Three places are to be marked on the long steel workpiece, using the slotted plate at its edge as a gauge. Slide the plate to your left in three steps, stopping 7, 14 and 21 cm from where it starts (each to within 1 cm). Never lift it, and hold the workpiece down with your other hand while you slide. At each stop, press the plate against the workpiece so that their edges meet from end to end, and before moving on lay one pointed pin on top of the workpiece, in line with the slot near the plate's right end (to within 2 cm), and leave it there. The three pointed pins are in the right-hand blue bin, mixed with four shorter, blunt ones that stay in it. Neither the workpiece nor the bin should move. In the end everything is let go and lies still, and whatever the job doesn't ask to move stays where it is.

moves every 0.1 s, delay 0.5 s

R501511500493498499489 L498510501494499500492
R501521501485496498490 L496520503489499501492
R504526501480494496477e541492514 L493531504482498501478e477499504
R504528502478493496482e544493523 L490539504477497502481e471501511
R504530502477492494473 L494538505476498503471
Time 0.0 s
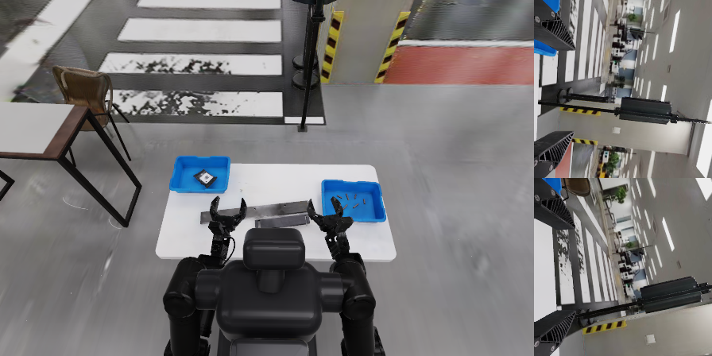C555 R556765412478497598595522522105e573762264 L460760412514487598598488485105e436764265

R504529503477493495481 L493539506476497502479
R506528504477493495474 L490538508476496502471e491511537
R506529505477493495482 L489538509476496502479e491512547
R507529506477493495474 L488537510476498503470
R506530505477493496481 L488540509475497502479
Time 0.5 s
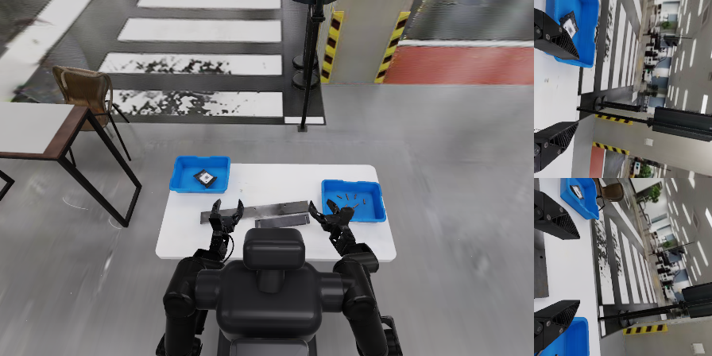C555 R556780412470530590594527522081e585760271 L457777414510519598599488492083e430765268

R505530505476493496473 L487539510476496502471
R504531505476493496481 L489540510476496502479e512500564
R504530506476494497474e506475565 L490538510477496502476e508495561
R504532503476494497482e507466564 L488535509479497502485
R507526502482495496486 L495522506486498500490
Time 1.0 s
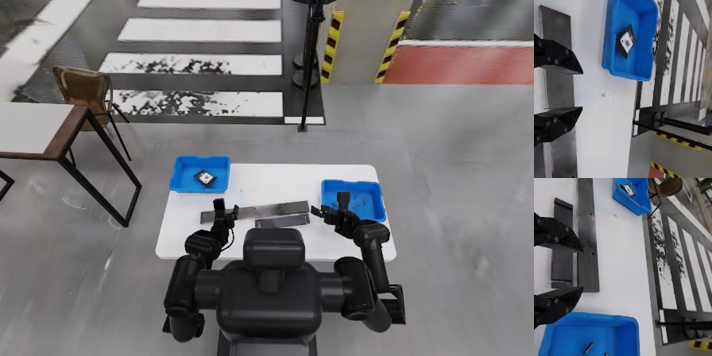C555 R557797412462567564592531522046e595759296 L453801415503562579600492502043e431769288

R503517501487496497494 L498510505493499500500
R502511500491497498491 L498506503496499500494e492496512
R501508501494498498495e503482519 L498506502496499500500e489496511
R501505500497499499500e505487510 L496505501
R506503500
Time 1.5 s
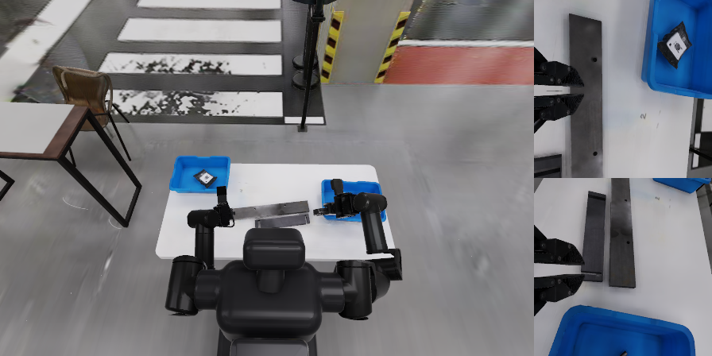C555 R558813412460588526591536519011e597750326 L449821418496587548600499510008e439769315

R502501500
hold
hold
R500512503501501493500 L498506507
R499524506502503486500 L496513512
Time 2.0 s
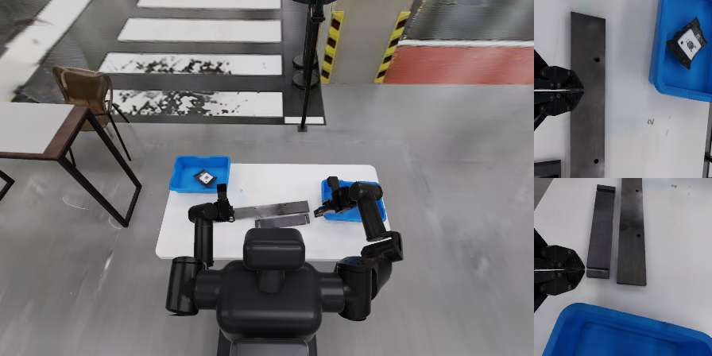C555 R559818413461591514591536518000e596743337 L448824419495591542599500511000e437767321

R492531506502503484500 L494517514
R494533506502503484500e479510505 L495518515e478492512
R495528504501502489500e489503505 L495517511e477492510
R499525500500501492500 L492518506
R500518500500501496500 L499513500
R498515499500500498500 L499509496
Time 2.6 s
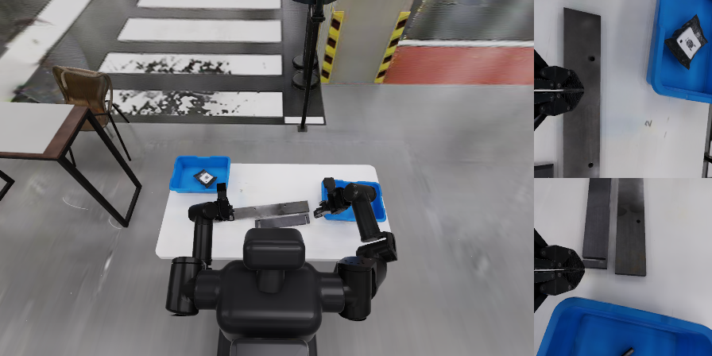C555 R560824415475595516596523516000e593745337 L447827422496591542599499511000e435766323

R500509499 L499505497e491499498
R498504498e503497502 L499503497e492498499
Re504496502 L499502498
R503501500 L499502498
L499502498
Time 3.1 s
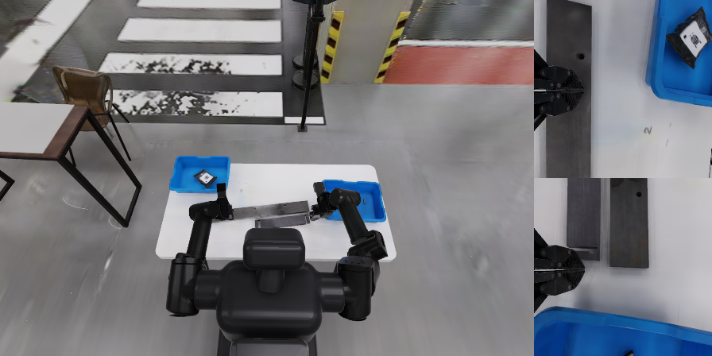C555 R559836417491598518599507513000e586748339 L445834426496591542599500511000e428764326

L499502498
L500502498
L500502498
L499502498
L499502498
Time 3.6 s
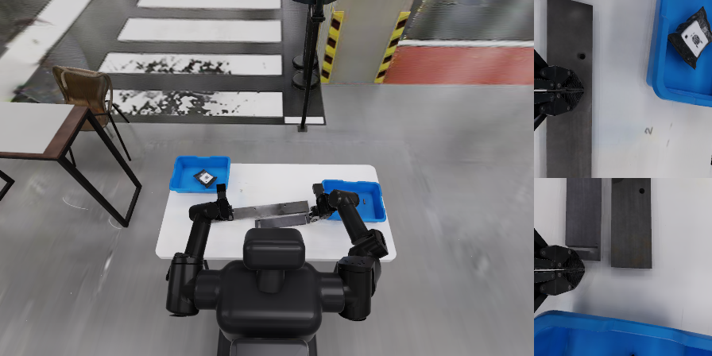C555 R558838416491598518599507513000e587748339 L445835426496590542599499511000e426764326

L500502498
L500502498
L500501498
R496500500499499506500 L499502498
R491500499498498512500 L500502498
R492499499498498511500 L500502498
R487500497499498509500 L500502498
R480500496499499506500 L500502498e491497501
R475500495499499503500 L500502498e490497501
R471500494 L500502498
R469501492 L500502499
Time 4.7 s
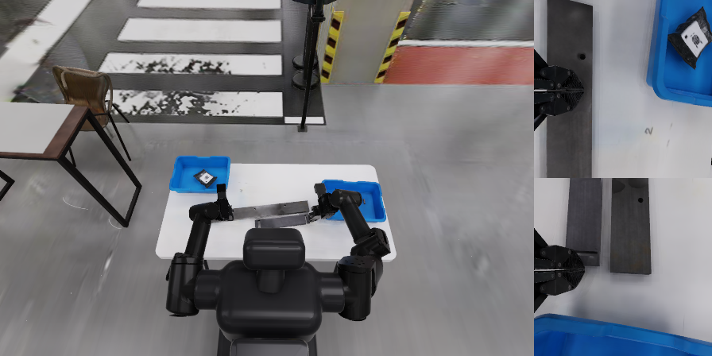C555 R556838416481597517597517515000e588746340 L445835426495590542599500511000e426764326

R471501492e494503500 L500502499
R472501493e495502500 L500502499
R477501494 L500502498
R482500496 L500502498e492497502
R486500496 L500502498e492497502
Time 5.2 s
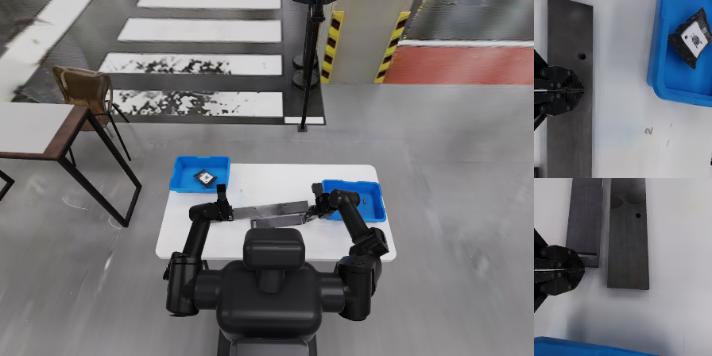C555 R549837416476596516596521515000e587747340 L445835426495590543599500511000e423763326

R489500496 L500502499
R500499487 L500502499
R507498477 L500502499
R505500466 L500502498
R499500463500500500500 L500502498
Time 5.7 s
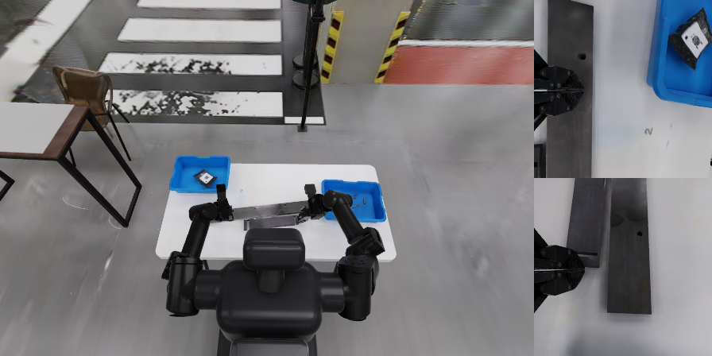C555 R541838415476596516596522516000e585748340 L445835426495590543599500512000e422762326

R475500472500499503500e504510481 L500502499
R460501486500499505500e491508495 L500502499
R450501493499498505500 L500502498
R449501492499498505500 L500502498e493497502
R453501495499499505500 L500502498e493497502
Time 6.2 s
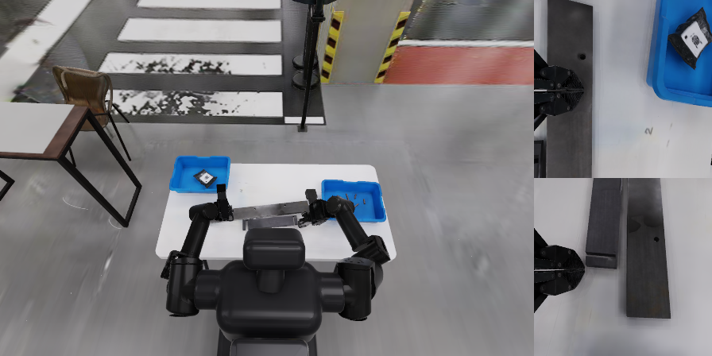C555 R540837405474595515596524516000e588751333 L445835426495590543599500511000e422762326

R457502497499499505500 L500502499
R471502505 L500502499
R484501512 L500502499
R496501514 L500502498
R499501510 L500502498
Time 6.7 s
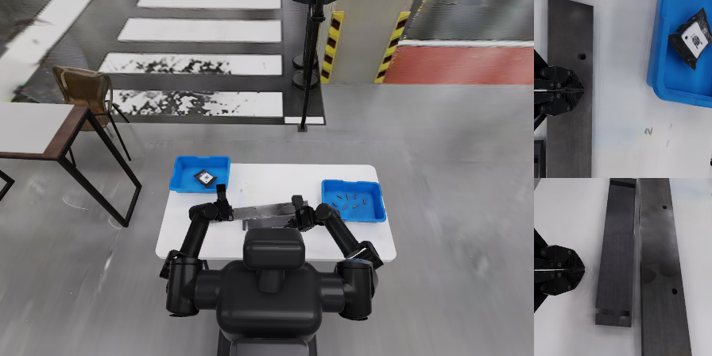C555 R518837399465593514593533518000e583756330 L445835426495590543599500512000e421762326

R501501509 L500502498
R501500509 L500502498
R501500509 L500502498
R501500510 L500502498
R501499512 L500502498
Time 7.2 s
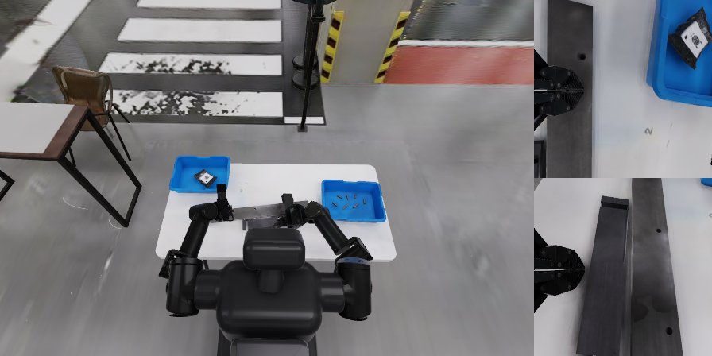C555 R507838402461591513591536518000e575756335 L445835426495590543599500511000e420761327

R501499512e502493509 L500502498e495497502
R501499510e504494507 L500502498e495497502
R503498507 L500502499
R504498506 L500502499
R504499505 L500502498
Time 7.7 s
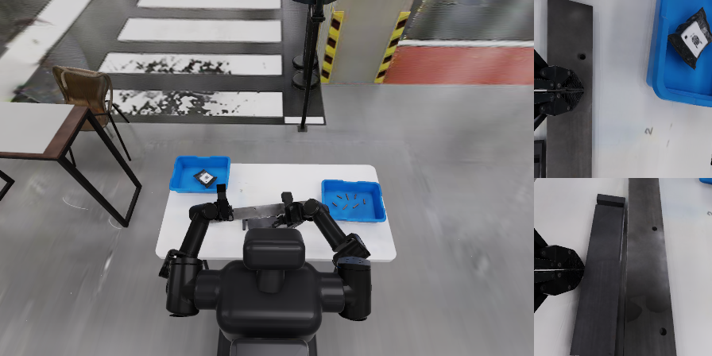C555 R506838404461591512591536518000e573755338 L445835426495590543599500511000e420761327

R504499505 L500502498
R504499505 L500502498
R503499505 L500502498
R502499504 L500502498
R502499503 L500502498
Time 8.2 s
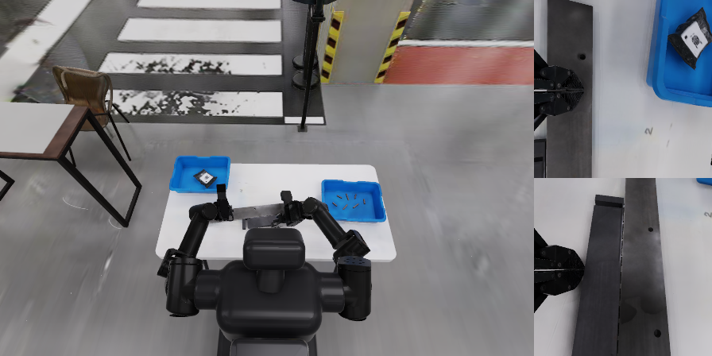C555 R506838405461591512591536518000e573753340 L445835426495590543599500511000e419761327

R501499503 L500502498
R501499503 L500502498
R501499503 L500502498
R501499503 L500502498
R501499503 L500502498
R501499503 L500502498
R501499503 L500502498
R501499503 L500502498
R501499503 L500502498
R504487498501501500514 L500501499
R506475493501502500505 L500501500
R524471500501507498508
R540475505501511495505
R553477514502515494516
R553477516502516494513
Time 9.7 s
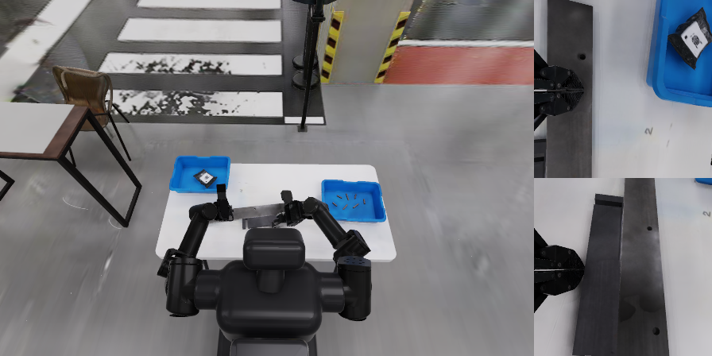C555 R506837406462592513592536518001e574753339 L445835426495590543599500511000e419761327

R556479517502516493519
R555480518502516493514
R556482517502516493518
R557484517502516493512
R559488517502516493513
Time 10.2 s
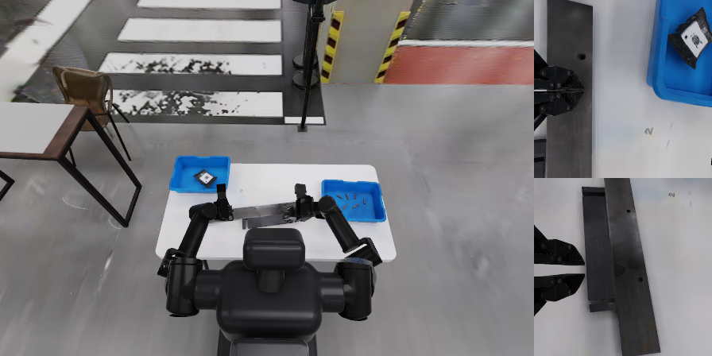C555 R525824410473594522596528501015e583754333 L445835426495590542599500511000e419761327

R559491517503517493508
R561497516502517493506
R561502515501516493500
R561507515502516493500
R558509515502516493500
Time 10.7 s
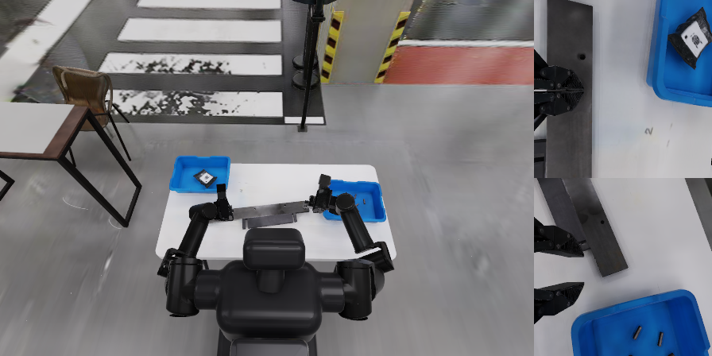C555 R555813420494595531595515473038e591752329 L445835426495590542599500511000e419761327

R548520511501515494500
R538527509501513495500
R520527503500509497500
R510522500499505498500
R502513499
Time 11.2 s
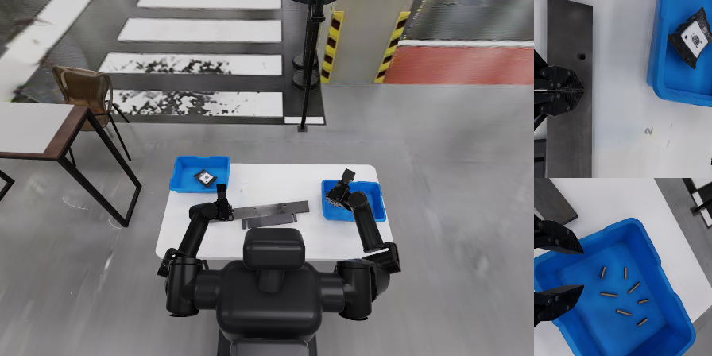C555 R587812429517592535584505446045e596750329 L445835426495590542599500511000e419761327

R498507497
R496504498
R496504498
R495504498
R495504497
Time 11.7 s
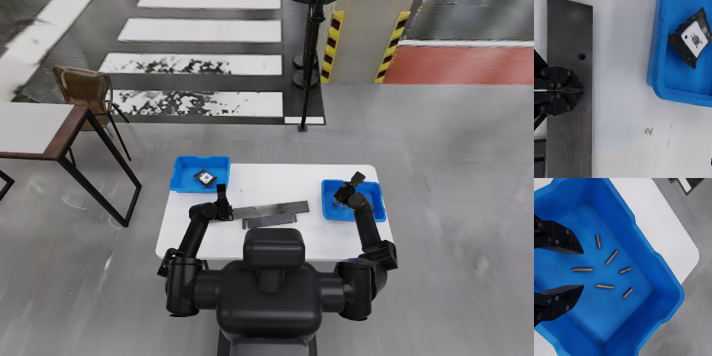C555 R603821433531589532573500431045e594749331 L445835426495590542599500511000e419761327

R497503498
R498502498
R499502499
hold
hold
hold
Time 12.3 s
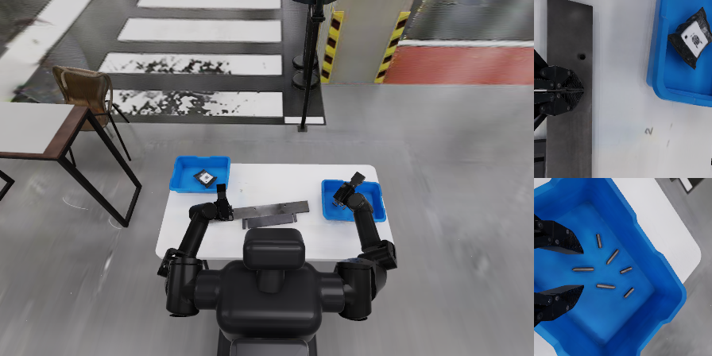C555 R602822433531590532573500431045e593749332 L445835426495590542599500511000e419761327

hold
R504510504500500500491
R507521508500500500491
R510526509500500500483
R511526510500500500487
R509522507500500500490
R505517505
R503512501
R501509499
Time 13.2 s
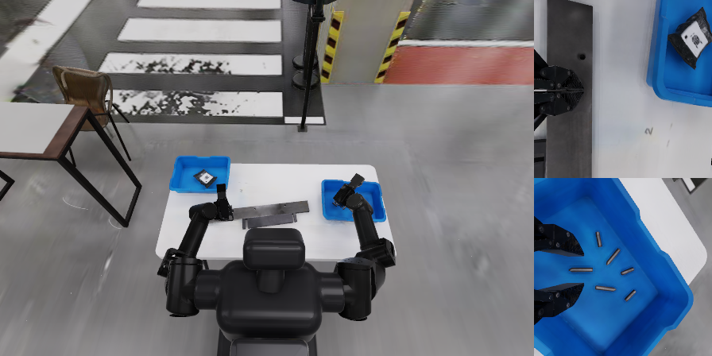C555 R604828434530590532573500432037e592749334 L445835426495590542599500511000e419761327

R501505499500501499474
R501502500500500499474
R500501500500500500483
R499502499500500501494
R499502499499500501493
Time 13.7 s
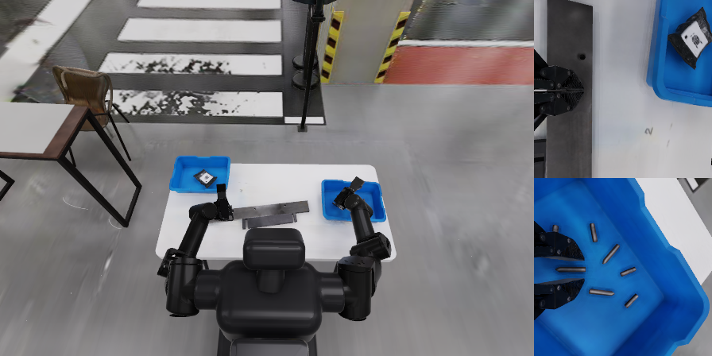C555 R606837437529590532574501432026e588747339 L445835426495590542599500511000e419761327

R499501499499500500493
hold
R499502499
hold
hold
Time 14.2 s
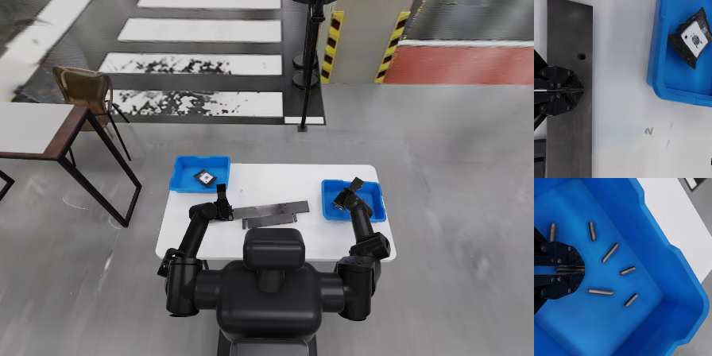C555 R607838437530590533573500432008e588747339 L445835426495590542599500511000e419761327

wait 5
R498488499500499500493
R497474499500498501493
R493454502501492500493
R487442504502487500493
R469447505502482500493
R457456504502481500493
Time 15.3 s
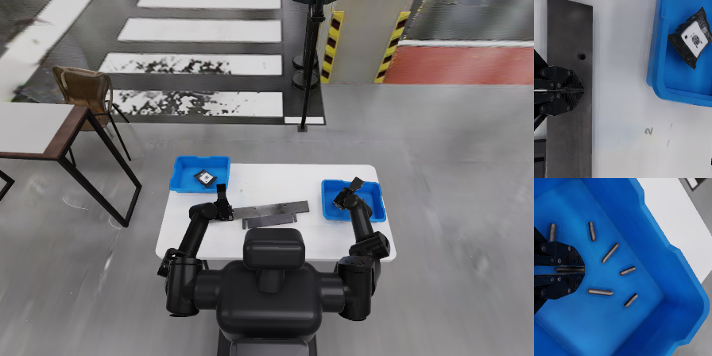C555 R606838436530590532574500432008e588747339 L445835426495590542599500511000e419761327

R444474502502481501493
R441486502502482500493
R436497500501482500493
R435499502501483500493
R439504502501483500493
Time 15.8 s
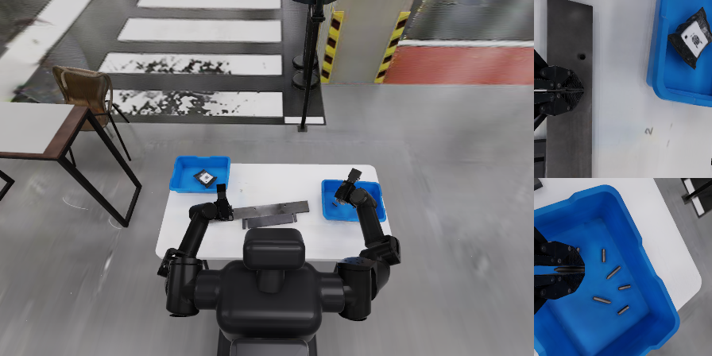C555 R595818436521591537586501449008e595746334 L445835426495590542599500511000e419761327

R441509502501483501493
R445516501500484500493e476504511
R449521501500485500493e475504511
R451522500500486501493
R458523500501487500493
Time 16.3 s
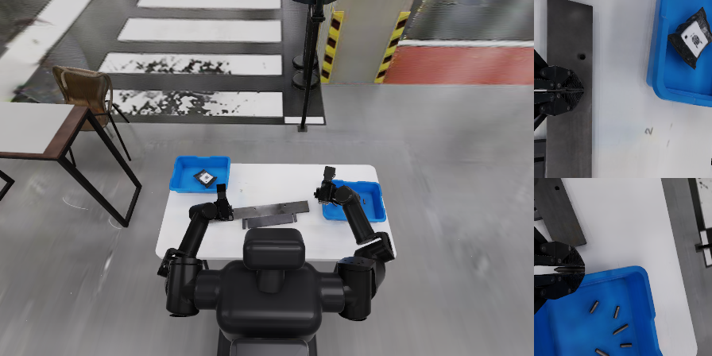C555 R564814436508590543598502478008e590747337 L445835426495590542599500511000e419761327

R473520502501492500493
R486518502500496499493
R498513504
R499509503
R502507504
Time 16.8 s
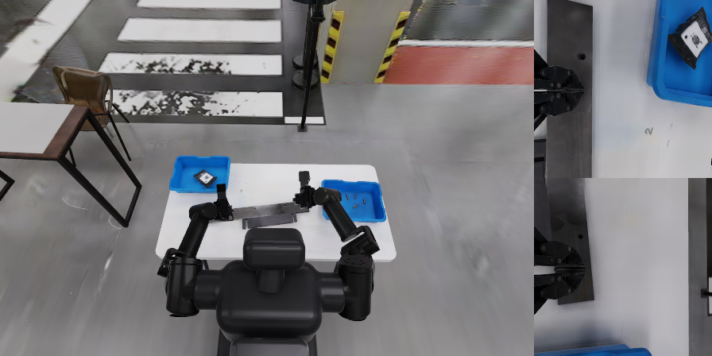C555 R537825436494590543600504506008e580749342 L445835426495590542599500511000e419761327

R502507503
R501503503501500500515
R502499503501500500515
R502499503501500500513
R503499503501500499505
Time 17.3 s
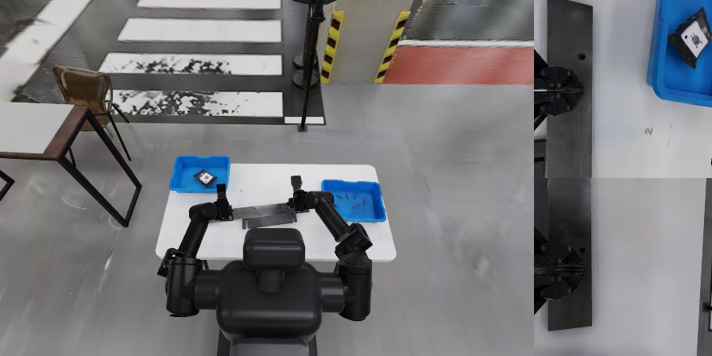C555 R531833436491590542599504512008e575749344 L445835426495590542599500511000e419761327

R503498503
R504498502
R502498502
R501499502
hold
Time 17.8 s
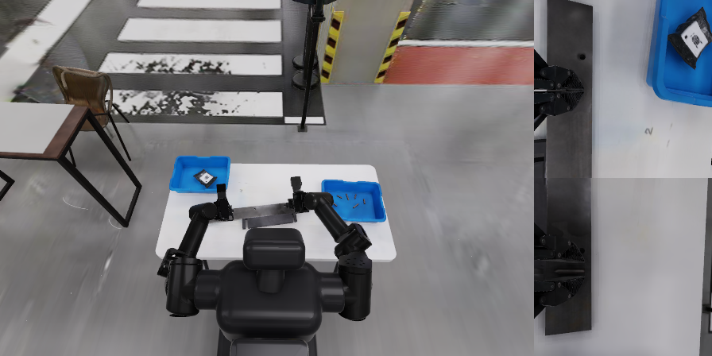C555 R530835436491590543599504513021e575749344 L445835426495590542599500511000e419761327

hold
hold
hold
R501489494 L500501499
R502478488 L500502498
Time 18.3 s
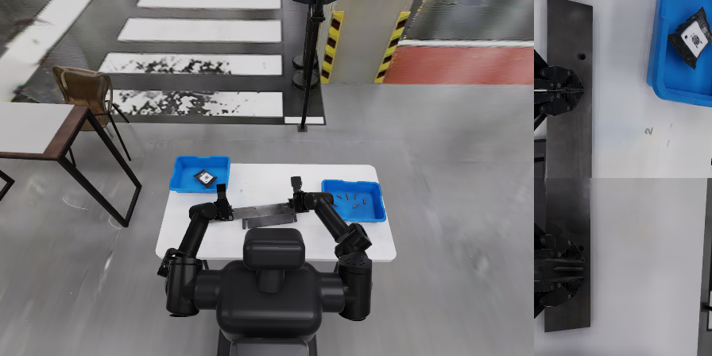C555 R531835437492590543599503512021e575749344 L445835426495590542599500511000e419761327

R512483479493499504492 L500502498
R520494471487497508492 L500502498
R530501470484496509487 L500502498
R531503470483496509491 L500502498
R523510479488497506488 L500502498
R514517488493499503494 L500502498
R501519492496499501500 L500502498
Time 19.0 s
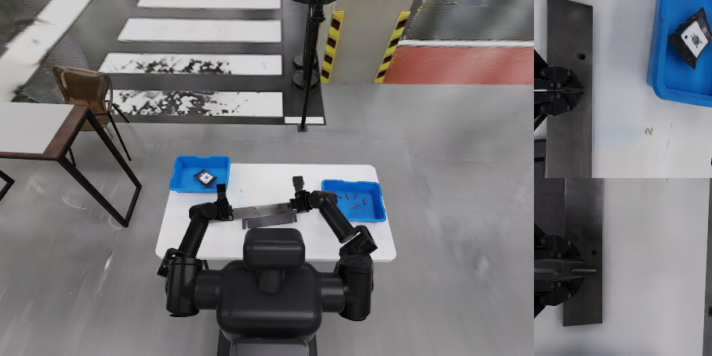C555 R533829430487592537599508514018e580749342 L445835426495590543599500511000e419761327

R496515497 L500502498
R489508499 L500502498
R489505498 L500502498
R487503498 L500502498
R484502497 L500502498
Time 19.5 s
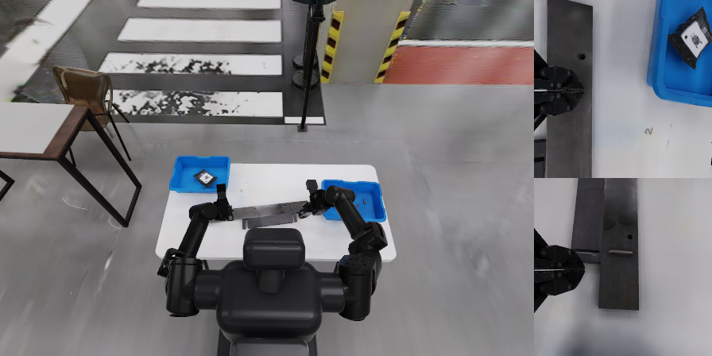C555 R542834418474595516596523516000e586744344 L445835426495590543599500511000e419761327

R478501496 L500502498
R470500494 L500502498
R467500493499500503500 L500502498
R469500493 L500502498
R471500494 L500502498
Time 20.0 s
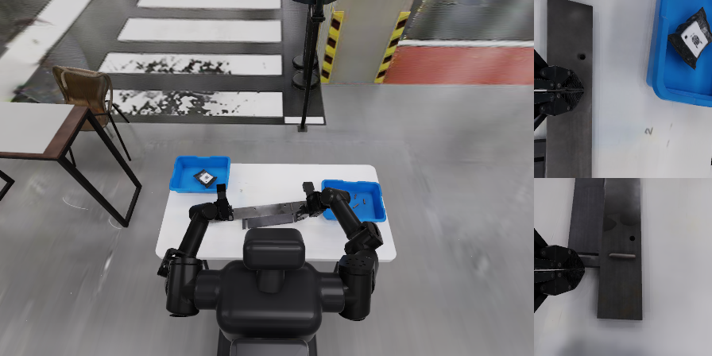C555 R539837418476596516596522516000e583745345 L445835426495590543599500511000e419761327

R471500494 L500502498
R474500494 L500502498
R478500494 L500502498
R487500495 L500502498
R492500496 L500502498
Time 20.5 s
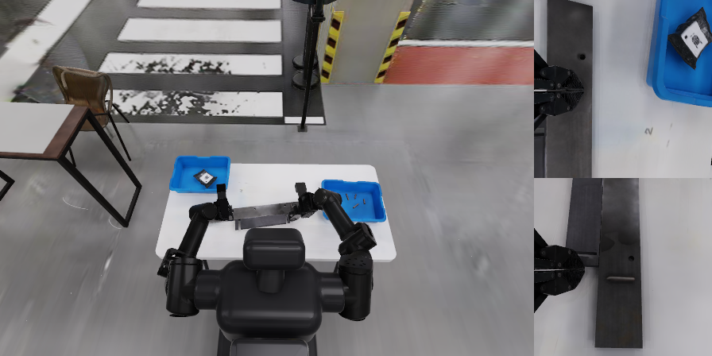C555 R529838417476596516596522515000e578747345 L445835426495590543599500511000e419761327

R501500486 L500502498
R509499475 L500502498
R498500467499499502500 L500502498
R485500467500499503500 L500502498
R461499476500498505500 L500502498e495498501
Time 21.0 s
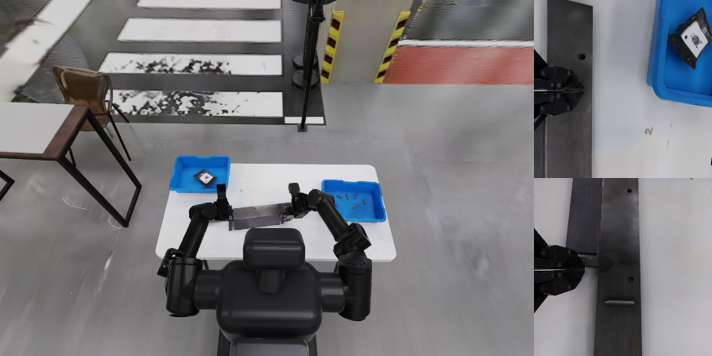C555 R521837416475596516596522515000e574749344 L445835426495590543599500511000e419761327

R452501486499499506500 L500502498e495498501
R443499492499499507500 L500502498
R446502491499499506500 L500502498
R455502495499499505500e481499508 L500502498
R463501499499499504500e485495511 L500502498
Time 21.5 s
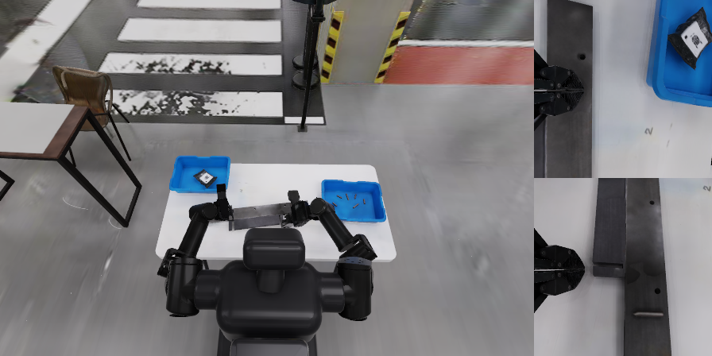C555 R518837404472595515595526517000e577755336 L445835426495590543599500511000e418761327

R482501506 L500502498
R492501506 L500502498
R500502508 L500502498
R499501508 L500502498
R498500505 L500502498
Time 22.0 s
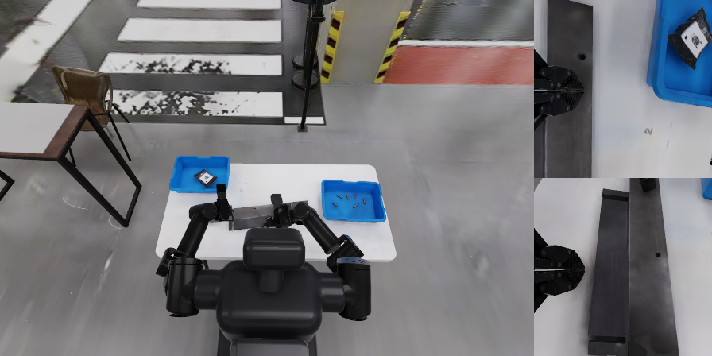C555 R492837401462591513592536518000e567757337 L445835426495590543599500511000e417760327

R499499503e503496505 L500502498
R500498503e504497504 L500502498
R503500504 L500502498
R502500504 L500502498
R502499503 L500502498
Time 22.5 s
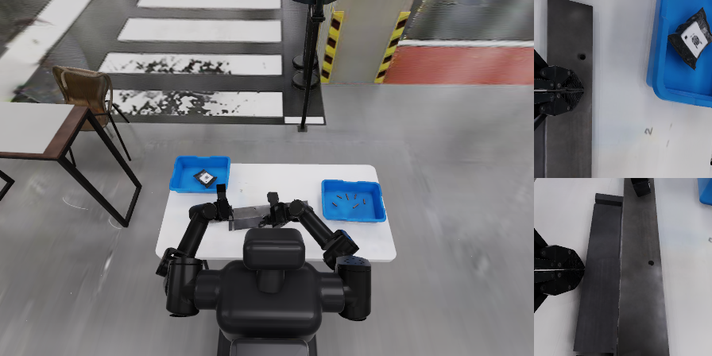C555 R489838404461591513591536518000e564755341 L445835426495590543599500511000e417760327

R502499503 L500502498
R501499503 L500502498
R501499503 L500502498
R501499503 L500502498
R501499503 L500502498
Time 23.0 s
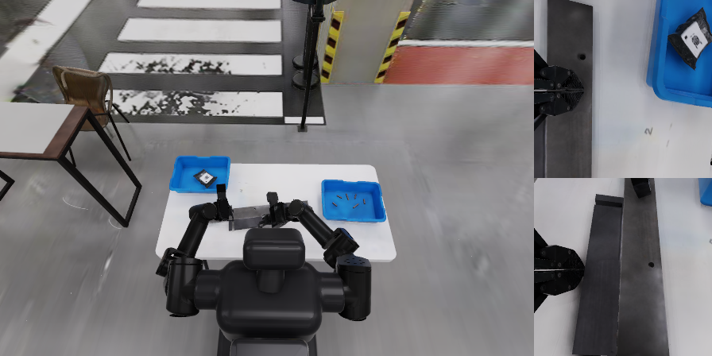C555 R488838404461591512591537519000e565754342 L445835426495590543599500511000e417760327

R501499503 L500502498
R501499503 L500502498
R501499503 L500502498
R501499503 L500502498
R501499502 L500502498
R501499503 L500502498
R503487498501501500514 L500501499
R506476493501501500505 L500501500
R524473498501506498508
R542479502501511496500
R556484510501514495512
R557485512501514495510e531500485
R557485514502515494515
R557486514502515494511
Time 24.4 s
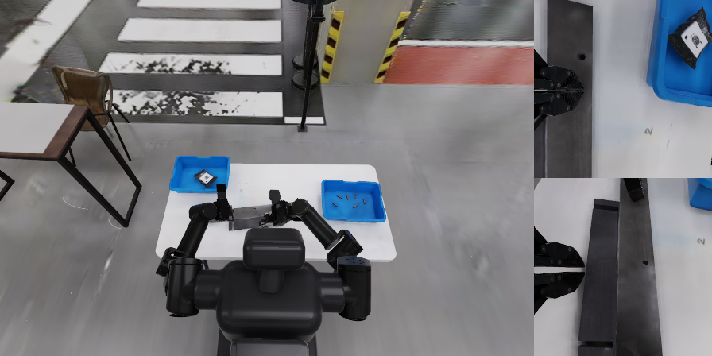C555 R492831404463592516592535516005e569755339 L445835426495590543599500511000e417760328

R556487513501514494516
R558487514501514494511
R558488514502515494514
R559491514502515494509
R559494513501515494510
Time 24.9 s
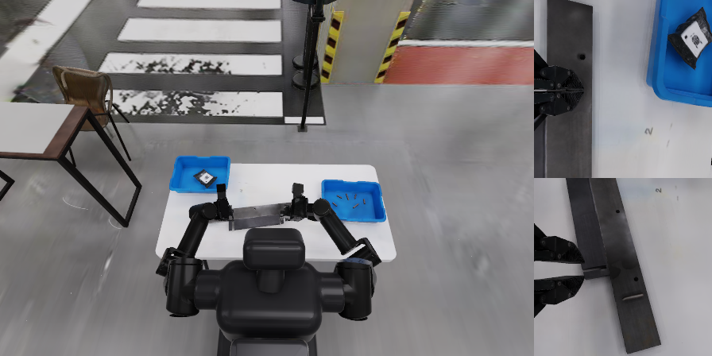C555 R522822412479594527597524491020e583755331 L445835426495590542599500511000e417760328

R560496514501515494506
R561499513501515494506
R561502512501515494500
R561504512501515494500
R561506513501515494500
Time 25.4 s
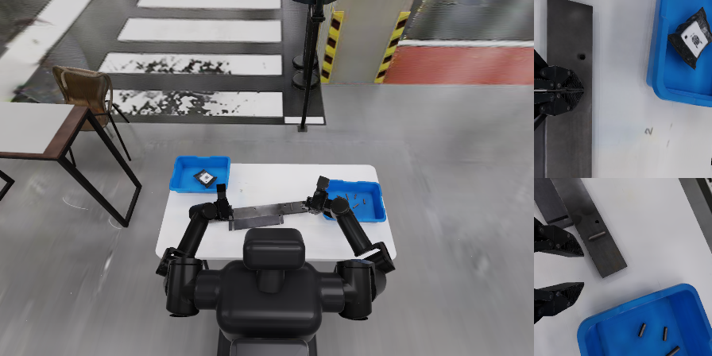C555 R553815420498594534592514464039e592753327 L445835426495590542599500511000e417760328

R561507513501515494500
R560508513501515494500
R551515511501514495500
R542522509501513496500
R524524504500508497500
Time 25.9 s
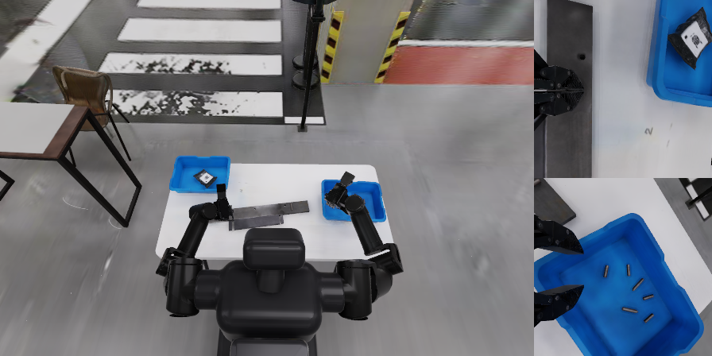C555 R586814428519592535580506440045e597749327 L445835426495590542599500511000e417760328

R513521500499505498500
R502513499
R496508498
R494505498
R494505497
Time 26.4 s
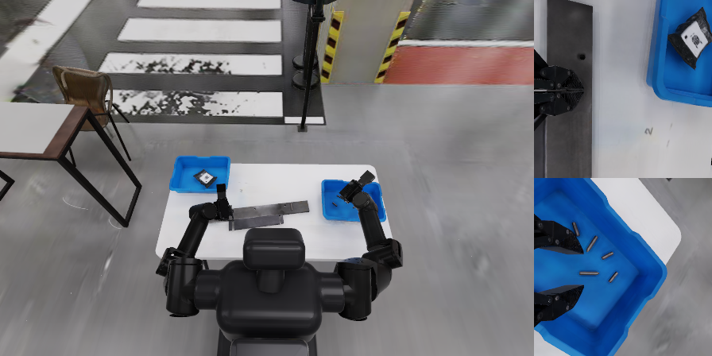C555 R614818434537588531562502421045e597747332 L445835426495590542599500511000e417760328

R494505497
R495504498
R497502499
R498501499
hold
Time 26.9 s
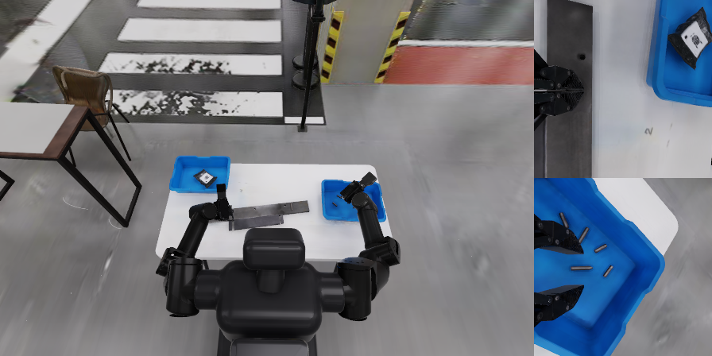C555 R617821435540587529558501419045e595746334 L445835426495590542599500511000e417760328

hold
hold
hold
R505510504500499500491
R510520508500499500491
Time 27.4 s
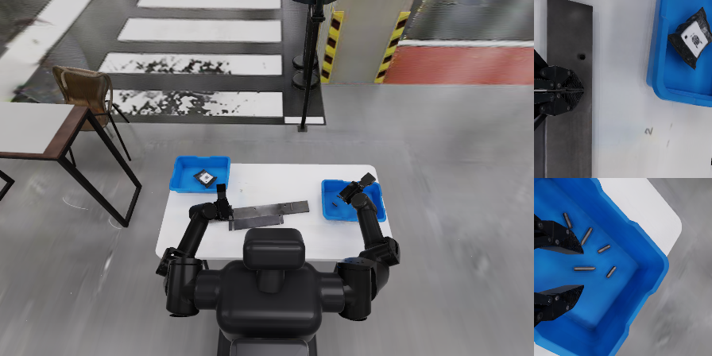C555 R616822434539587529559500419045e595746334 L445835426495590542599500511000e417760328

R513526509499499500483
R513527509499499500487
R510522506499500500490
R507516503
R504511501
R503510498
R502506499500501499475
R502501500500501499475
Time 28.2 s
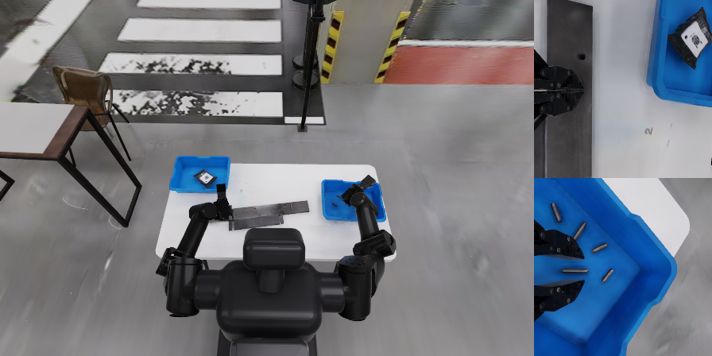C555 R620833438537588530562501421029e590744341 L445835426495590542599500511000e417760328

R500501499500500500483
R499502499500500500494
R500502499500500500494
R501502499500500500494
R501501499
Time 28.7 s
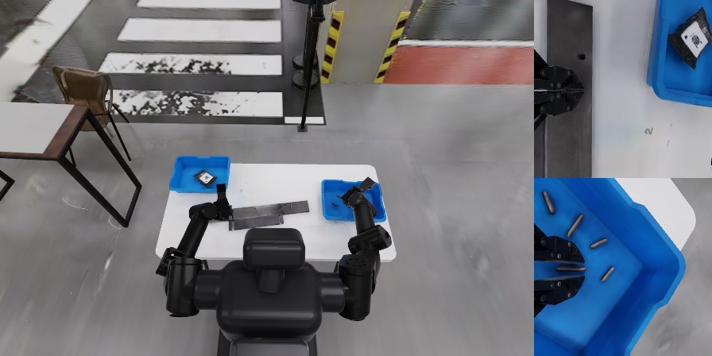C555 R622838438538588529561500421013e587742345 L445835426495590542599500511000e417760328

R500501498
R500501498
R501501498
R501501499
R501501499
R501501499
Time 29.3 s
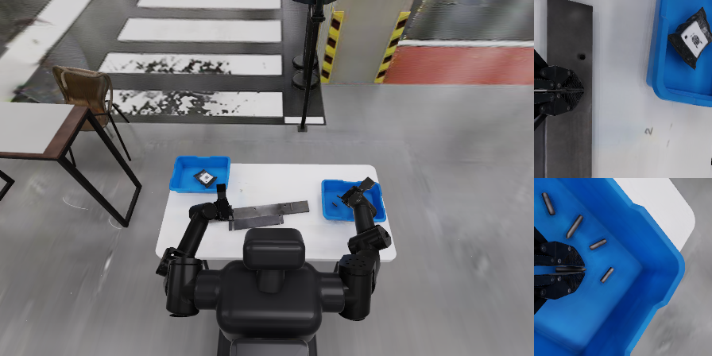C555 R621838439538587530561500421008e586742346 L445835426495590542599500511000e417760328

R500501498
R500501498
R498487498500499500493
R497473499500498500493
R490452504501491500493
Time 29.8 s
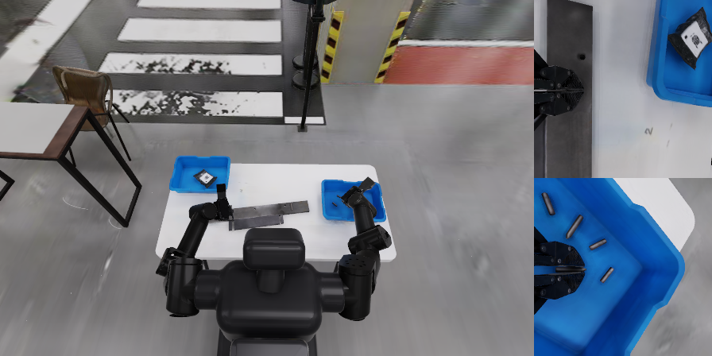C555 R621838439538587530561501421008e587742345 L445835426495590542599500511000e417760328

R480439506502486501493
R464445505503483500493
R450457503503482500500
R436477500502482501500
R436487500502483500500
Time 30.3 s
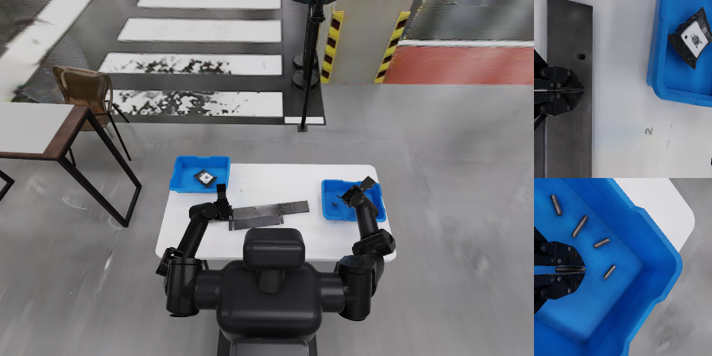C555 R620832436537588529563499422008e591744340 L445835426495590542599500511000e417760328

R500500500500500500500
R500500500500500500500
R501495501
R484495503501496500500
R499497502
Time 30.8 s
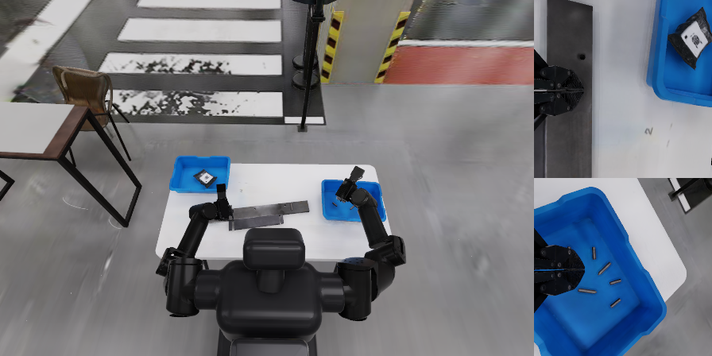C555 R598813437526588540582501443000e599744332 L445835426495590542599500511000e417760328

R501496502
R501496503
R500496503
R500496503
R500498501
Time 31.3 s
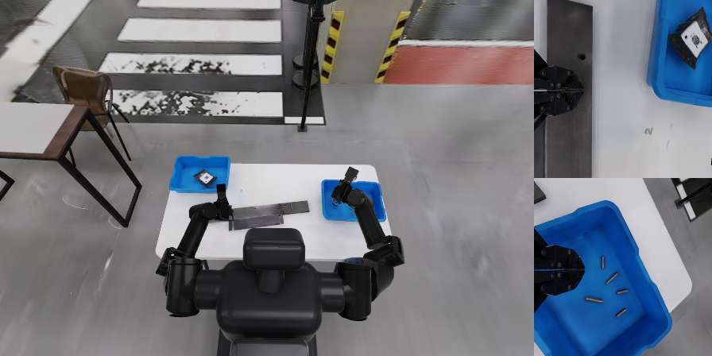C555 R594814436525588540584501446000e598745332 L445835426495590542599500511000e417760328

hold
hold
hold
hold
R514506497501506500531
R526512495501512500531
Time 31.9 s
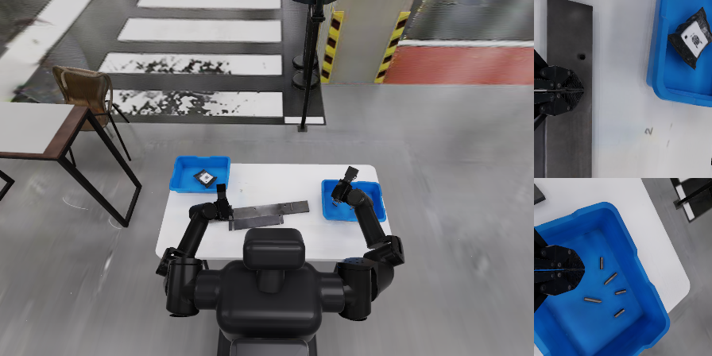C555 R594813437525588540584501446000e598745332 L445835426495590542599500511000e417760328

R537519491500516499537
R540521490500517499521
R528516492500512500515
R516510495500508500508
R505505499500503501500
R501503499
R499501499
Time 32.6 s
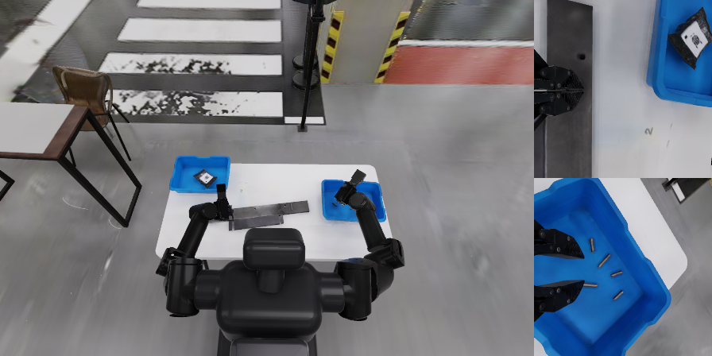C555 R606818435533587537574501433035e598746330 L445835426495590542599500511000e417760328

hold
hold
R504511504500500500490
R508522508500501500490
R509529508499501500483
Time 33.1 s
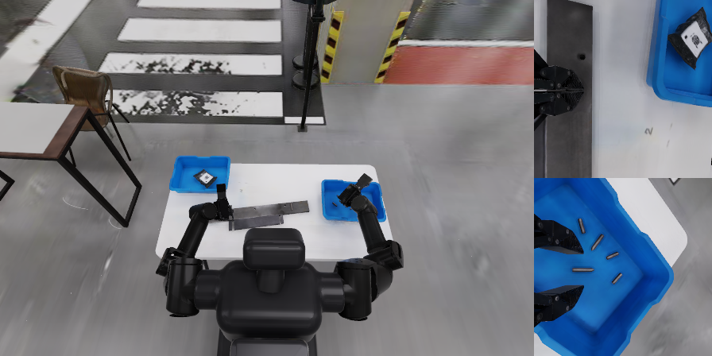C555 R612822433536587533567500426046e597747330 L445835426495590542599500511000e417760328

R509529509499501501487
R507524506499501500490
R504519504
R500515501
R500511498
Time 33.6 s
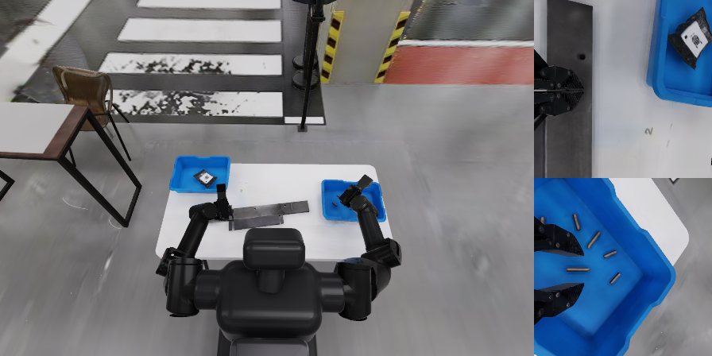C555 R615829435536587533567501426035e595747333 L445835426495590542599500511000e417760328

R499506499500500500475
R498503500500500500475
R497502500500499501483
R497502500500499501494
R497502499500500500494
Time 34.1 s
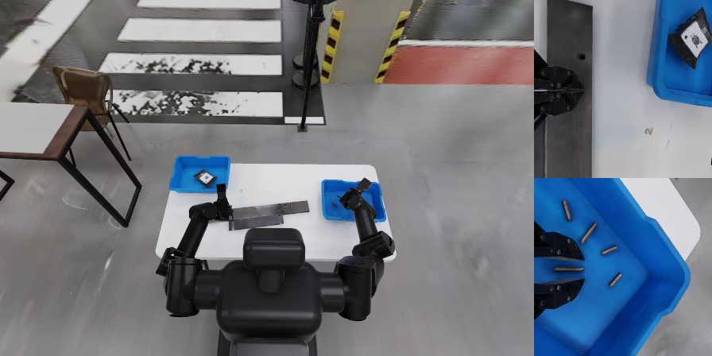C555 R617837437536587532566500425026e590745340 L445835426495590542599500511000e417760328

R498502499500500500494
R498502499
R498502499
R498502499
R498502499
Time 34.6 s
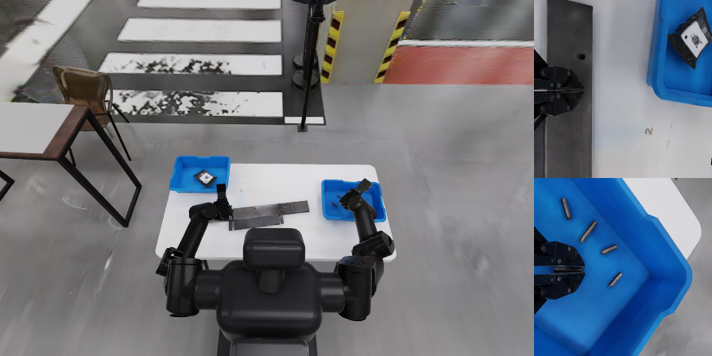C555 R617838437536587533566501425008e590745340 L445835426495590542599500511000e417760328

R498502499
R498501499
R498501499
R499502499
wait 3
R498488499500499500493
R497474498500498500494
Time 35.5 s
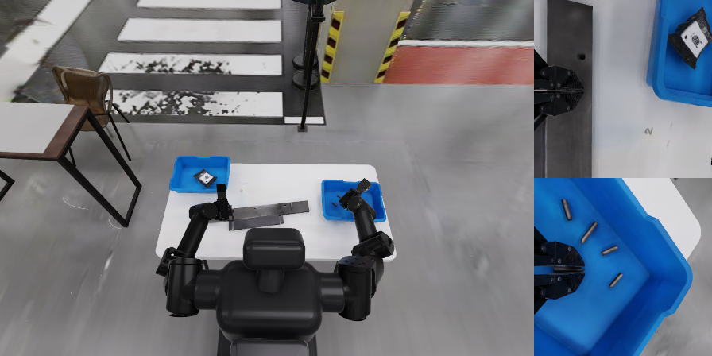C555 R617838437536587533566501425008e591746339 L445835426495590542599500511000e417760328

R492453502501493500494
R486441504502488500494
R469445504502485500494
R457455502502484500494
R443474502502484500494
R441486501502485499494
R435495499501485500494
R435495499501485500494
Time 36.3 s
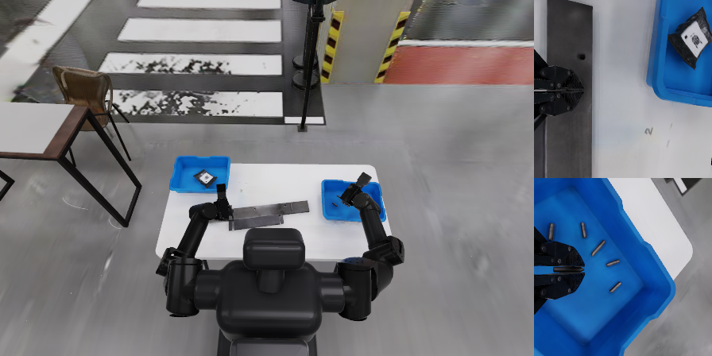C555 R610822436530588536576501434008e598745333 L445835426495590542599500511000e417760328

R438496500501485500494e479510507
R438498502501485500494e476510509
R439502502501487501494
R442506502501487500494
R444511501501487500494
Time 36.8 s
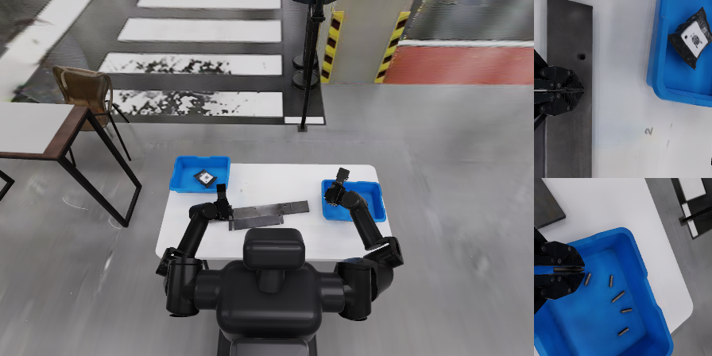C555 R580813435518588544591502458008e597747331 L445835426495590542599500511000e417760328

R446513501501487500494
R446514500501487500494
R447514501501487500494
R450515501501488500494
R452515501501489499494
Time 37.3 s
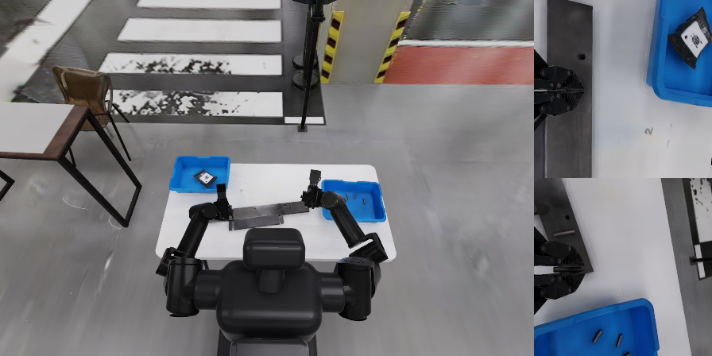C555 R548816435506588548598503483008e586751336 L445835426495590542599500511000e417760328

R468515502501493499494
R482515504501496500494
R498512505
R501509504
R503507505
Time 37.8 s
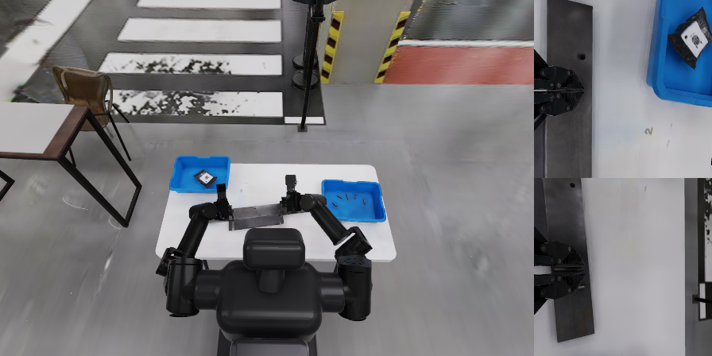C555 R521825435493587548600504506008e574752341 L445835426495590542599500511000e417760328

R502507504
R502503504501501500515
R502499504501501500515
R502497505501501499513e503495505
R502497504501501499506e503495505
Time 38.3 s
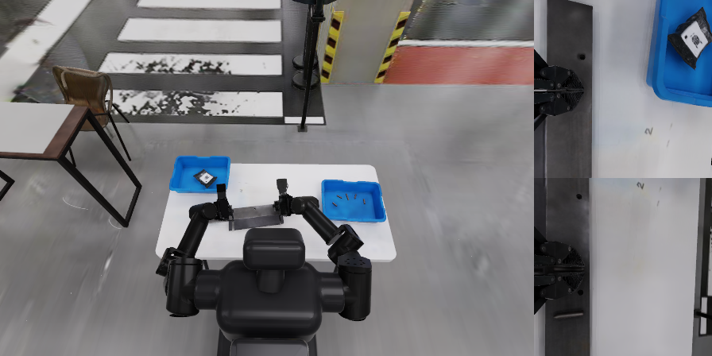C555 R513833435490587548599504512008e568751344 L445835426495590542599500511000e417760328

R505497505
R505497505
R502497503
R501498502
R501499502
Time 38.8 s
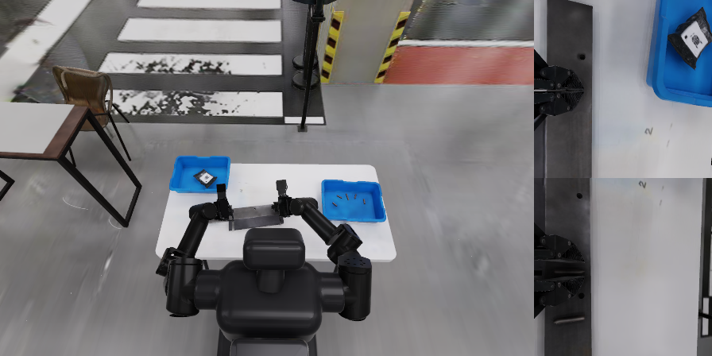C555 R512834434490588547599505512021e568751344 L445835426495590542599500511000e417760328

hold
hold
hold
hold
R501489494 L501502498
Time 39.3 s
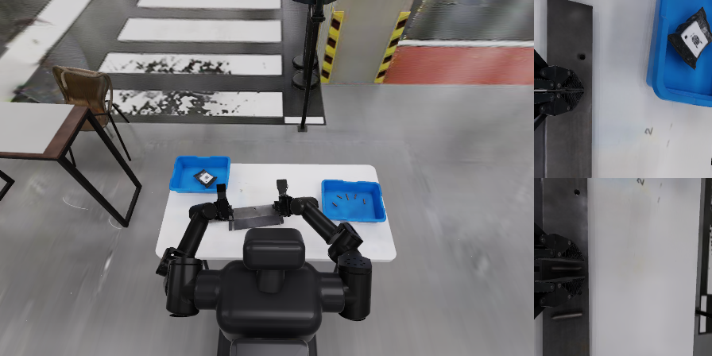C555 R513834435491587548599504512022e568751345 L445835426495590542599500511000e417760328

R502478488 L501503497
R510484477492497504491 L501503497
R518495469484495508491 L501503497
R529501470481495508487 L501503497
R529502471481495508491 L501503497
R521511480486497506488 L501503497
R513517489492499503493 L501503497
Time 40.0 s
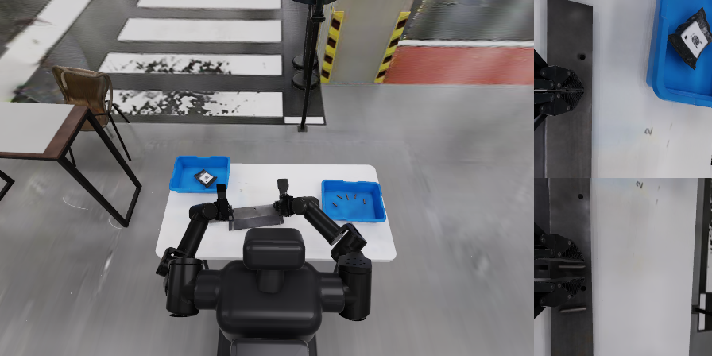C555 R514829432490588546599505512021e572750344 L445835426495590543599500511000e417760328

R500518493496499501500 L501503497
R493516496 L501503497
R488509498 L501503497
R488504497 L501503497
R485502497 L501503497
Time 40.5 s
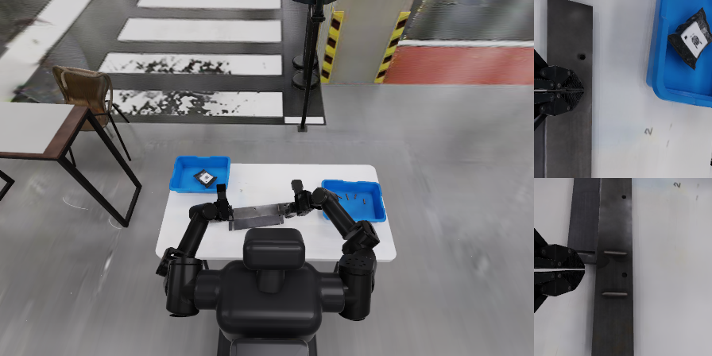C555 R525832418475595519596523516001e581746345 L445835426495590543599500511000e417760327

R483502496 L501503497
R479501496 L501503497
R471500493 L501503497
R467500492 L501503497
R469500492 L501503497
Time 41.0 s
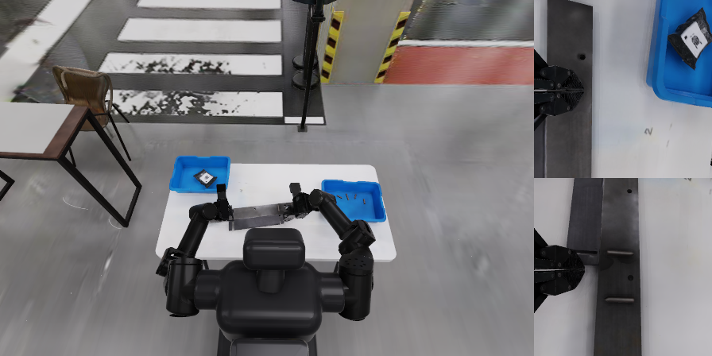C555 R522837416474595516596523516000e577746346 L445835426495590543599500511000e417760327

R471501492 L501503497
R471501492 L501503497
R473501492 L501503497
R477501492 L501503497
R486501494 L501503497
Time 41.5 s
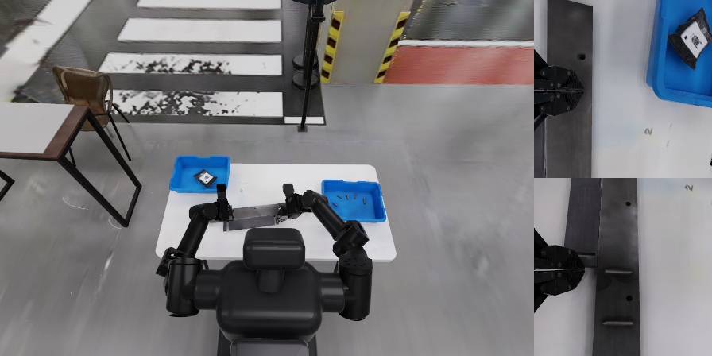C555 R513837416475595517596522516000e572748347 L445835426495590543599500511000e417760327

R492501495e500498502 L501503497
R501500485e514504493 L501503497
R510499475 L501503497
R499501468499498503500 L501503497
R482499467499498507500 L501503497
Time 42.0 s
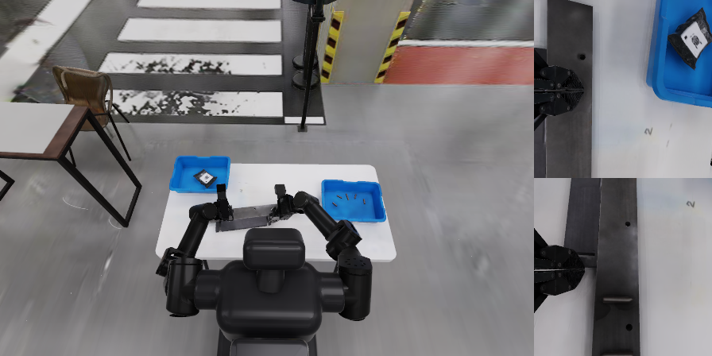C555 R504837415475595517596522516000e567749347 L445835426495590543599500511000e417760327

R460499475499497512500 L501503497
R451501486498497514500 L501503497
R445500491498497515500 L501503497
R446501491498497515500 L501503497
R457502496498498511500 L501503497
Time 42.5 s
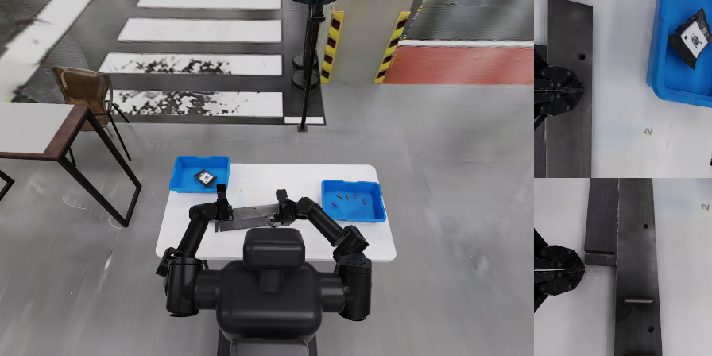C555 R503837405472595515595526517000e572752342 L445835426495590543599500511000e417760327

R466502500498498508500 L501503497
R481500506499499505500 L501503497
R493501508 L501503497
R499501508 L501503497
R497500507e497491511 L501503497
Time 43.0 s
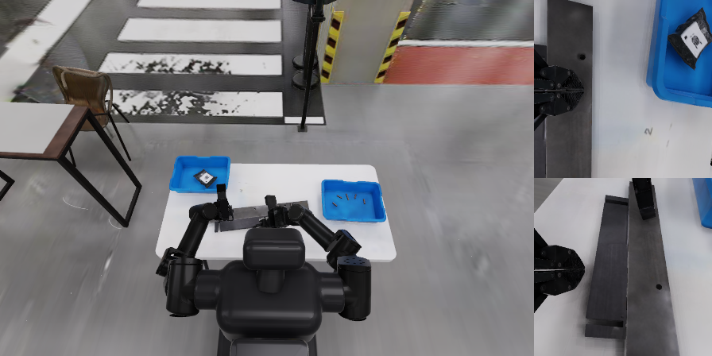C555 R479837399448585511585549520000e566754340 L445835426495590543599500511000e417760327

R498500505e499492509 L501503497
R501500505 L501503497
R501499505 L501503497
R501499505 L501503497
R501499505 L501503497
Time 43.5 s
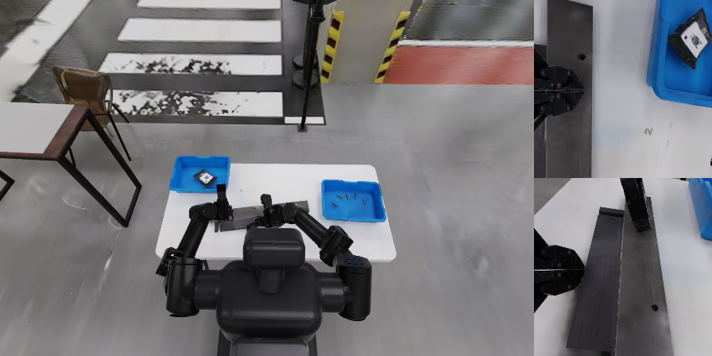C555 R472838402443582509581555520000e560752344 L445835426495590543599500511000e417760327

R501499505 L501503497
R501499505 L501503497
R501499505 L501503497
R501499505 L501503497
R501499505 L501503497
R501499505 L501503497
R501499505 L501503497
R501499505 L501503497
R504486500501501499514 L501502498
R508474495502501499505 L501501499
R527471502504502499507 L501501499
R544478508505502497500 L501501499
R558483516506503495509 L501501499
R558483517507503495508 L501501499
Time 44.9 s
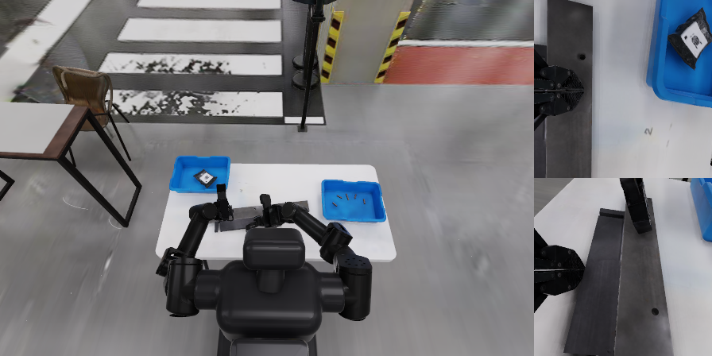C555 R472837402443582509582554520001e562751345 L445835426495590543599500511000e417760327

R560484518507503494513 L501501498
R559485518506503494510 L501501498
R559484519506503495513 L501501499
R560485519507503494509 L501501499
R561485519507503494513 L501501499
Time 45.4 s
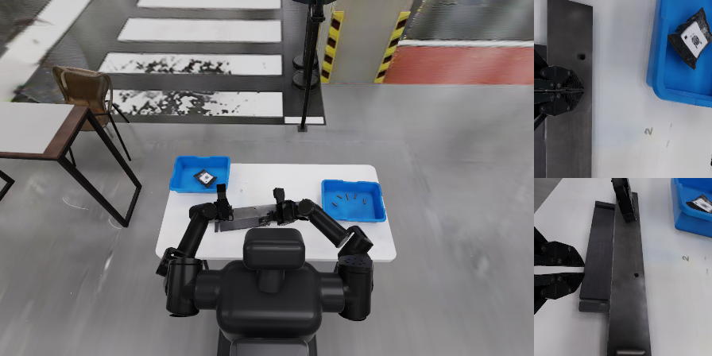C555 R493826408450584520586547520010e579750341 L445835426495590543599500511000e417760328

R559485518506503495509 L501501499
R561487519506503494512
R561488520507503494508e520489488 L501501499
R561490519507504494509e518490487 L501501499
R561493517506504494506 L501501499
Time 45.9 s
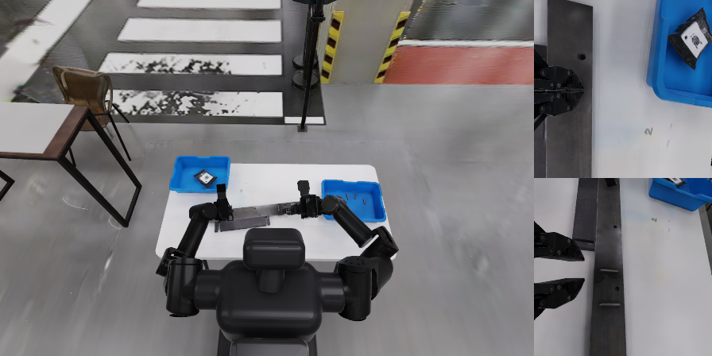C555 R525818418461586533592534518027e596744335 L445835426495590543599500511000e417760328

R562496518506504494506
R563499518506504494500
R564502518506504494500
R564505517506504494500
R562509516505504494500
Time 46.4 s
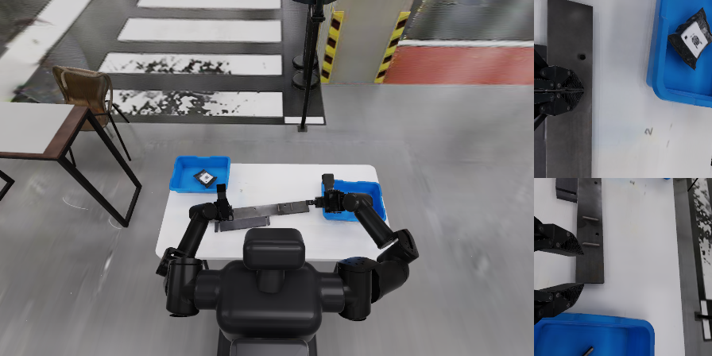C555 R557812429474584547596522515041e608737330 L445835426495590543599500511000e417760328

R561512515505504494500 L501501499
R549523512505504495500e494510499
R539534507504504496500e488517501
R519535501502503498500
R512526499 L501501499
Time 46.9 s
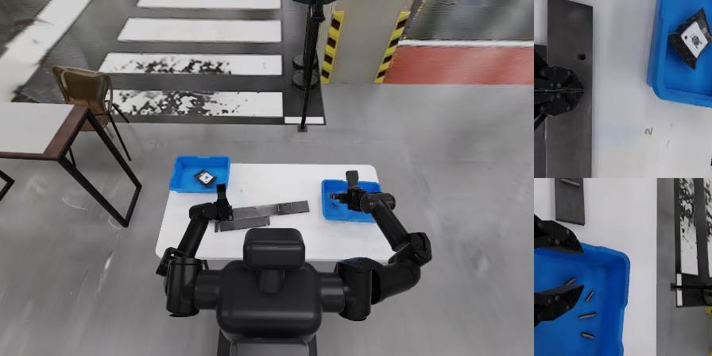C555 R590811439487580559599509510045e614732326 L445835426495590543599500511000e417760328

R502515498 L501501499
R499508497 L501501499
R497503498
R496503498
R496503498
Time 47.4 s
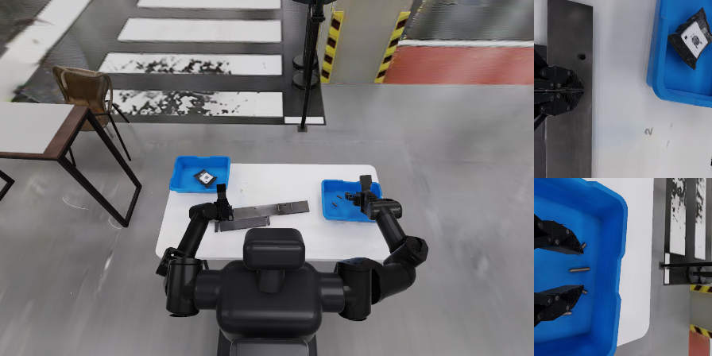C555 R611821445497575566600500504045e611735327 L445835426495590543599500511000e417760328

R497503498 L501501499
R498502498
R499501499 L501501499
hold
hold
hold
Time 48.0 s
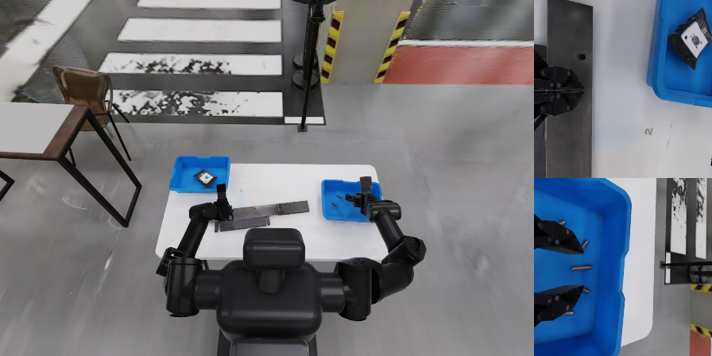C555 R612823444497575566600500504045e609736328 L445835426495590543599500511000e417760328

L501501499
hold
R499509508500500500492
R498517517500500500492
R497522522500501500484
R501521523501502500488
R502519516501501500491
R504516509
R506512502
R503510499
R503505499500501499472 L501501499
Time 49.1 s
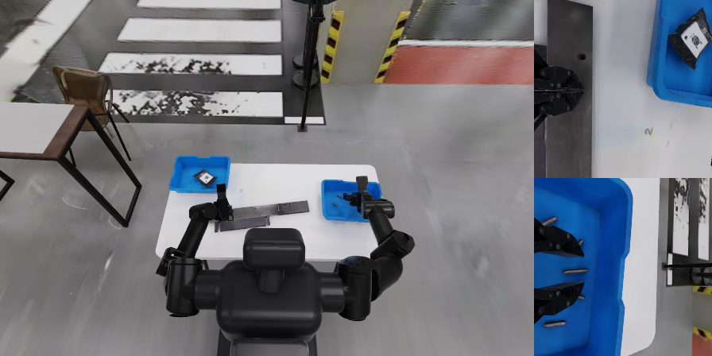C555 R610831450497575566600501504034e602739336 L445835426495590543599500511000e417760328

R501502500500501499473 L501501499
R500501499499500500481 L501501499
R499502499499500501493
R500502499499500500493
R500502499500500500493
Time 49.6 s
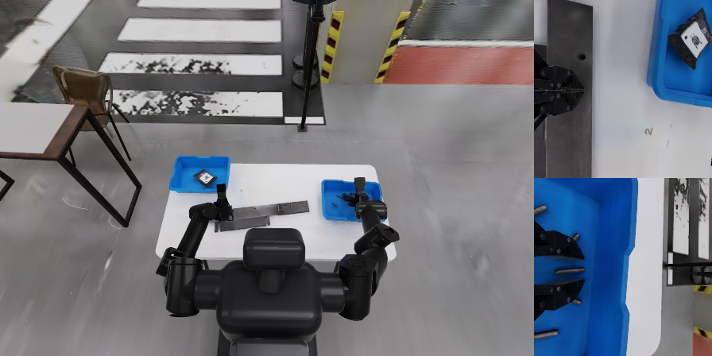C555 R610837453497575566600500504024e591740345 L445835426495590543599500511000e417760328

R500502498
R500502498
R501502498 L501501499
R501501498
R501501498 L501501499
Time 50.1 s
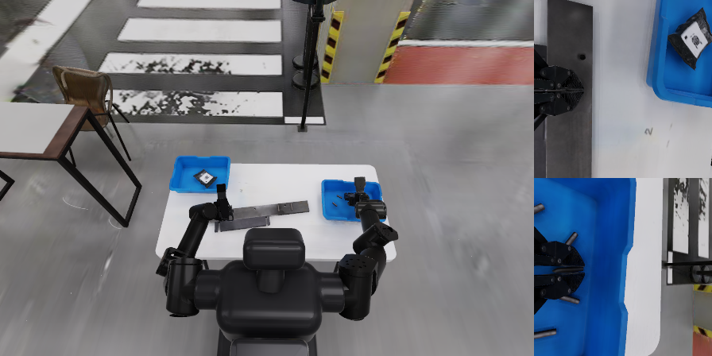C555 R610837454498575566600500503008e590740345 L445835426495590543599500511000e417760328

R500501499
R501501499
L501501499
hold
L501501499
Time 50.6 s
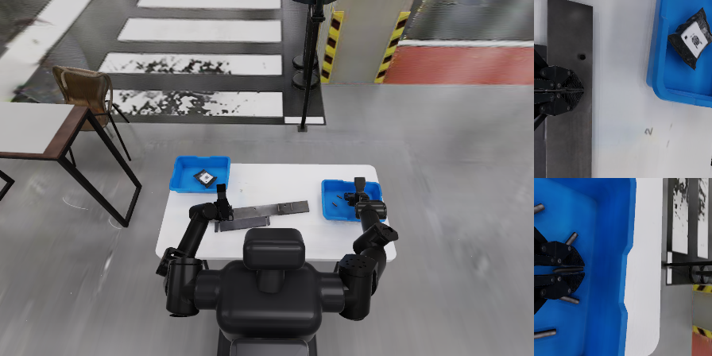C555 R610837454497575566600500504008e590740345 L445835426495590543599500511000e417760328

R499487499
R498473498 L501501499
R489451501 L501501499
R477438504502497500493 L501501499
R460443501503496501493
R450452498503497501493
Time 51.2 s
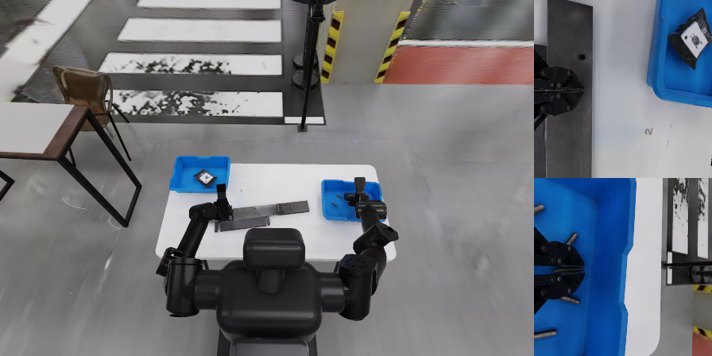C555 R610837453498575566600501503008e591740344 L445835426495590543599500511000e417760328

R438473491502497501493
R435483492502498501493
R432493490e485521496
R431493491502498501493e480522498
R434494492502498502493
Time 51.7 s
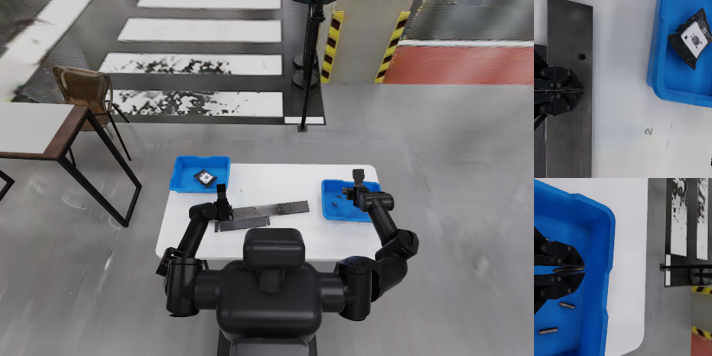C555 R600817450497576564600501504008e606737333 L445835426495590543599500511000e417760328

R436497491502498502493
R438502492
R438506491501498501493 L501501499
R440507491
R442506492 L501501499
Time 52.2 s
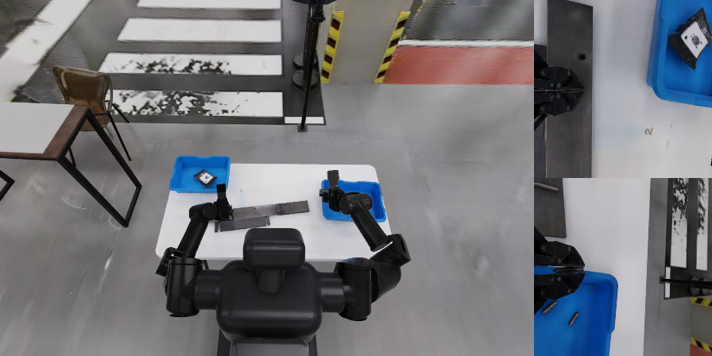C555 R568814445495576565600501506008e601744330 L445835426495590543599500511000e417760328

R442508491501499502493 L501501499
R443509492
R444509492501499501493e462513500 L501501499
R442508491e461511501
R445510491501499501493
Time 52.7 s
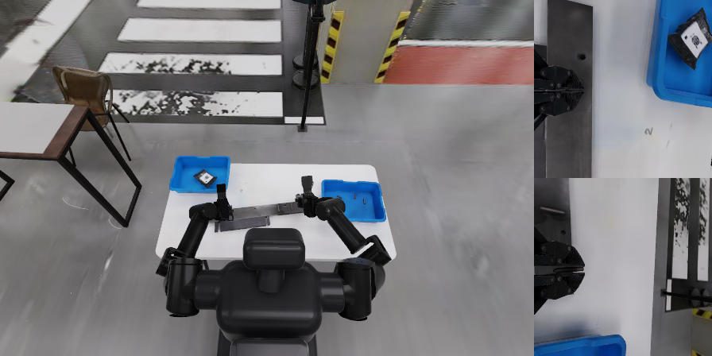C555 R538818440493576565600502509008e588752332 L445835426495590543599500511000e417760328

R448509493
R464511496 L501501499
R478512499 L501501499
R494512503 L501501499
R497508504e501495508
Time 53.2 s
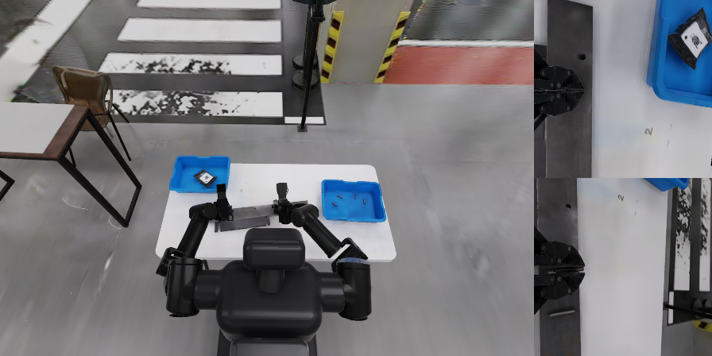C555 R509824435490576565599503511008e570759333 L445835426495590543599500511000e417760328

R501506505e504494509
R504505507
R502501505501500500515
R502497504501500500515 L501501499
R502497503501500500513
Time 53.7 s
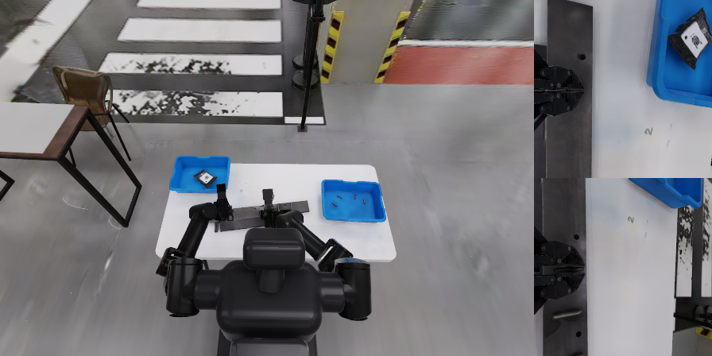C555 R495832432489576564599504512008e559760333 L445835426495590543599500511000e417760328

R502497504501500500505 L501501499
R502497504
R502497504 L501501499
R502497503
R501497503
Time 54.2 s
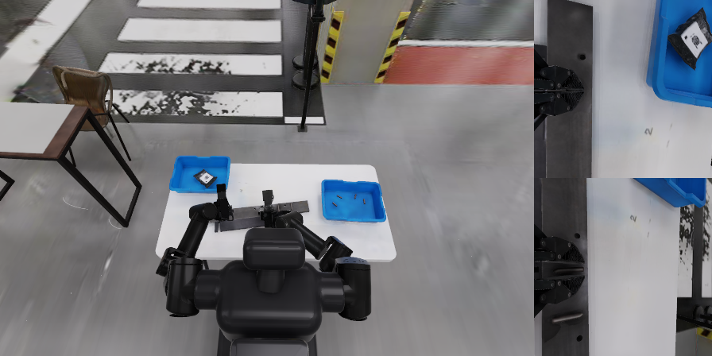C555 R495834432489576565599503512019e560759335 L445835426495590543599500511000e417760328

R500498502
R499498501
hold
L501501499
hold
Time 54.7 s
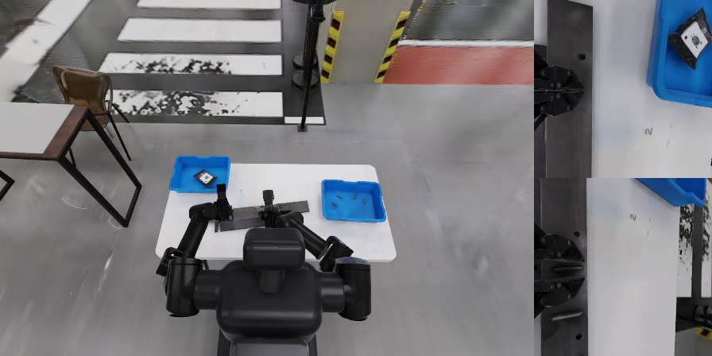C555 R496834433490575565599503512021e560759335 L445835426495590543599500511000e417760328

hold
L501501499
R501490495 L501489497499500500514
R502479489 L501477496499500500508
R506472476500500501517 L504467492501500499523
R510470466500500501517 L505465486502500499518
R514471458500499500533 L506468479502500499532
R514469456500499500525e534503477 L505469478502499499524
R512474461500500501529e529501480 L505471479502499498531
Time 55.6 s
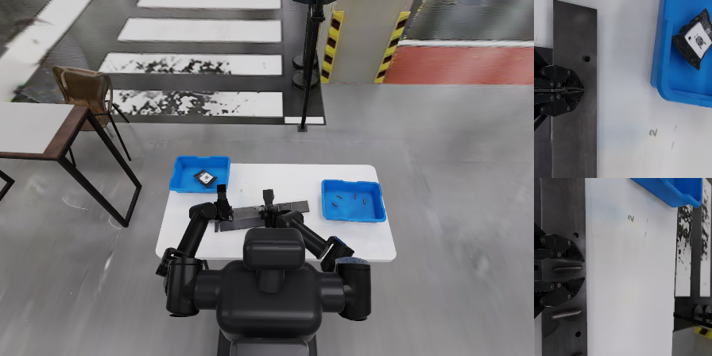C555 R496831432490575565599503512021e562759334 L445834424494591540599502511004e417760327

R509478468500499501518 L505473481502500498521
R505487479500499500514 L503480489502500499518
R504492490500500500507 L503487495501500499509
R502498496 L502492499501499499505e493497500
R502500498 L501494502e493497501
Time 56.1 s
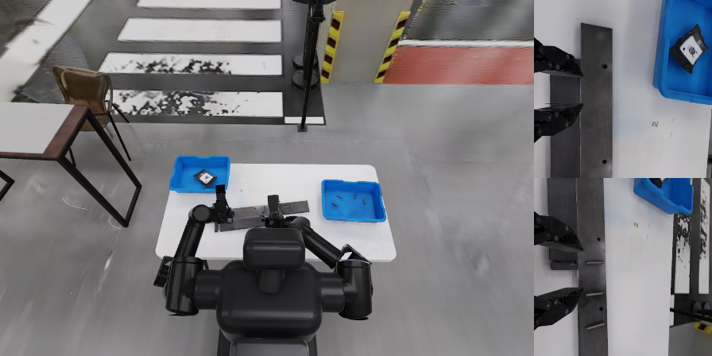C555 R502816414490575565599503511056e576761325 L446820413494591540599502511041e416763320

R501501499 L501496503
L503496503
L502496503
L502496503
L501496503
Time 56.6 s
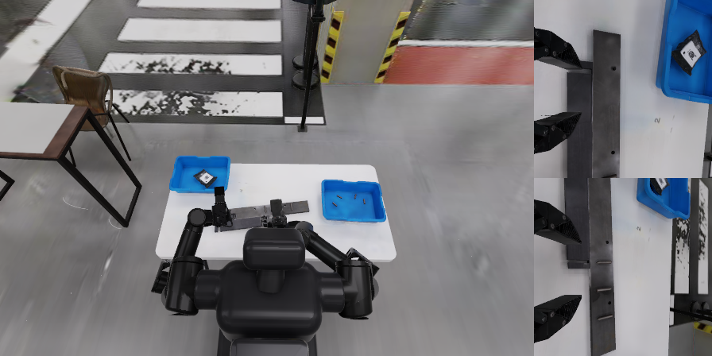C555 R504811407489575565599504511073e581761321 L447814408494591541599501512062e415764315

L500497502
L500498502
hold
hold
hold
hold
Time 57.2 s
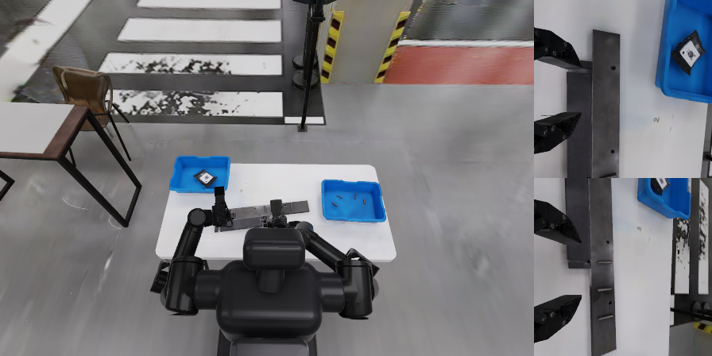C555 R504811406489575565599504512073e581761320 L447813408495591541599500512062e414763315

hold
hold
hold
hold
hold
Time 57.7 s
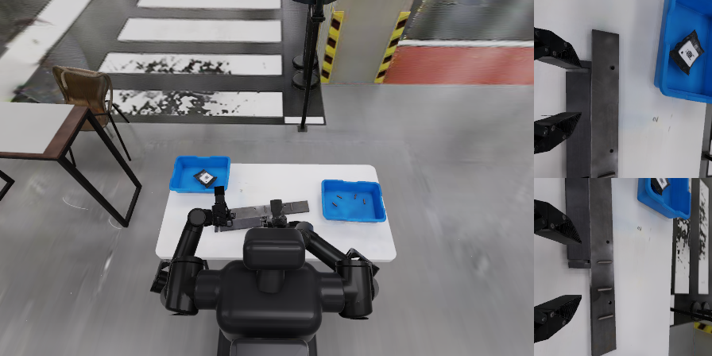C555 R504811406489575565599504512073e581761320 L447813408495591541599500512062e414763315

hold
hold
hold
hold
hold
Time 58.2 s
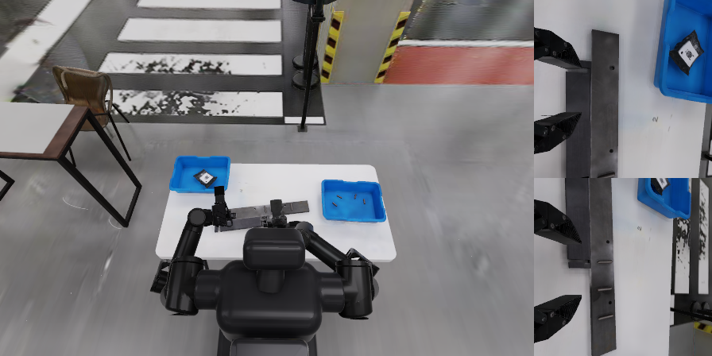C555 R504811406489575565599504512073e581761320 L447813408495591541599500512062e414763315

done
